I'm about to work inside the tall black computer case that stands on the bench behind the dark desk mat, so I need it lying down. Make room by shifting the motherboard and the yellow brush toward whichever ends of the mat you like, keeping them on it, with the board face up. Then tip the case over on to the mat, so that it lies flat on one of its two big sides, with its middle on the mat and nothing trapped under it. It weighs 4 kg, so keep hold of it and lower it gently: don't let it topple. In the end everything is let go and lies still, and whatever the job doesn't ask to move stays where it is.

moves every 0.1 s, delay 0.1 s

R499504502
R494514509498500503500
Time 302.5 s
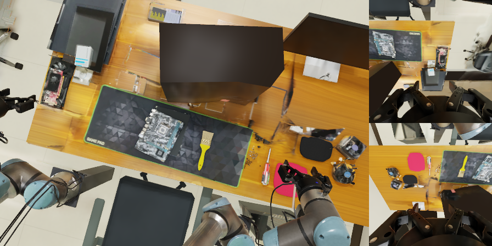C584 R594724238514588546403503524088 L361726297512588546403501524088

R486530518496499506500
R474550529493499510500
R460571538490499513500
R442591544487499515500
R423608544483499515500
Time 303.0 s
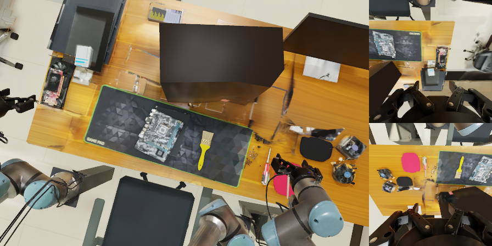C584 R589735244508590542403497524088 L361726297512588546403501524088

R435588534486499511500
R421597527484499509500
R408604517482499507500
R424583511485499504500
R412593501484499503500
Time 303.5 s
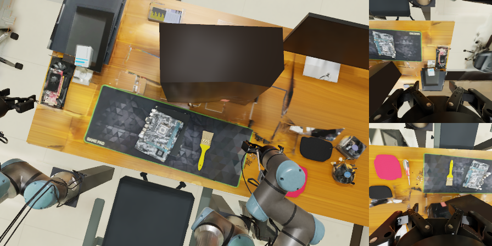C584 R567764255496596527404489524088 L361726297512588546403501524088

R405597489483499500500
R423577488487499500500
R418581477486499498500
R421579469487499496500
R423578462487499495500
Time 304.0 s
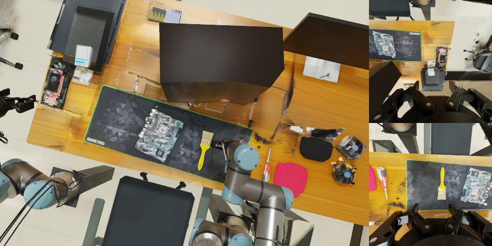C584 R541790253494599511403492524088 L361726297512588546403501524088

R432570460489499494500
R449554466491499495500
R467535476495499496500
R481521485497500497500
R491511492
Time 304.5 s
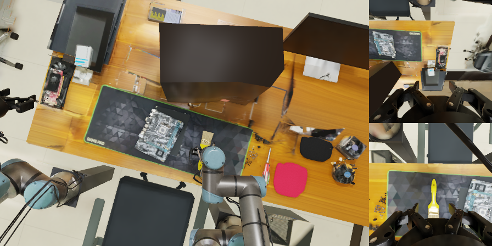C584 R523808243499600501403499524088 L361726297512588546403501524088

R496505496
R498503498
hold
hold
hold
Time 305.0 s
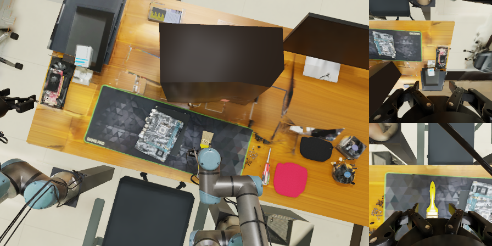C584 R521810242500600500403500524088 L361726297512588546403501524088

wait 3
L508505503499501500500
L532520511495503499500
L567544519490505499500
L608573521485508500500
L596566517487507500500
L623589507483509502500
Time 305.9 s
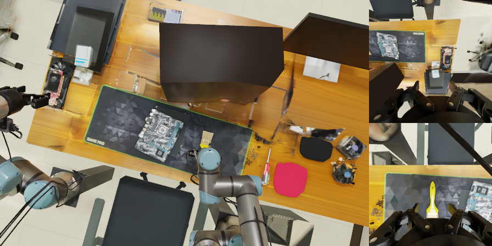C584 R521810242501600500403501524088 L374734301514591540404503527088

L593569501487507502500
L618593487483509504500
L590573486487507503500
L612599467484508506500
L585578471488506505500
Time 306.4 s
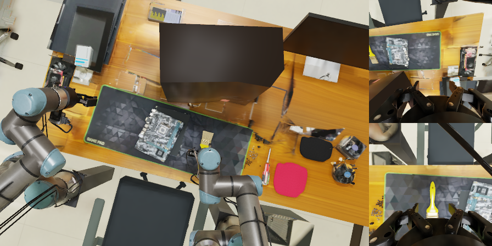C584 R521811241500600500403501524088 L407758301514596524406506534088

L599600450485508508500
L574578458489506506500
L581595441487507509500
L559572452491505507500
L560583440490506509500
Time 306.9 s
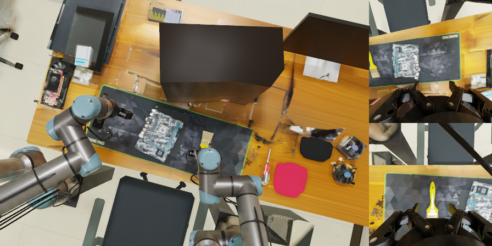C584 R521810241500600500403500524088 L433784289509599510409504540088

L552582437491505509500
L542571443492505508500
L529552458495503506500
L517533473497502504500
L509518485498501503500
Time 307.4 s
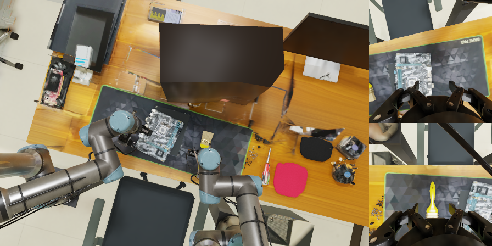C584 R521810242500600500403500524088 L448806273501600501410501545088

L504509493
L502505496
L501502498
hold
hold
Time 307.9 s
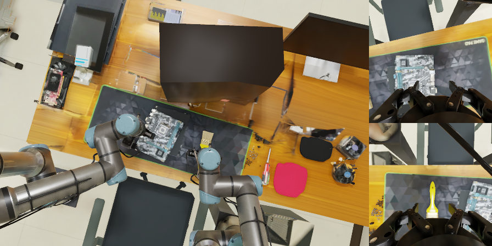C584 R521810242500600500403500524088 L449809270499600500411499545088

hold
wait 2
R500505500500500500461 L500505501500500499461
R500510500500500500461 L500510501500500499461
R500515500500500500461 L500515501500499499461
R500519499 L499519501
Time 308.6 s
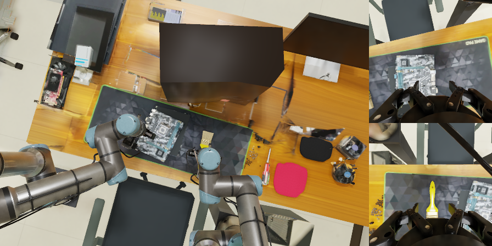C584 R521811242500600500403500524080 L450810270500600500411500545084

R500516499499500500475 L498516500500499500469
R500516498499500500489 L498516500500499500484
R500516498 L498515500
R500515498 L499514500
R500515498 L499514500
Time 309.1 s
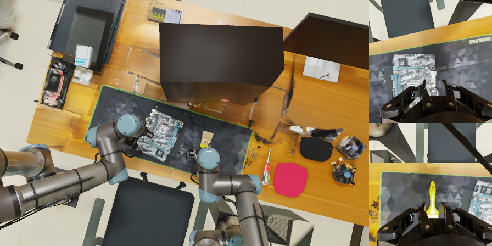C584 R521816242500600500403500524049 L450814270500600500410500545049

R500514498 L499514500
R500513498 L499513500
R500512499 L499512500
R500511499 L499511500
R500510499 L499510500
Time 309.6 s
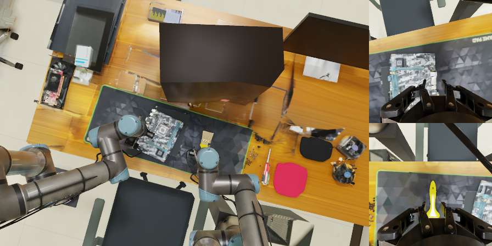C584 R521819242500600500403500524048 L450818270500600500410500544049

R500510498 L499509500
R500509498 L499509500
R500509498 L498508500
R500508498 L498508500
R500507498 L498506500
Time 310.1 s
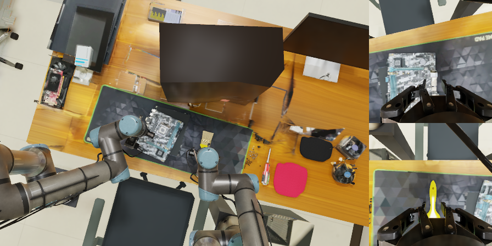C584 R521822242500600500403500524048 L450820271500600500410500544049

R500506499 L499506500
R500506499 L499505500
R500505499 L499505500
R500505498 L499505500
R500505498 L499506500
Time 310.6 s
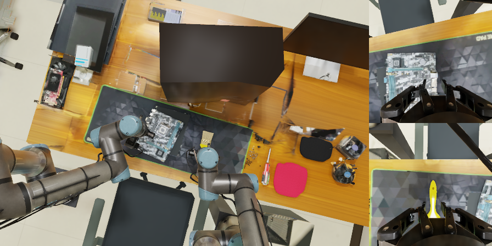C584 R521823242500600500403500524048 L450822271500600500410500544049

R500506498 L498506500
R500506498 L498506500
R500506498 L498506500
R500506499 L499505500
R500506499 L499505500500499501500
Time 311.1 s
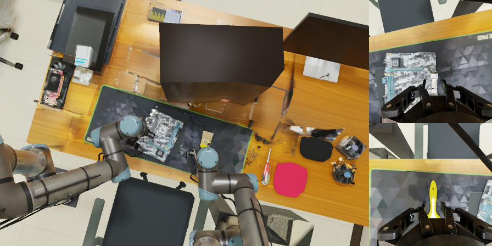C584 R521824242500600500403500524048 L450823270500600500410500544049

R500505499 L499504500
R500504498 L499503500
R500503498 L499502500
R500502498
R500501498
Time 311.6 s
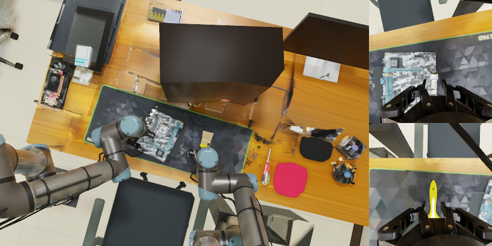C584 R521825242500600500403500524048 L450824270499600500410500544049

hold
hold
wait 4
R500500501501500500460 L500500500500500499460
R500500501501500500460 L500500500500500499460
R500500501501500500460 L500500500500500499460
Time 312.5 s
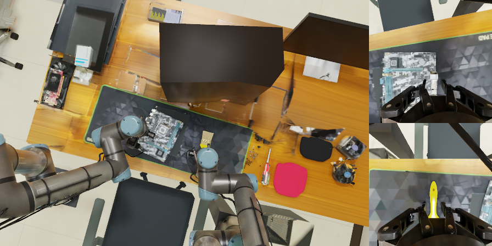C584 R521826241500600499403501524048 L450824271499600500410500544049

hold
R500500501500500500466 L499500501500500500460
R500500500500500500480 L500500501500500500475
R500500500500500500481 L499499501500500500483
R500500500500500500481 L500499501500500500483
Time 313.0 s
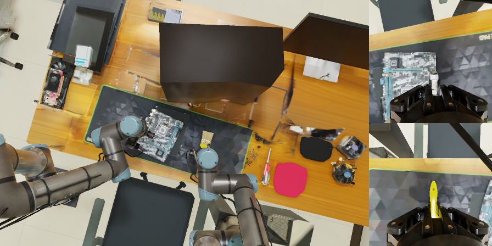C584 R521826241500600500403500524019 L450824271500600500410500544017

R500500500500500500481 L500500501500500500483
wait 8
R500494500 L500494499
R500488500 L500489499
R502483502500498500490 L502483498
R504480504500496500490 L505479497
R508481507500492500490 L510480496
R512483509500488500490 L513482494501499500490
R515487512500485500490 L517486492
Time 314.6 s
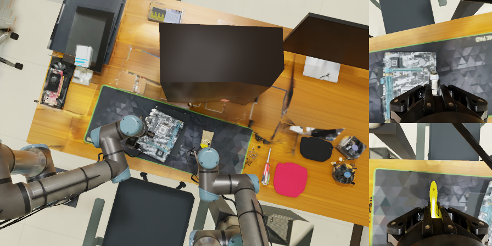C584 R522821242500600500402501521019 L450820270500600499410500544017

R517491513500482500490 L519490491
R519494514500481500490 L521493490500498500490
R519496515500480500490 L522495490
R520498515500479500490 L522498489
R520499515500479500490 L522499489
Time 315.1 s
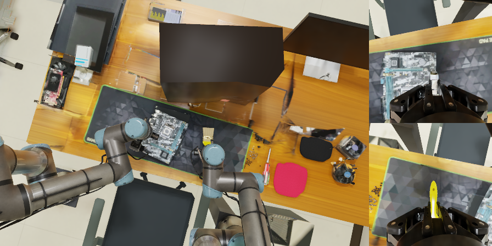C584 R527819246500600500400500503019 L456817268500600500409500542017

R520500515500479500490 L522500489500499500490
R520500515500479500490 L522500489
R520500515500479500490 L522500489500498500490
R520500515500479500490 L522500489
R520500515500479500490 L522500489
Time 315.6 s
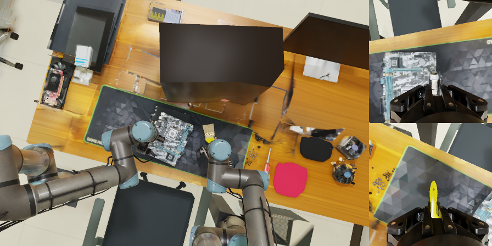C584 R533818250501600500402500481019 L463817265500600500409500541017

R520500515500479500490 L522500489
R520500515500480500490 L522500489500499500490
R520500515500480500490 L522499489
R520500515500480500490 L522499489500498500490
R520500515500479500490 L522499489
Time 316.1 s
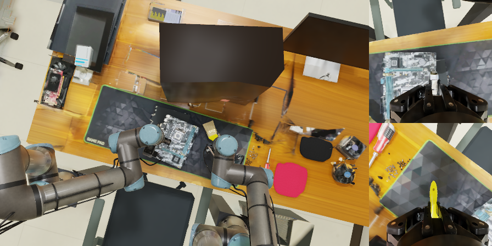C584 R539818254501600500408501460019 L469817262500600500408500540017

R520501515500479500490 L522500489
R520501515500479500490 L522500489
R520501515500479500490 L522500489500499500490
R520500515500479500490 L522500490
R520500515500479500490 L522500490500498500490
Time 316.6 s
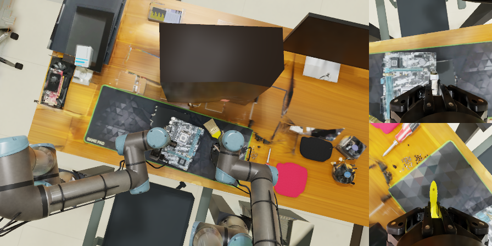C584 R544819258501600500419501441019 L476817259500600500408500538017

R520500515500479500490 L522500489
R520500515500479500490 L522500489
R520500515500479500490 L522500489
R520500515500479500490 L522500489500499500490
R520500514499480500490 L521500489
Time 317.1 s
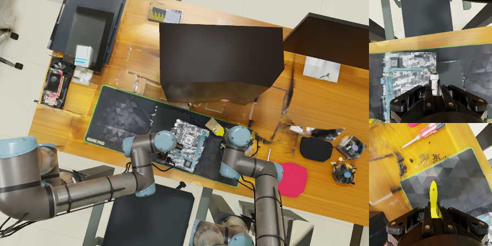C584 R550818263501600500434501425019 L482817256500600500407500537017

R516501511499485500490 L516500492
R515501510499486500490 L511500494
R514501510500486500490 L506500496
R513501509500487500490 L503500497
R512503509500488500490 L502500498
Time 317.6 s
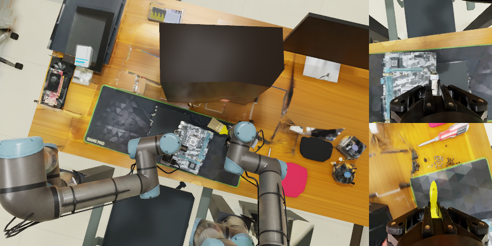C584 R555818266501600500448500415019 L487817254500600500407500536017

R511504509500489500490
R511505508500489500490
R510505507500491500490
R508506506500492500490
R506507505500494500490
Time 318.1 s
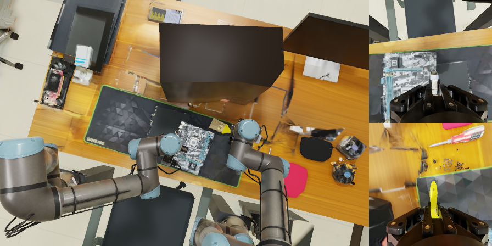C584 R558820268501600500458500409019 L487817254500600500407500536017

R505507504500495500490
R504507504500496500490
R504507503500497500490
R504506503
R503505502500498500490
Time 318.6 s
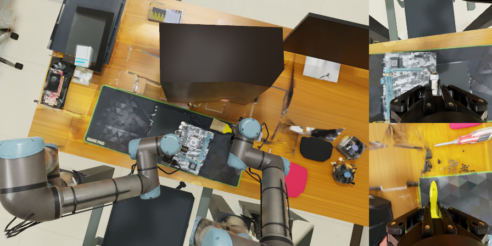C584 R559822269501600500463500407019 L487817254500600500407500536017

R502505502
R502505501
R501505501
R501505501
R501505500
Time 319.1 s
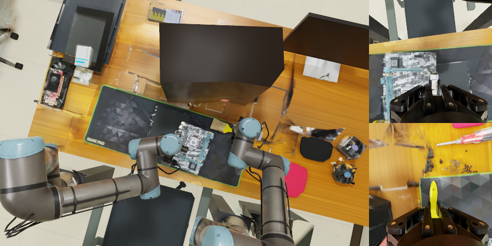C584 R560823270501600500464500407019 L487817254500600500407500536017

R501505500
R500505500
R500505500
R500505500
R500505499
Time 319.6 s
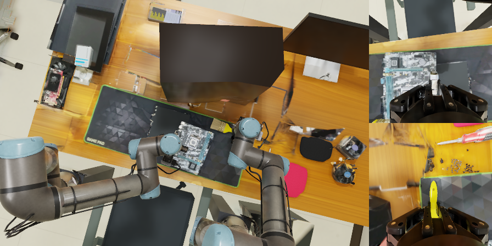C584 R560824270501600500464500407019 L487817254499600500407500536017

R500506499
R500505499
R500504500
R500503500
R500502500
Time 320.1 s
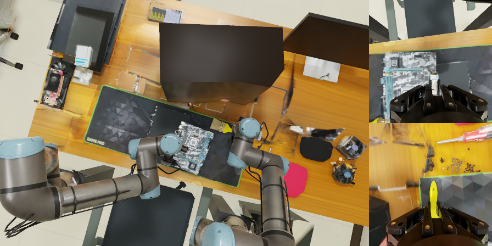C584 R560825270501600500464500407019 L487817254499600500407500536017

hold
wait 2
R500501500500499500521 L505499498500499500490
R500501500500499500521 L510499495
R501494500500499500521 L514499494
R501488499500500501521 L516500492500499500490
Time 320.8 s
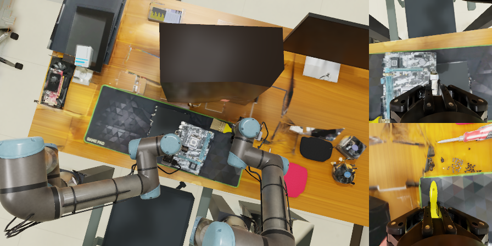C584 R560825270501600500465500406023 L488817253500600500407500536017

R501483499500500501513 L516502492
R502477502 L516502492
R502475503500501501500 L515502492500499500490
R503475504 L515502493
R505475505500503502500 L515502493500498501490
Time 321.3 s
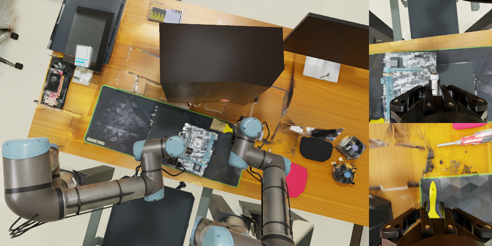C584 R560821270500600499465499406040 L493817251500600500406500535017

R506475506500503502500 L515502492
R507476507501504503500 L515502492
R509477508501505504500 L515502492
R511478509500506504500 L515502492
R512479510500506505500 L515502493
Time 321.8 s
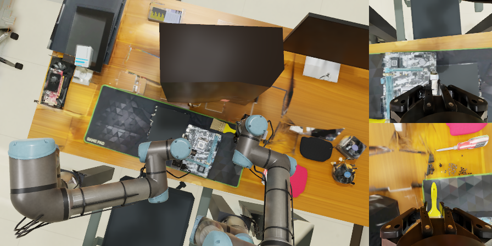C584 R562815272497600499462498408040 L497817249500600500406500533017

R513480511500506505500 L515502493500499500490
R514481512500507506500 L515502493
R514482512500507506500 L515502492
R515484513500508506500 L515502492
R516485514500508506500 L515502492
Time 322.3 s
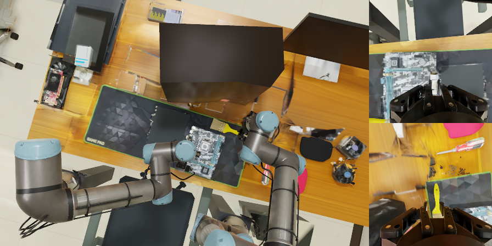C584 R566809275491600499456496410040 L501817248500600500405500532017

R516487514500508507500 L515502492500499501490
R517488514499508507500 L515502492
R517488514499509507500 L515502492
R517489514499509507500 L515502493
R517489514500509507500 L515502493500499500490
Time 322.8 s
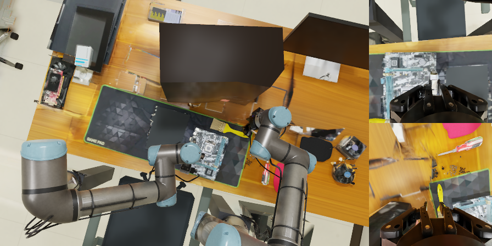C584 R570806279484599500449492414040 L506817246500600500405500532017

R517489514500509507500 L515502493
R517489514500508507500 L515502492
R517488514500508507500 L515502492
R517488514499508507500 L515502492500499501490
R517488514499508507500 L514502492
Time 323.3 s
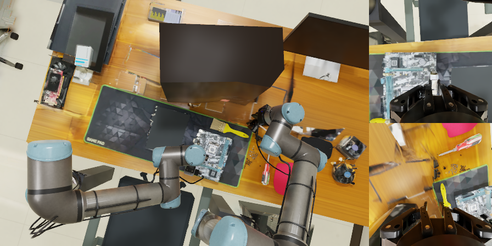C584 R575803283477597501443487419040 L510817244500600500405500531017

R517489514499509507500 L515502492
R517489515499509507500 L515502492500499500490
R517489514500509507500 L515503492
R517489514500508507500 L514504493
R516489513500508507500 L513506493500499500490
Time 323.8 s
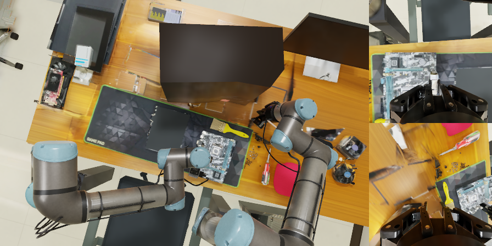C584 R580800287470595502437482424040 L515817242500600500405500530017

R515490512500507506500 L511507494
R513491511500507506500 L510507495
R512492510499506505500 L508508495
R511492509499506505500 L507508496
R510493509499505504500 L505509497
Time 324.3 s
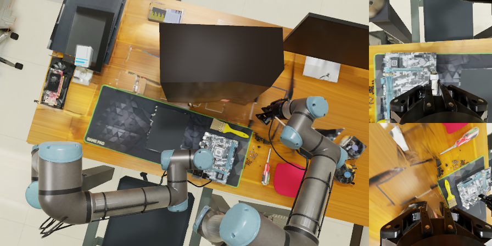C584 R584797290464593505433478429040 L518818240500600500404500529017

R510493508500505504500 L505509497
R509494507500504503500 L504509497
R508494507500504503500 L504508497
R507495506500503503500 L503507498
R506495505500503502500 L503507498
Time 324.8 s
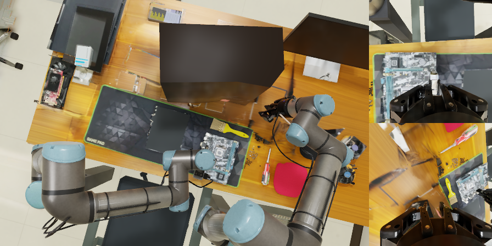C584 R587796292461592506431475432040 L519820240500600500404500529017

R506495505500503502500 L502506499
R505496504500503502500 L502506499
R505496504500502502500 L501506499
R504496504 L501506499
R504497503500502502500 L501506499
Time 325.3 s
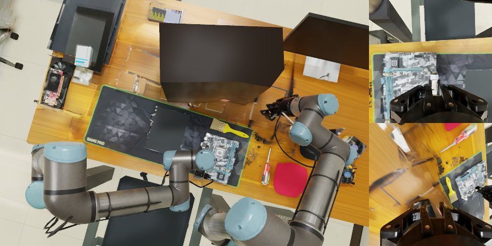C584 R589795294459591507429473434040 L519821240500600500404500529017

R504497503 L500506499
R504497503 L500506499
R504497503500502501500 L500506499
R504497503 L499506499
R504497503500502501500 L499506499
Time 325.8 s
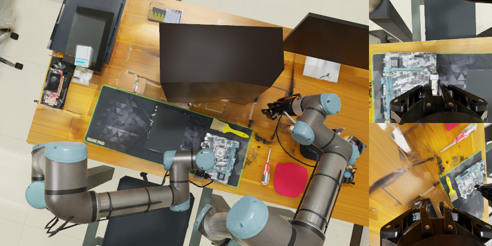C584 R590794295458590507429472435040 L520822240501600500404500529017

R503497503 L499506499
R503497503500502501500 L499506499
R503497503 L500506499
R503497503500502502500 L500506499
R503497502 L500505499
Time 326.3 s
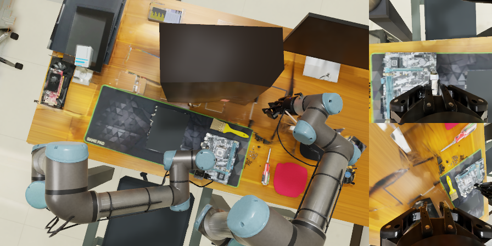C584 R590794295457590508428471437040 L520823240501600500404500529017

R502497501 L500505499
R502498501 L500504499
R501498501 L499504499
R501498501 L499503499
L500502499
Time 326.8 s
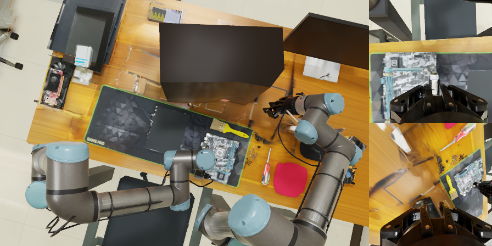C584 R591793296456589508428470437040 L520824240500600500404500529017

hold
hold
hold
hold
hold
L499500499500499501522
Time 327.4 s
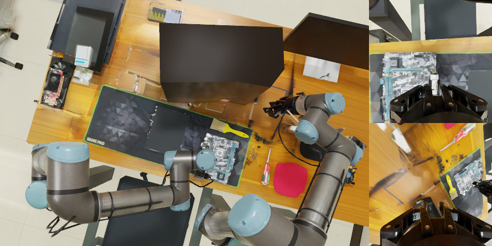C584 R591793296456589509428470438040 L520824239500600500404500529017

L499500499500499501522
L499500499500499501522
L500500500500500500522
L500500500500500500521
L501499501500500499505
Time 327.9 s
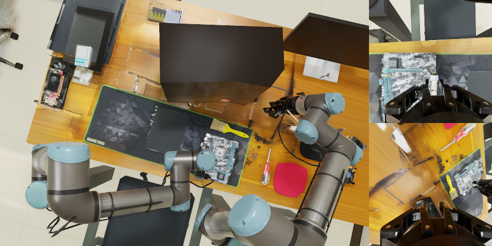C584 R591793296456589509428470438040 L519825239499600500404499528037

L501499501
L501499501
hold
hold
hold
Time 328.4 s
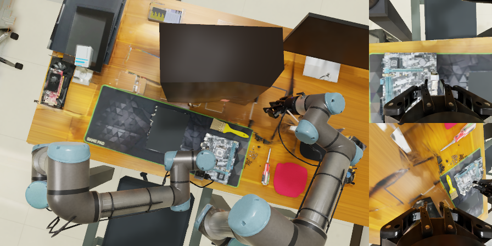C584 R591793296456589509428470438040 L520825239500600500404500528039

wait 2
R504498503500502501500 L500493500
R507496505500503503500 L500487500
R510494508499505504500 L500482500
R513493511499506505500 L501478501500499500500
R514492512499507506500 L501476502500497500500
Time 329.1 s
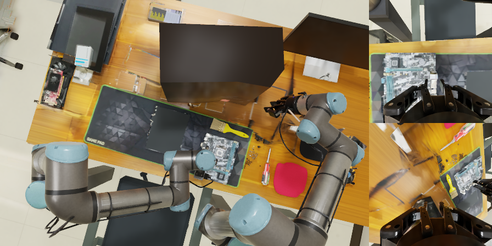C584 R592792297455589509427469439040 L519822239500600500404500528039

R515492512499507506500 L501476502501495500500
R515491512499507506500 L501476503501493499500
R515491512500507506500 L501476505501491499500
R515491513500508506500 L501476506502488499500
R515492513500508506500 L501476508502486498500
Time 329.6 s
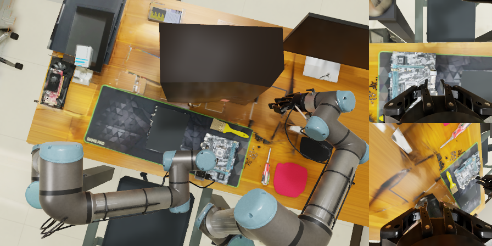C584 R596790300450586512425464444040 L519815240500600501403500523039

R515492513499508507500 L501477509503483498500
R514491514499508507500 L501478510503481498500
R513491514499508507500 L500479512503478497500
R513491515499508507500 L500479513504476497500
R512491516499508507500 L500480515504473497500
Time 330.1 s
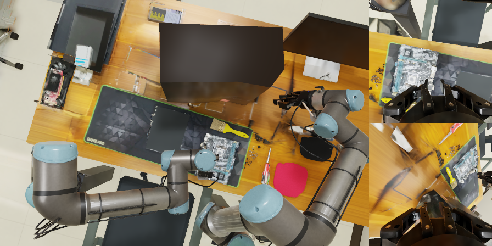C584 R600787304446582516423459451040 L519809243502600504400502505039

R511491516500508507500 L500480516504472496500
R510491517500508507500 L501481516504470496500
R508490517500508507500 L501481517505470495500
R507490518499508507500 L501481517505469495500
R506490518499508507500 L500481517505469494500
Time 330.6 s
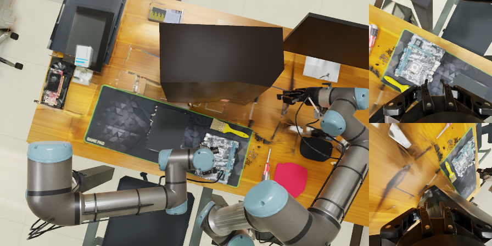C584 R603784309441578520423453457040 L519803248504600509403506476039

R505491519499508507500 L500482517505469493500
R504491519499508507500 L500482517505469492500
R503491519499508507500 L500483518506468492500
R502491519499508507500 L500483518506468491500
R501491519500508506500 L500484518506468491500
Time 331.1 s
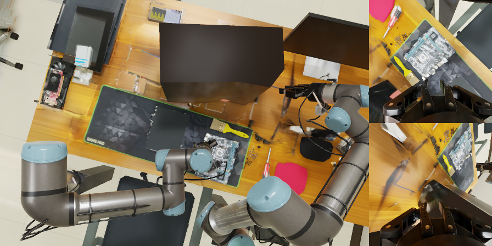C584 R604781314438574524423447464040 L519798253507598516416515447039

R500491519500508506500 L500484517507468490500
R500491519500508506500 L500484517507469489500
R499492520500507506500 L500485516507469489500
R499492520499507506500 L500485517507470488500
R498492520499507506500 L500485517507470487500
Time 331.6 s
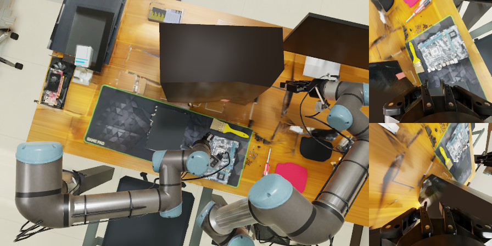C584 R604778320435570529424442470040 L519793259510596526440527424039

R498491520499507507500 L500486517507470486500
R498491520499507507500 L500486516507470486500
R498491520499507507500 L501487516507471485500
R498492520500507506500 L501487516507471484500
R498492520500507506500 L501487516507472483500
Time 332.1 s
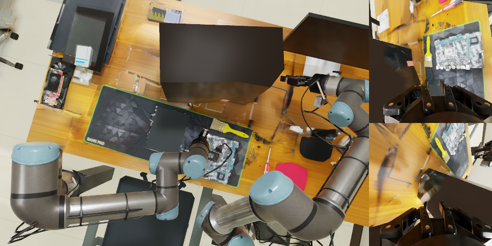C584 R603776326433566533426437476040 L519788264514592537471539413039

R498492520500507506500 L501488516507472482500
R498492520500508506500 L500488516507472482500
R498491519499508506500 L500489516507473481500
R498491519499508506500 L500489516507473480500
R498491520499507507500 L500490516507474480500
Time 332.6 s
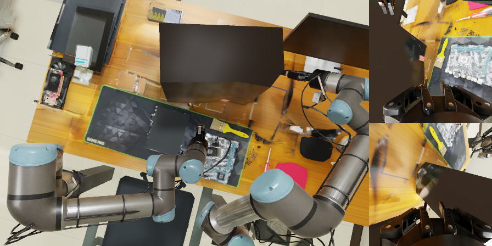C584 R602773331432562538428432482040 L518785270518586548505548412039

R498491520499507507500 L500490516507475479500
R498492520500507507500 L501490516507475478500
R498492520500507506500 L501491516507476477500
R499492520500507506500 L501491516507477476500
R499492520500507506500 L500491516507478475500
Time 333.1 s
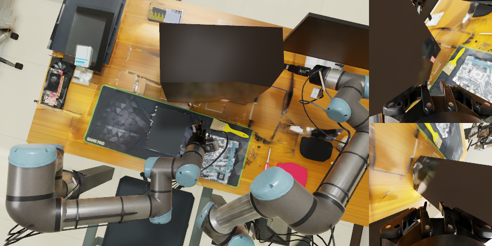C584 R602770337431558543432428488040 L518782275521578559538549422039

R498491520499507506500 L500492516507478475500
R498491520499507506500 L500492516506479475500
R498492519499507506500 L500493515506480475500
R499494515500506505500 L500496512505485481500
R499494514500505505500 L501497511505486481500
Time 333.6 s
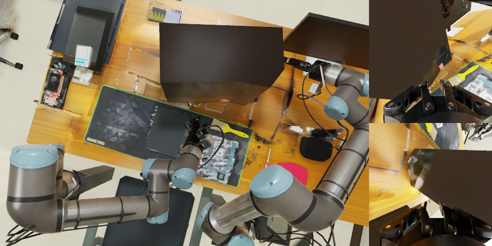C584 R601768343430554548436424493040 L518778280526567570566540437039

R499494513500505505500 L501498510505487482500
R499496512500505504500 L501498509504488484500
R499496512499505504500 L501498509504488484500
R499496512499504504500 L501498508504489485500
R499497511499504504500 L500499508504490485500
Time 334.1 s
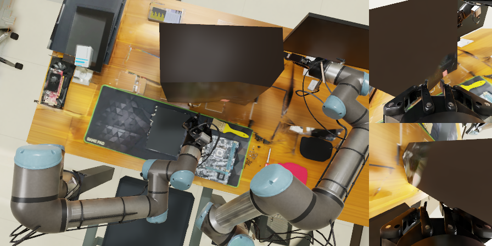C584 R601766346431551551439421496040 L518777284527558576581529449039

R499497510500503503500 L500499507503491487500
R499496510500503503500 L500500506503492488500
R500496509500503503500 L501500505503492489500
R500497508500503503500 L501500505503493490500
R500497508500503502500 L501501504503494490500
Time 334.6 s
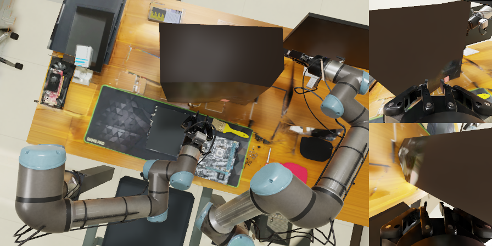C584 R600765349431549553442419499040 L517776286527552581589519458039

R500498507500502502500 L501501504502494491500
R500498506 L501501503502495492500
R499499505500502502500 L501501502502496494500
R500499505 L501501502502496494500
R500499505 L501501502502497495500
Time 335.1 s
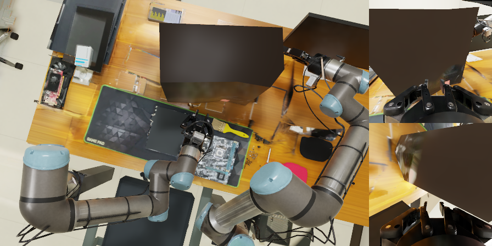C584 R600764351431547555443418500040 L517775288527547584593511464039

R500500504499502501500 L501502502502497495500
R500500504 L501502502501497495500
R500499504499502502500 L501502502501496495500
R500500504 L501502502501496495500
R500499504 L501501502502496495500
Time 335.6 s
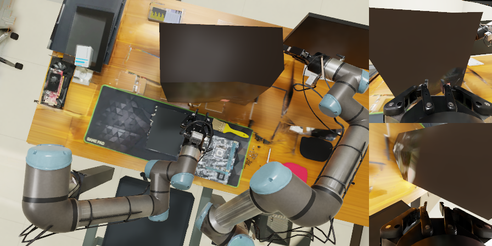C584 R600763352432547556444417501040 L517775289527544586594506467039

R500499505 L502501502502496495500
R500499505500501501500 L502500502502497494500
R500499505500502501500 L502500501501497494500
R500499504 L502500501501498496500
R500500503 L502501500501499497500
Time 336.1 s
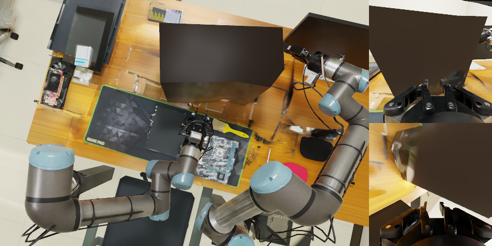C584 R600763353432546557445416502040 L517774290526541587596501471039

L502502499
L502502499
L501503498
L501503498
L501502499
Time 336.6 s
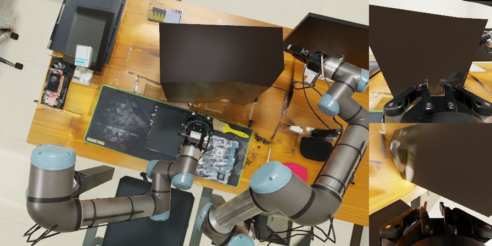C584 R600763354432546557446416503040 L517774290526540588596499472039

hold
hold
hold
hold
hold
R495499503500500500465 L500499504500499500465
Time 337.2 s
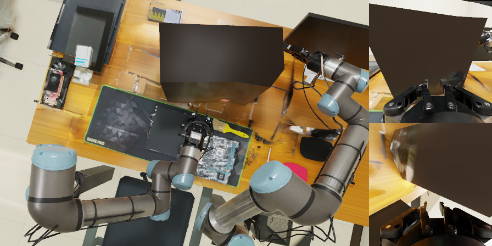C584 R600763354432546557446416503040 L518775290526540588596500472039

R491499507500500500465 L500499508500499500465
R489499509500500500465 L500499510500499500465
R486499511 L500500514
R485498513500500500479 L500500515499500500474
R486499512500500500493 L500500514499500500489
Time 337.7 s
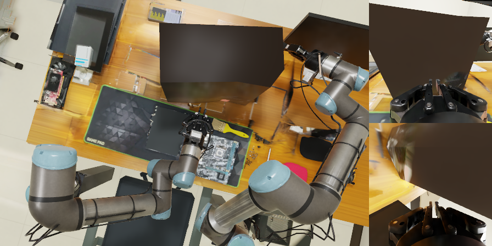C584 R597763356432546557446416503008 L518775291525540588596500472010

R484499513 L500499515
R484499514 L500499516
R485499513 L500499515
R484499514 L500500515
R484499514 L500500516
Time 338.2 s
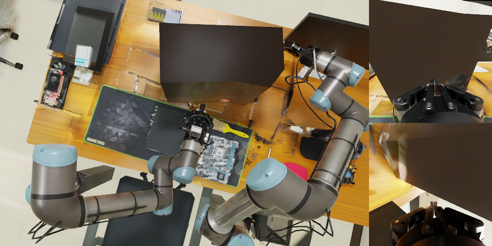C584 R593763359432546557446416503005 L518775296526541588596500472005

R485499513 L500500514
R483499511 L500500516
R481499509 L500500517
R484499507 L500500514
R487500503 L500500513
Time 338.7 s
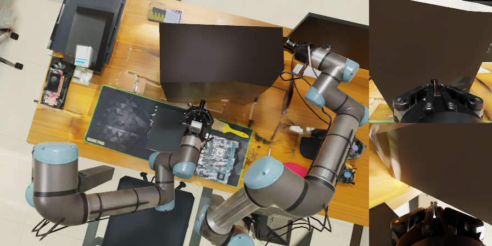C584 R588763363432546557446416503005 L518775300526541588596500472005

R490501499 L500500512
R492501497 L498500510
R493500496 L496500508500501500495
R493498495500502500495 L493500506500502500514
R494497494501503500514 L491500505
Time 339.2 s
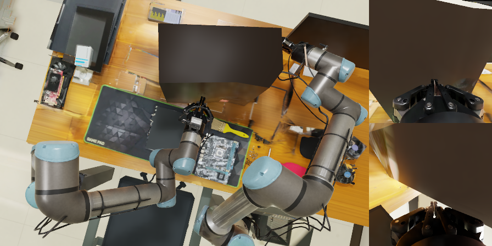C584 R585763363432546557446416503004 L518775303526541588596500472005

R494497493500504500500 L488500505500503500500
R494497493500504500500 L486498506500504500500
R494498492500505500500 L483497507501505499496
R494496491500505500490 L481498508500505499485
R493497490500506500486 L479498509500506499486
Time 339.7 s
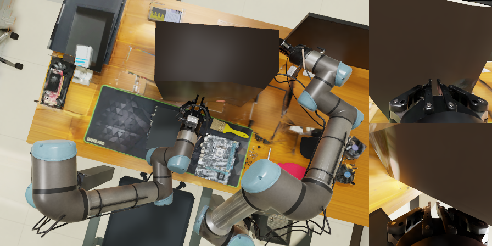C584 R584763361434546560446416506018 L515775304529541586595500468019

R492497489500506500486 L478498510500506500486
R493497491500505500486 L482498509500505500493
R493498491500505501500 L481498509500505500500
R492498491500506501500 L481498510500505500500
R492497490500506501500 L479498511500506499500
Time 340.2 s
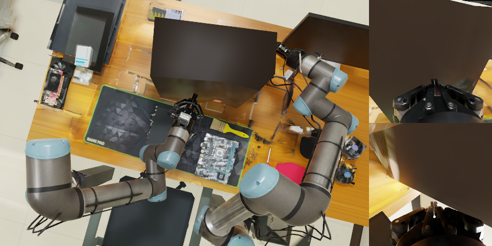C584 R582763358438546563447416509004 L510775306534541584593500462004

R491497490500507500500 L478498512500506499496
R490497489500507500496 L477498512501507499514
R490497489500507500514 L477498513501507499500
R490497489500507500500 L477498513501507500500
R489497489500507501500 L477497513500507500500
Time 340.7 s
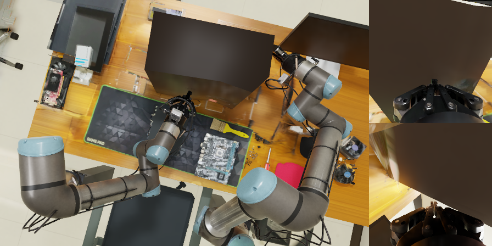C584 R580763355442546567448416513002 L504775309540541582590500456006

R489498489500507501500 L476497514500506500496
R489497490500507501490 L477497514500507500486
R489497490500507501486 L477498514500507499486
R489497490500508500486 L478498515500507499486
R488497490500508500487 L478498515500507499493
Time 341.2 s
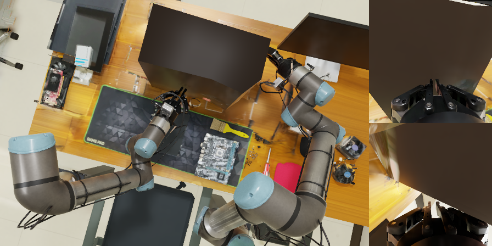C584 R577763352447546571450415517012 L498775313546541579586500449008

R500500500500500500500 L500500500500500500500
R500500500500500500500 L500500500
R506500505 L504500497
R506500505 L504500497
R506500504 L503501498
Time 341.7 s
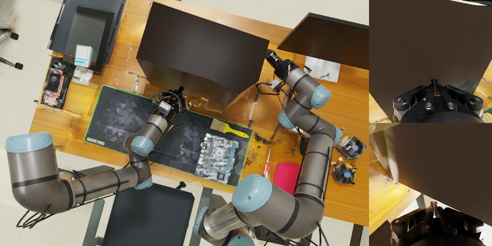C584 R576763351449546573450415519004 L496775313547541578586500448005

R504499503
R502499501
hold
hold
hold
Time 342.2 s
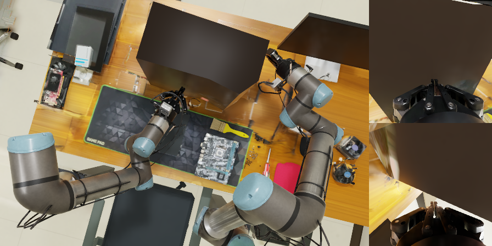C584 R578763352449546573450415519005 L497775313546541579586500449005

hold
R502499500500502500495 L494500501
R505499500500504500514 L488500502
R508500500500506499500 L482500503
R510500500500507499500 L478499504
R510499500501508499500 L476499505
R511498500501508499490 L476499505
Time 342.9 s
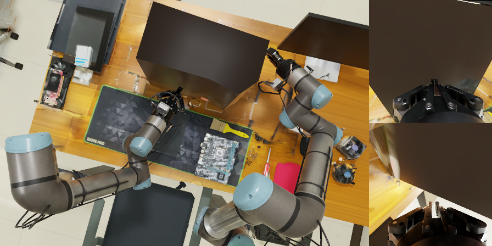C584 R579764353452546575451415521016 L494776313547541578586500449005

R511498499501508499486 L475499505
R511498499501509499486 L475499505
R511498499501509499486 L475500505
R511498500501509499500 L475500505
R511498500501508499500 L475500505
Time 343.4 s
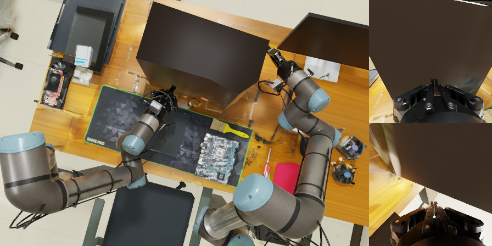C584 R583763353459546579452416524004 L487776315547541578586500449005

R510498500501508499500 L475500505
R507498500500506499500 L475499505
R505498499500504500496 L475499505
R502499499500503500514 L475499505
L475500506
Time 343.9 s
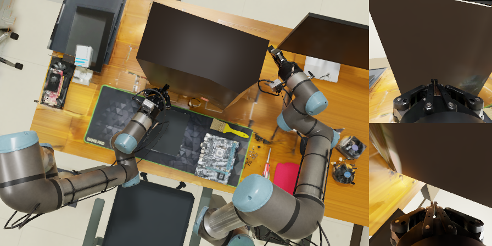C584 R586763353466546582453416527004 L480776316547541578586500449005

L480500510
L485500514
R499499500500500500490 L491499513
R499499500500500500486 L495499512
R499499500500500500486 L498499510
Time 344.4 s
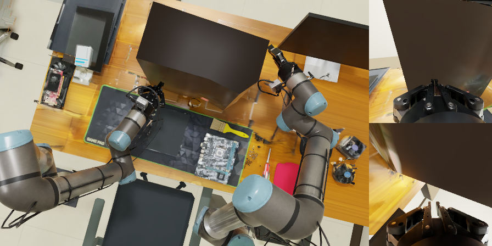C584 R586763352467546583454416528018 L475777319547541578586500449005

R500499500500500500487 L500500509
L501500509
L502500510
L503500511
L503499513
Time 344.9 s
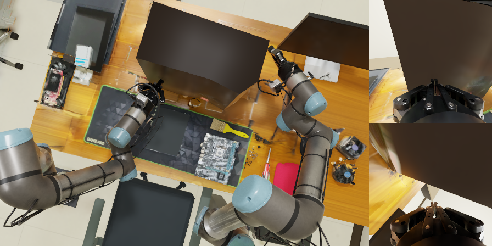C584 R585763352467546583454416528004 L475777322547541578586500449005

L503499515
L504499516
L504500518
L505500519
L505500519
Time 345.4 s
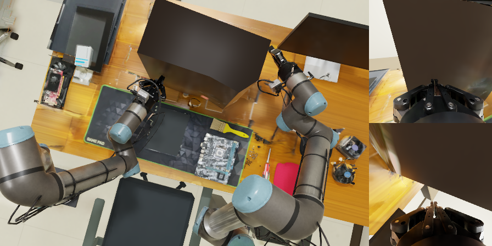C584 R586763352466546582454416528004 L476776326547541578586500449005

L505500519
L503500515
L503500515
L503500514
L503500513
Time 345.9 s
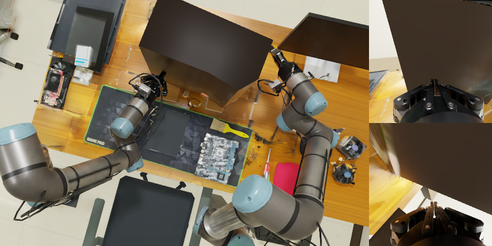C584 R586763352467545583454416528004 L477776331547541578586500449005

L503500513
L502500512
L502501511
L502501510
L502501510
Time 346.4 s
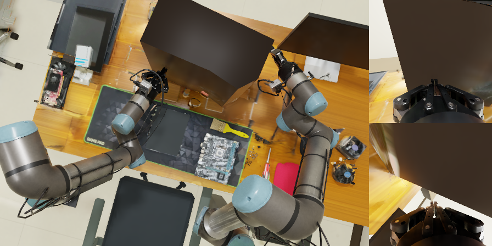C584 R586763352467545583454416528004 L478776334547541578586500449005

L502500509
L501500508
L501500508
L501500507
L501500506
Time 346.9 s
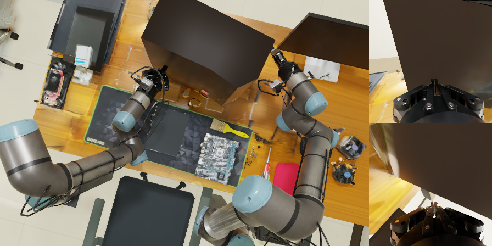C584 R586763352467545583454416528004 L479776337547541578586500449005

L501500505
L501500505
L501500505
L501501505
L500501505
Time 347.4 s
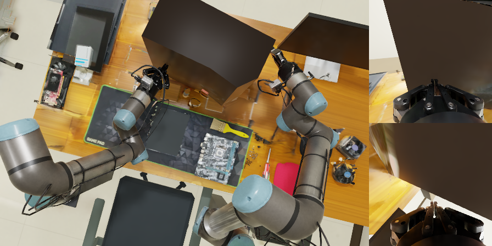C584 R586763352467545583454416528004 L479776338547541578586500449005

L500501505
L500500505
L500500505
L501500505
L501500505
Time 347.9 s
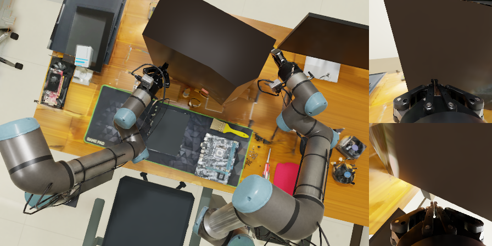C584 R586763352467545583454416528005 L480776339547541578586500449005

L501500504
L500500503
L500500502
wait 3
R498500500501502498495 L499501495
R497500500501503496514 L499501490
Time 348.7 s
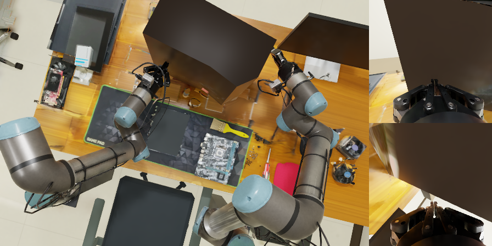C584 R586763352467545583454416528004 L480776340547541578586500449005

R495500500502505495500 L498501484
R493499500502507494500 L499500479
R492497500502506495500 L499498476
R491496499502504496490 L500498475
R490496499501502498486 L501499475500501500496
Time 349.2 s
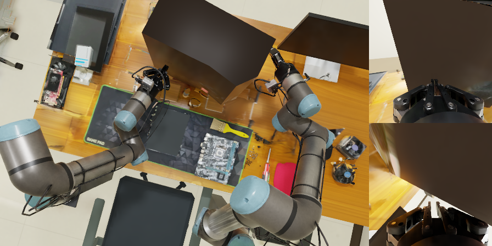C584 R585763353473546585451418529018 L479777336546541578586500449005

R491497498501501499486 L502499475500502500514
R491497498501500499486 L503500475
R493497497 L504500475
R492497497 L506501475500502499500
R489497497 L507502476500502499496
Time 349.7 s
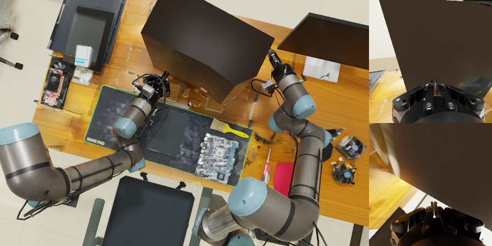C584 R583763352475546585450418529004 L480778329547542578585501448014

R487497496500500499500 L509502477500503499486
R486497496 L510503477500503499486
R484497495500501499496 L511503478500504499486
R483497495501501498514 L511504478500504499493
R481497494 L512505479500504500500
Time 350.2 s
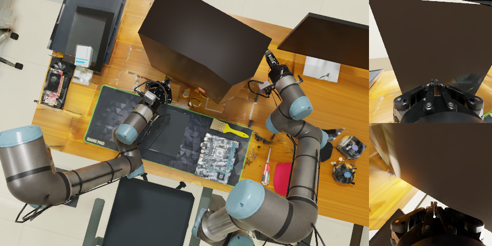C584 R580763351476546585450419530004 L483779323549541576584500446005

R480497494501501498500 L513506480500504500500
R480498494 L514507480500504500500
R479496494501502498490 L514508480500504500496
R480497494501502498486 L514508480500504500514
R479497494501502498486 L514508480500504500500
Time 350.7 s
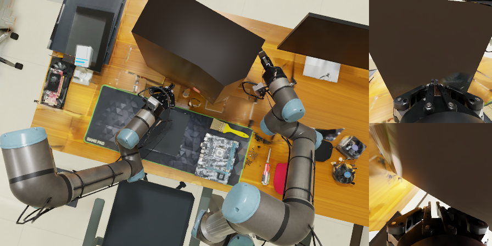C584 R575763349478546586449420530018 L487780317553541574582500442005

R480497494501501498487 L514508480500504500500
R480498494 L514508480500504500500
R479497493501501498500 L514507480500504500496
R480497493 L514507481500504500486
R479497493 L514507481500504500486
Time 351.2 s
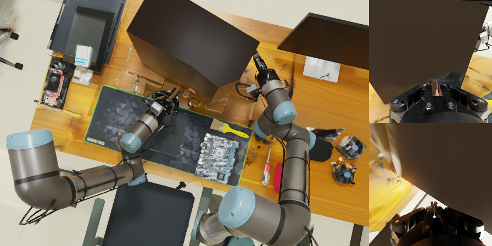C584 R569763348481546587448420531004 L491782312556541572579500439019

R480497494501501498495 L514508481500504500486
R480497494501501498514 L514508480500504500493
R480497494 L514508480500504500500
R490497495 L514508480500504500500
R499497496 L514508480500504500500
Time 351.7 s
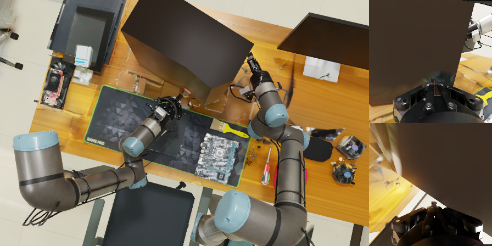C584 R564763346483546587447421531007 L495785307558541570577500436005

R506492498499498501490 L514507480500504500496
R511488499497496503486 L514507480500505500514
R510483500496493504486 L515507480500505499500
R507478501495490506486 L515507480500505499500
R503475501494488507500 L515507480500504499500
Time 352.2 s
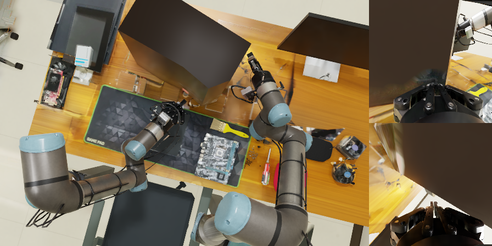C584 R565761345479548586447421531005 L499787301561541568574500433006

R500474501493487507500 L515507480500504500496
R499473501493487508500 L515507480500504500486
R498472501493487508500 L515507481500504500486
R497472501493487508496 L511505485500503500486
R497472501493487508514 L508503489500502500493
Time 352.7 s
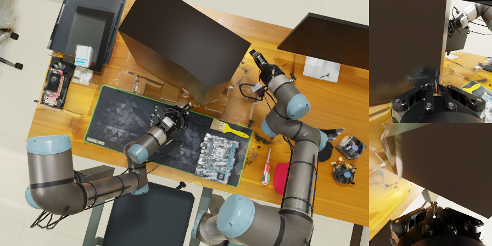C584 R565755346465552578450419531004 L504789296564541565571500430008

R497472501493487508500 L505501493
R497472501493487507500 L503500496
R497477500495490506500 L502500497
R498479500495491505490 L501500498
R498481500496491505486
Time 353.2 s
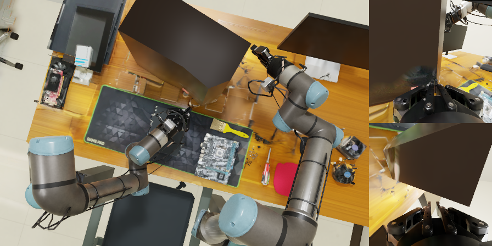C584 R565748346451554569452418530018 L505790294565541564570500429005

R498484501496492505486
R498484501496492505487
R498485501496492505500
R499485501496493504500
R499487501496493504500
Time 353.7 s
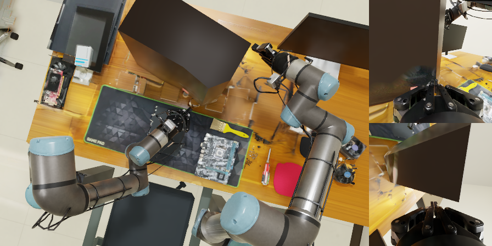C584 R564743346443554562454417530004 L505790293565541564570500429005

R499487501497494504500
R499489501497495503495
R499489501497495503514
R499490500497496503500
R499491500498496502500
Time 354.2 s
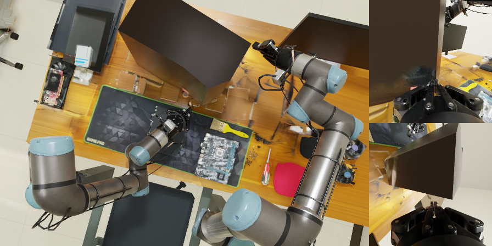C584 R563740347437554556455416531003 L505790293565541564570500429005

R499492500498496502500
R500493500499497502490
R500494501499497502486
R500494501499497502486
R500494501499497502486
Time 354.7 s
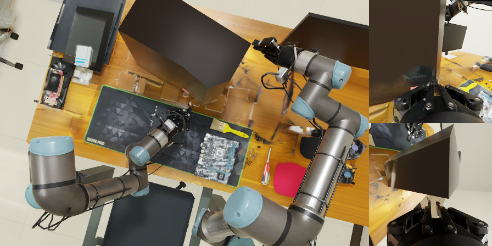C584 R563738347434554552456416531012 L505790293565541564570500429005

R500494501499497501500
R500495500
R500495500499498501500
R500495500499498501500
R500495500499498502496
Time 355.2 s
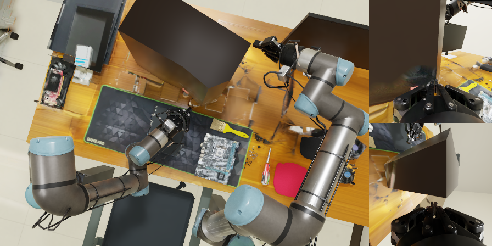C584 R563736347432554550456416531004 L505790294565541564570500429005

R500495501499498502514
R500495501499498502500
R500495501499498501500
R500495500
R500496500499498501490
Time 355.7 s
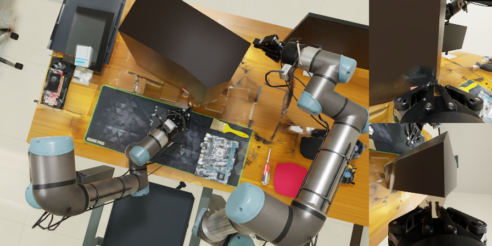C584 R563735347430553548457415531016 L505790294565541564570500429005

R500497500499499500486
R500498500500499500486
R500498500500500500487
hold
hold
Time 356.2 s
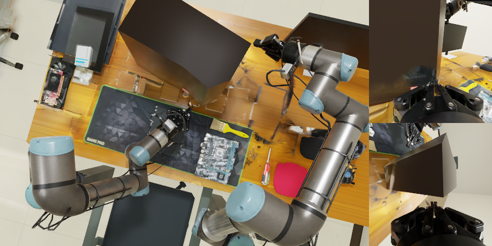C584 R563734347429553546457415531004 L505790294565541564570500429005

hold
R495499504500499500500 L503500505
R491499508500497500495 L507500510500499500496
R488499510500496500514 L509500513500498500514
R484501512500496500500 L511501516
R482501512500497500500 L512501518500497500500
R482501511 L512501518
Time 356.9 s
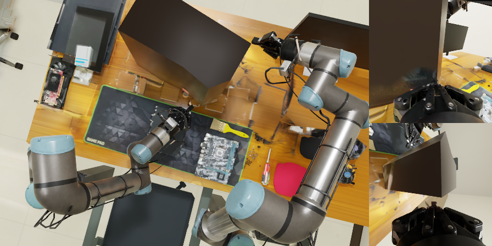C584 R561734349428553545456415530007 L507789296564541565571500430006

R481501507500498500490 L513502519500498500496
R480501504500499500486 L513502520500498500486
R481501501500499500486 L512502519500499500486
R485501499500500500486 L510502516500499500486
R488501496 L508502513500499500493
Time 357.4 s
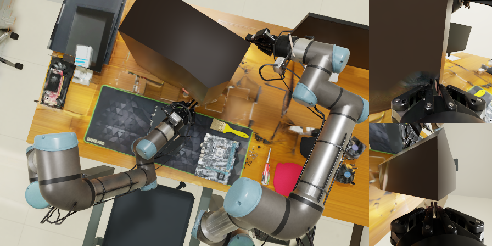C584 R555734351427553544456415529005 L511789302563541566573499431008

R491499495 L506502509
R493499494 L505502507
R495499494 L503502504
R496498495 L502502502
R495497494 L500502500
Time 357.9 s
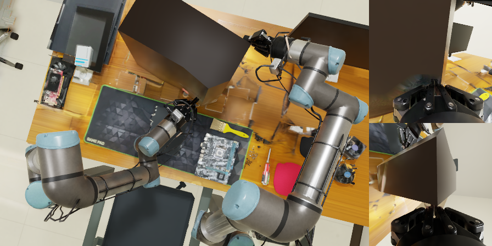C584 R553734350428553544456415529004 L513789304563540567573499432005

R494495494 L499502499
R493494493 L499502498
R492493492 L498502497
R490491490 L497502496
R489490489 L497501496
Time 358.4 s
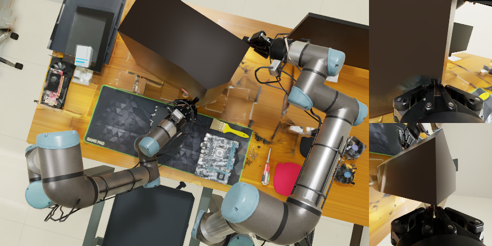C584 R552733348428553544456415529004 L513789304563541567573499432005

R488488487 L496501495
R487488486 L496500494
R486487484 L495500494
R485486483 L495500493
R487489486 L496499494
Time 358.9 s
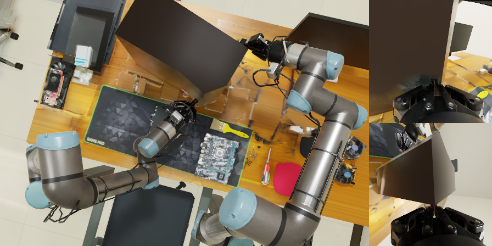C584 R549730345428553544455415529004 L512790303562541567573500432005

R487489486 L496499494
R487489485 L496499494
R486489484 L495499493
R486489483 L495499493
R486489482 L495500493
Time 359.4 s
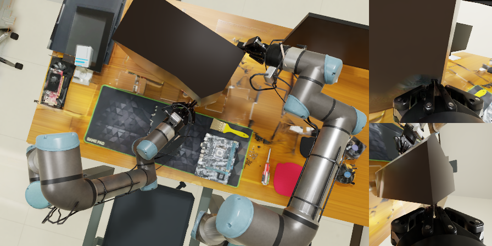C584 R546727341428553544456415529004 L510790301562541567573500432005

R485489482 L495500493
R485489481 L495500492
R485490482 L495500492
R485490481 L495500492
R485491481 L495500492
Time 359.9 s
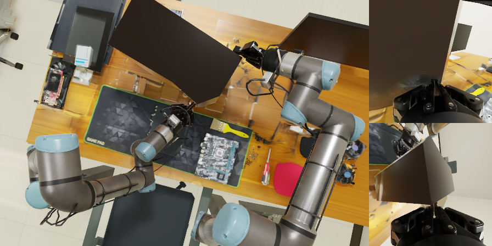C584 R542724336428553544456415529004 L509791299562541567573500432005

R485491480 L495501492
R485492481 L495501492
R485492480 L495501492
R485492480 L495501492
R485493480 L495501492
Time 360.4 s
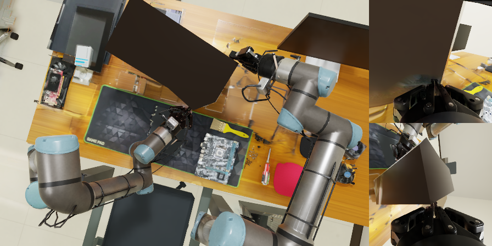C584 R538721330428553544456415529004 L507791297562541567573500432005

R486493480 L495501493
R486494480 L495501492
R486494480 L494501492
R486495479 L494502492
R486495480 L494502492
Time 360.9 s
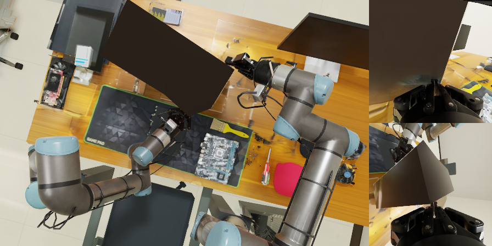C584 R534719325428553544456415529004 L506792295562541567573500432005

R487496482 L492497491
R488497484 L490492490499500501496
R490497485 L488487489499500501514
R491497487 L487485489
R491498487 L487484489
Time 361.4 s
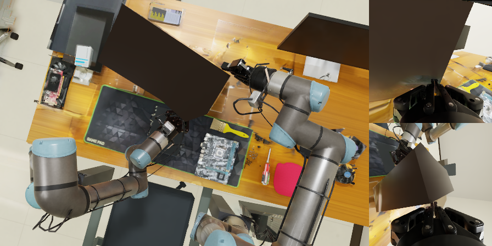C584 R531718320428553544456415529004 L504791292562541567573500432004

R491498487 L486484488499499501500
R491498487 L486483488499498501496
R492499488 L486484488499497501486
R492499488 L486484489499497501486
R492499488 L485483489499497501486
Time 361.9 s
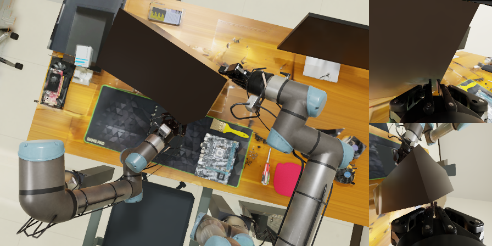C584 R529717316428553544456415529004 L500786289561543567574500433015

R491499487 L485483489499497501493
R491499488 L486484489499497501500
R491499487 L486484489499497501500
R491499487 L486484489499497501500
R491499487 L485483489499497501496
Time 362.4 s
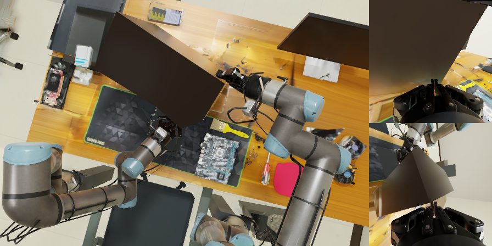C584 R526717313428553544456415529004 L495781286558544569576500436005

R492500488 L485484490499497501514
R492500488 L485484489499497501500
R492500488 L485484489499497501500
R492500487 L484484489499497501500
R492500488 L485485489499497501496
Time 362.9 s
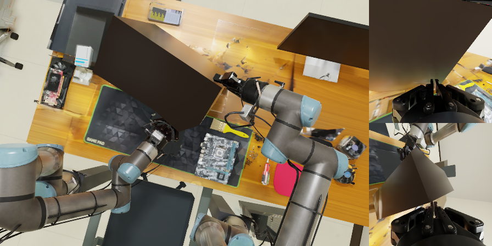C584 R524716309428553544456415529004 L491776283555545570578500438014

R492500488 L485485489498497501486
R492500488 L484485488498497501486
R491500487 L484485488498497501486
R492500488 L484486488499497501493
R492500488 L484486488
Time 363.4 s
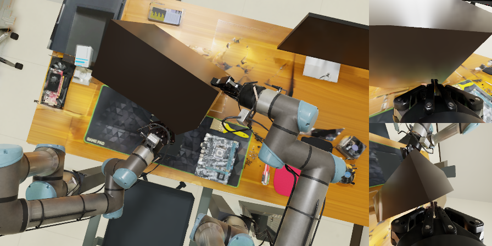C584 R522716306428553544456415529004 L487772280552547571580500441005

R492501488 L484487488499497501500
R492501488 L483486487
R492501488 L484487488
R491501486 L483489488499497501496
R490501485 L482491487499496501514
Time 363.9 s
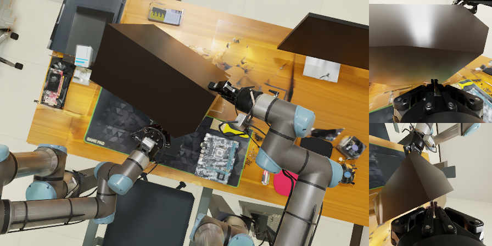C584 R520716303428553544456415529004 L482768276550548572582500443005

R489501483 L480493487498496501500
R489501483 L481495488498496501500
R488502482 L480495489499495500500
R488502482 L479498488499495500496
R487503481 L479499488500495500486
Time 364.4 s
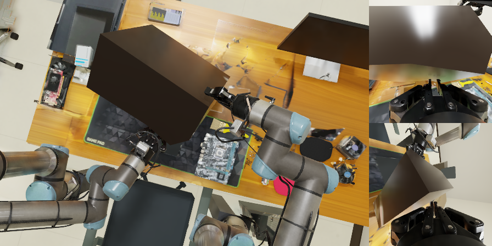C584 R517716298428553544456415529004 L477766273547550573584500446019

R488503481 L479499488500495500486
R490503485 L480500486500495500486
R493502490 L482500485500495500493
R496501494 L483500483500495500500
R498501496 L484501483500495500500
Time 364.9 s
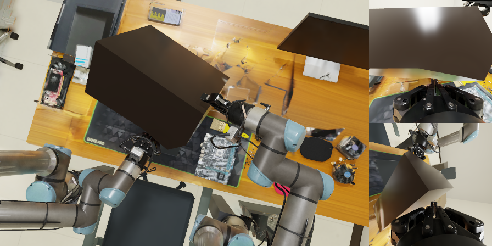C584 R514717293428553544456415529004 L471765269542550575587500451005

R502496496 L488500487500496500500
R505491494 L492500491
R505491495 L495500495
R509488494 L498499498
R511486493 L499499499
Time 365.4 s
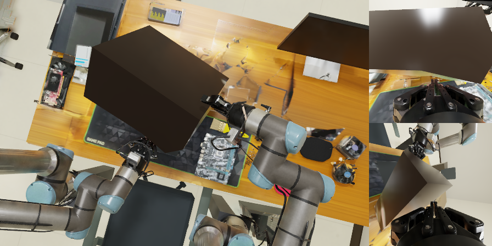C584 R514716292428553544456415529004 L467766265539551577589500454005

R513485492
R515484491
R512487493
R513487492
R514487492
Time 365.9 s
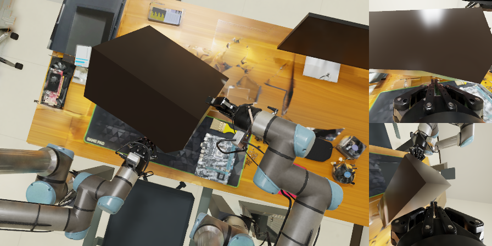C584 R518712290428553544456415529004 L467766265539550577589500455005

R515487491
R516486490
R516486490
R516486490
R516487491
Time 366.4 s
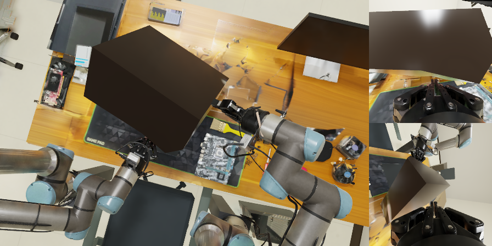C584 R522708287428553544456415529004 L467765265540550577589500454005

R515488491
R514489492
R510492494
R509492494
R508493495
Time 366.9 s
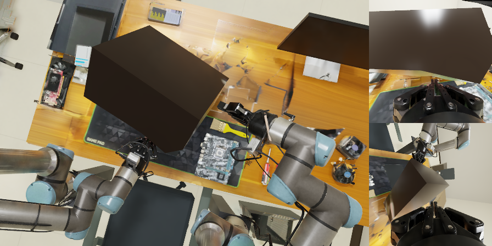C584 R527705285428553544456415529004 L467765265540550577589500454005

R508493495
R508493495
R508493495
R507494496
R507494496
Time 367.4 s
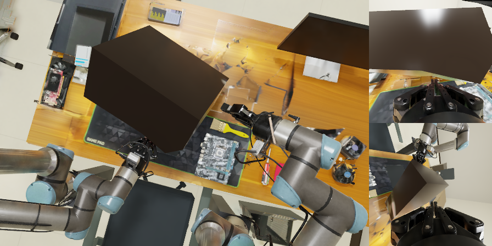C584 R529703283428553544456415529004 L467766265539550577589500454005

R506495497
R505495497
R505495497
R504496497
R504496498
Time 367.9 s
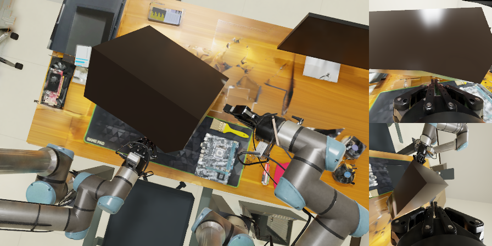C584 R531702282427553544456415529004 L467766265539550577589500454005

R504496498
R503496498
R503497498
R503497498
R503497498
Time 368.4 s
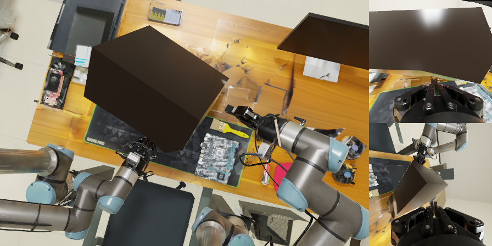C584 R532701281427553544456415529004 L467766265539550577589500454005

R503497498
R504497498
R504497498
R504497498
R503497498
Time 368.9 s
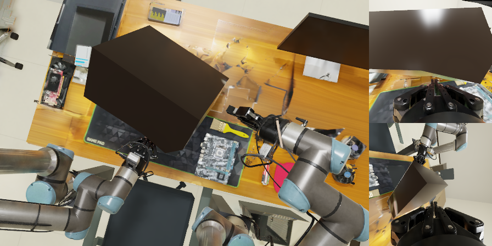C584 R533701281427553544456415529004 L467766265539550577589500454005

R502498499
R501498499
hold
hold
hold
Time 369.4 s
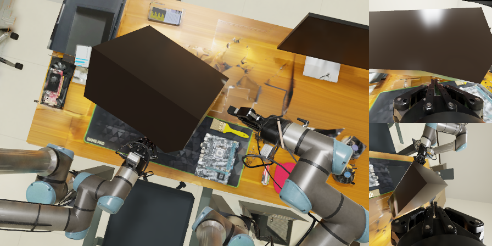C584 R533700281427553544456415529004 L467766265539550577589500454005

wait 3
R503504504
R509515514
R519532529500500501495
R531555545500500502514
R540579559
R547602568501500503500
R538585554
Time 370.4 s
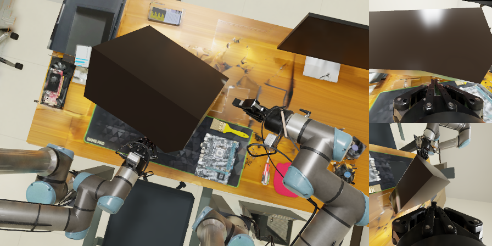C584 R540711290427552544456415529007 L467766265539550577589500454005

R539601555501501503490
R538615552501501503486
R529595540501501502486
R529610539501501502486
R526621534501501503500
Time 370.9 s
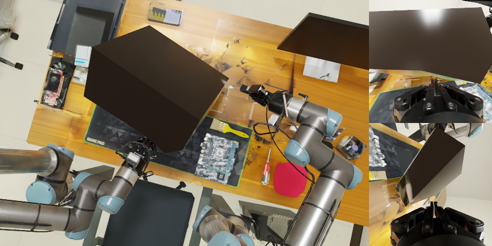C584 R552741307426550545458413528005 L467766265539550577589500454005

R519598525
R516608521
R512611514501500503500
R508615509
R505610504502500502496
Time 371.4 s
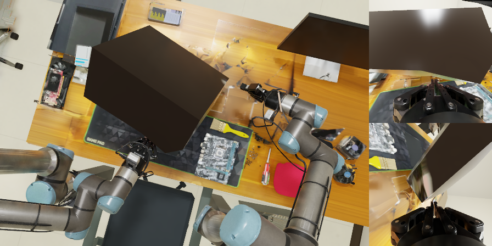C584 R558772315425548546460412527004 L467766265539550577589500454005

R501595500502501502514
R499572497
R498548497
R498529497
R499516498500500501490
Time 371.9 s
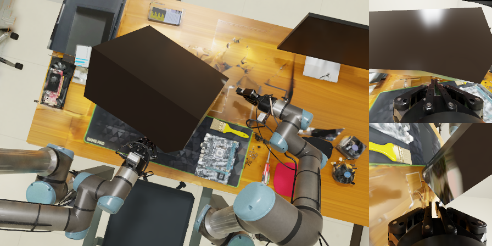C584 R559798315425546548462411526016 L467766265539550577589500454005

R499508499499500501486
R499505499499500501486
R499503499499500501487
hold
hold
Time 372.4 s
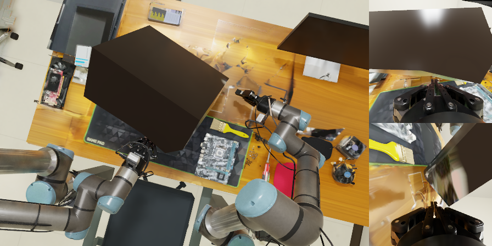C584 R559801315425545548463411526004 L467766265539550577589500454005

hold
hold
hold
R496501503
R491504506
R487506509
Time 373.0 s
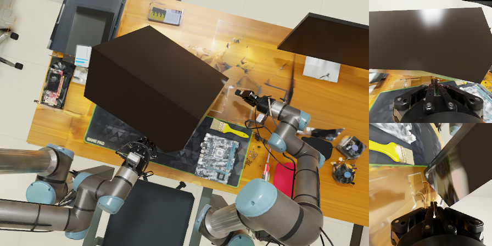C584 R558801315424545547463411527004 L467766265539550577589500454005

R486507509
R485508509
R484508510
R483509511
R485508510
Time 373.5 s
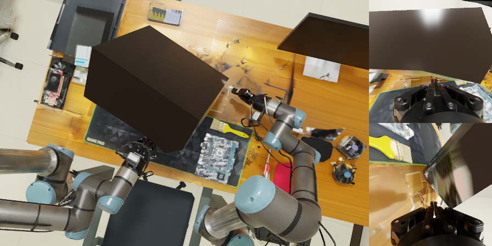C584 R554803317425545547463411527004 L467766265539550577589500454005

R484508510
R484508510
R482509511
R485508510
R484508510
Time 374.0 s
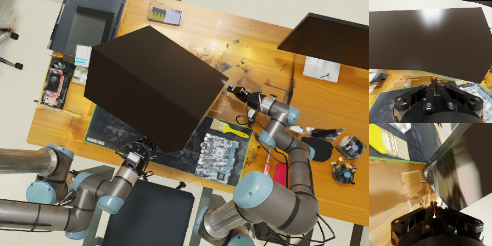C584 R549806320425545547463411527004 L467766265539550577589500454005

R484508511
R483509511
R485508510
R488506505 L498501498501499499496
R490503501 L495503495501498499514
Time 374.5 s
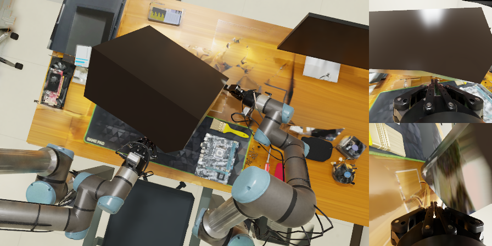C584 R545808323424545547463411527004 L467766265539550577589500454005

R492501497 L493504493502497499500
R493500494 L490506490502497499500
R493500492 L489507489502496499500
R492499491 L488508487503495499496
R492498491 L486510486503495499486
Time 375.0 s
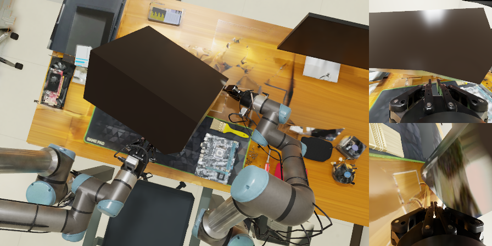C584 R542809322424545547463411527005 L465767263538549579590500457019

R492498490 L486510485504494498486
R493498492 L488508488503495499486
R493497492 L488509488503495499493
R493497492 L488509488504495499500
R493497491 L488510487504495498500
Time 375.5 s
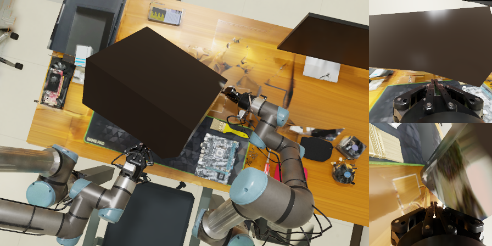C584 R540809320424545547463411527004 L461770259533546582593500462005

R493497491 L488510486504495498500
R493497491 L487510485504495498496
R493498491 L487510485504495498514
R493498491 L488512485504496498500
R493498491 L489513485504497498500
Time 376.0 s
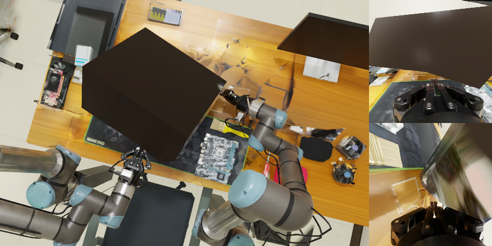C584 R538809317424545547463411527004 L457773255530542586595500467004

R493498491 L489514485504498498500
R493498491 L491516486505499498496
R493498492 L491518487505500499486
R493498492 L492519489505500499486
R493498492 L493520489504500499486
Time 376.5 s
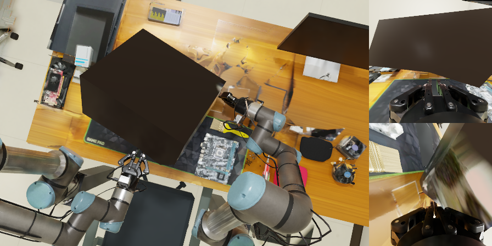C584 R536809314425545547463411527004 L454777250529538588595499469015

R494498492 L493521490503500499493
R494498492 L493521490
R494498492 L493521490
R494498493 L494522490
R494498493 L494521490
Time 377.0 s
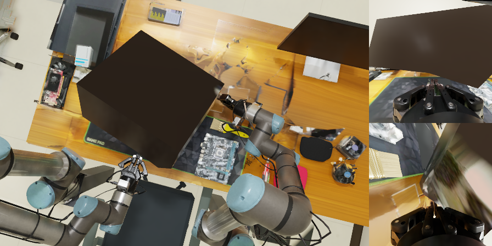C584 R535808312425545547463411527004 L452783247529535589595499469005

R493498493 L494522490
R493498493 L495522490
R493498493 L495522491
R493498493 L495522491
R494498493 L495523492
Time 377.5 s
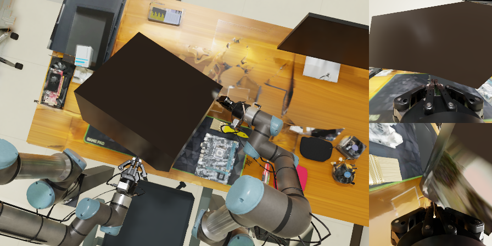C584 R533808310425545547463411527004 L450790244529535589595499469004

R494499493 L495522492
R494499493 L495523492
R494499493 L495523492
R494498494 L496523493
R494498494 L496523493
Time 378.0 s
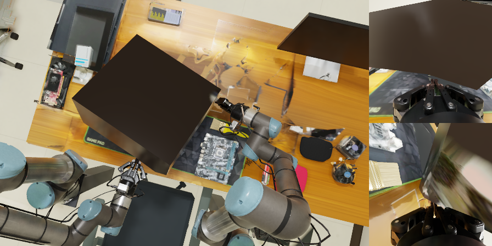C584 R532808308425545547463411527004 L449797242529535589595499469004

R494498494 L496523493
R494498494 L496523494
R494498494 L496523494
R494498494 L496524494
R494498494 L496523495
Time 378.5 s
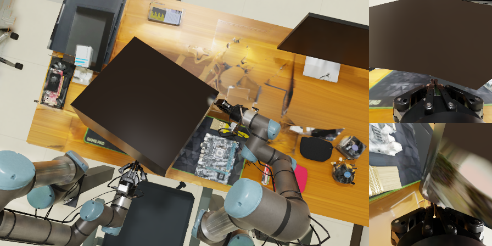C584 R530808306425545548463411527004 L448803240529535589595499469004

R494498494 L497524495
R494498494 L497524495
R494498495 L497524496
R494497495 L497524496
R494497495 L497524496
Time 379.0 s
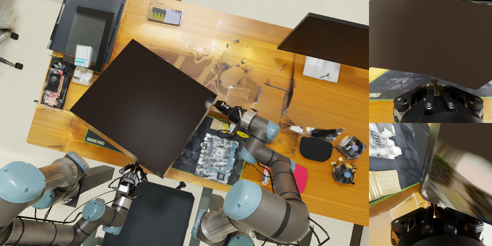C584 R529808304425545548463411527004 L446811238529535589595499469004

R494497495 L497524496
R500495495 L498521497
R507493495 L498519498
R513491495 L499516498
R517490496 L499514499
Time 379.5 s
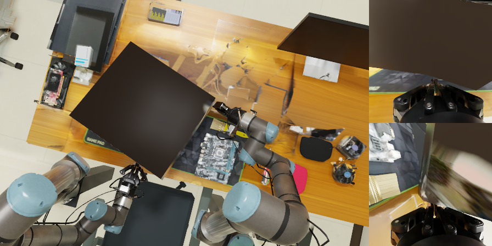C584 R529807303424545547463411527004 L446817237529535589595499469004

R520489496 L499512499
R521488496 L499511499
R521488496 L497508497
R522488497 L495505494
R521487497 L492503490
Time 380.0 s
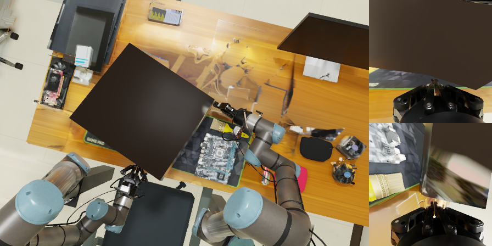C584 R534804301424545547463411527004 L446821237529535589595499469005

R521486497 L490501487
R520484497 L488501485
R520483497 L487500483
R515485498 L490500486
R514484498 L490500486
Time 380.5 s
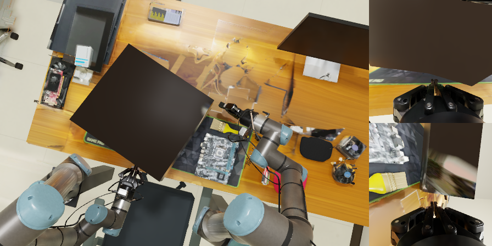C584 R540800300424545547463411527004 L443821233529535589595499469005

R512482499 L490500486
R510484499 L491500488
R509481499 L491499486
R508480499 L492497485
R506482500 L494497486
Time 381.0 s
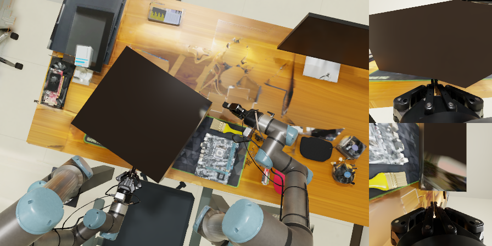C584 R543796300424545547463411527004 L440821229529535589595499469005

R505486500 L494494485
R503491500 L495492484
R502495500 L494490484
R501497501 L495491487
R501498501 L496489489
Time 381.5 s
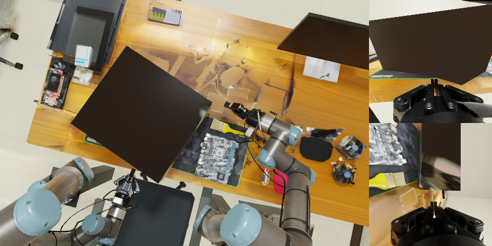C584 R545792299424545547463411527004 L438819224529535589595499469005

R501498501 L497488492
L498487493
L498486494
L498486495
L498487496
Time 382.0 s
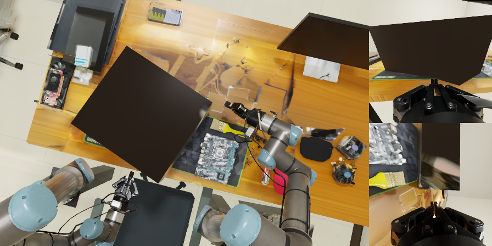C584 R545792300425545547463411526004 L438815222529535589595499469005

L498489497
L499490497
L499491498
L499492498
L499492498
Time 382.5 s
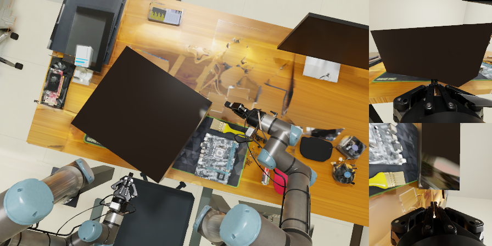C584 R545792300425545547463411526004 L437812221529535589595499469005

L499493498
L499493498
L499494499
L499494499
L499495499
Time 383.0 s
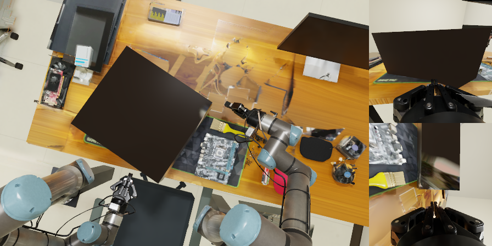C584 R545792300425545547463411526004 L437810221529535589595499469005

L499496499
L499496499
L500496499
L500496499
L500496499
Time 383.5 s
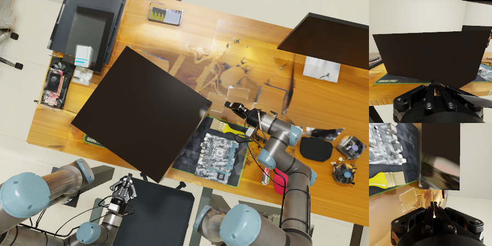C584 R545792300425545547463411526004 L437809220529535589595499469005

L499496499
L499496499
L499496499
L499496499
L500497499
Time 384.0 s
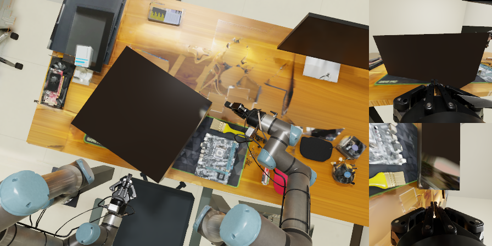C584 R545792300425545547463411526004 L437807220529535589595499469005

L500498499
hold
hold
hold
hold
R500500500500500500540 L499500500501500500540
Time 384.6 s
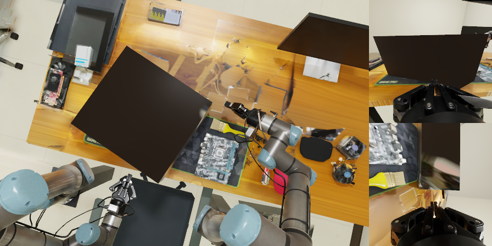C584 R545792300425545547463411526004 L437807220529535589595499469005

R500500500500500500540 L499500500501500500540
R500500500500500500540 L499500500501500500540
R500500500500500500540 L500500500501500500540
R500500500500500500540 L500500500500500500540
R500500500500500500537 L500500500500500500540
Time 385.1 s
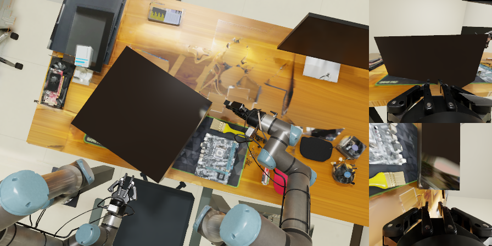C584 R545792300425545547463411526039 L437807220529534589595500469035

R500500500500500500525 L500500500500500500528
R500500500500500500525 L500500500500500500526
R500500500500500500512 L500500500500500500522
L500500501500500500510
hold
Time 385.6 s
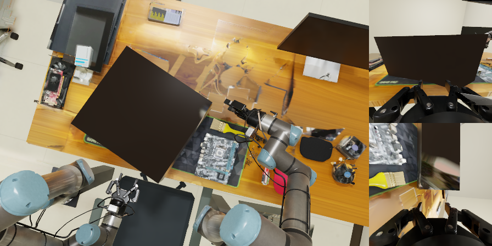C584 R545792300425545547463411526070 L437807220529534589595500469070

hold
hold
hold
hold
hold
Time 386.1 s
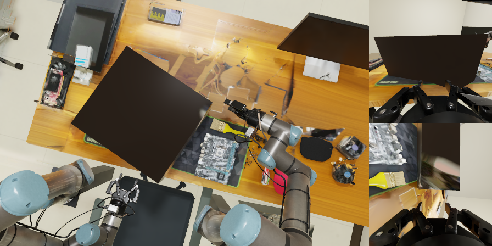C584 R545792300425545547463411526070 L437807220529534589595500469070

hold
hold
hold
hold
hold
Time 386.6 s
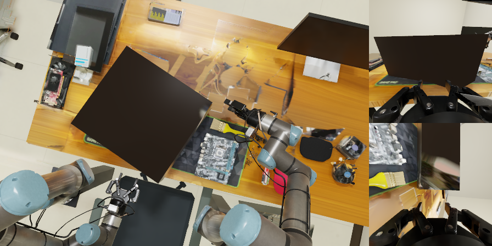C584 R545792300425545547463411526070 L437807220529534589595500469070

hold
hold
hold
hold
hold
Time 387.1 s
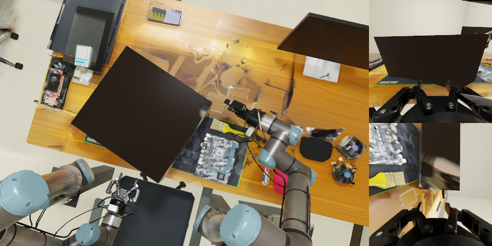C584 R545792300425545547463411526070 L437807220529534589595500469070

done
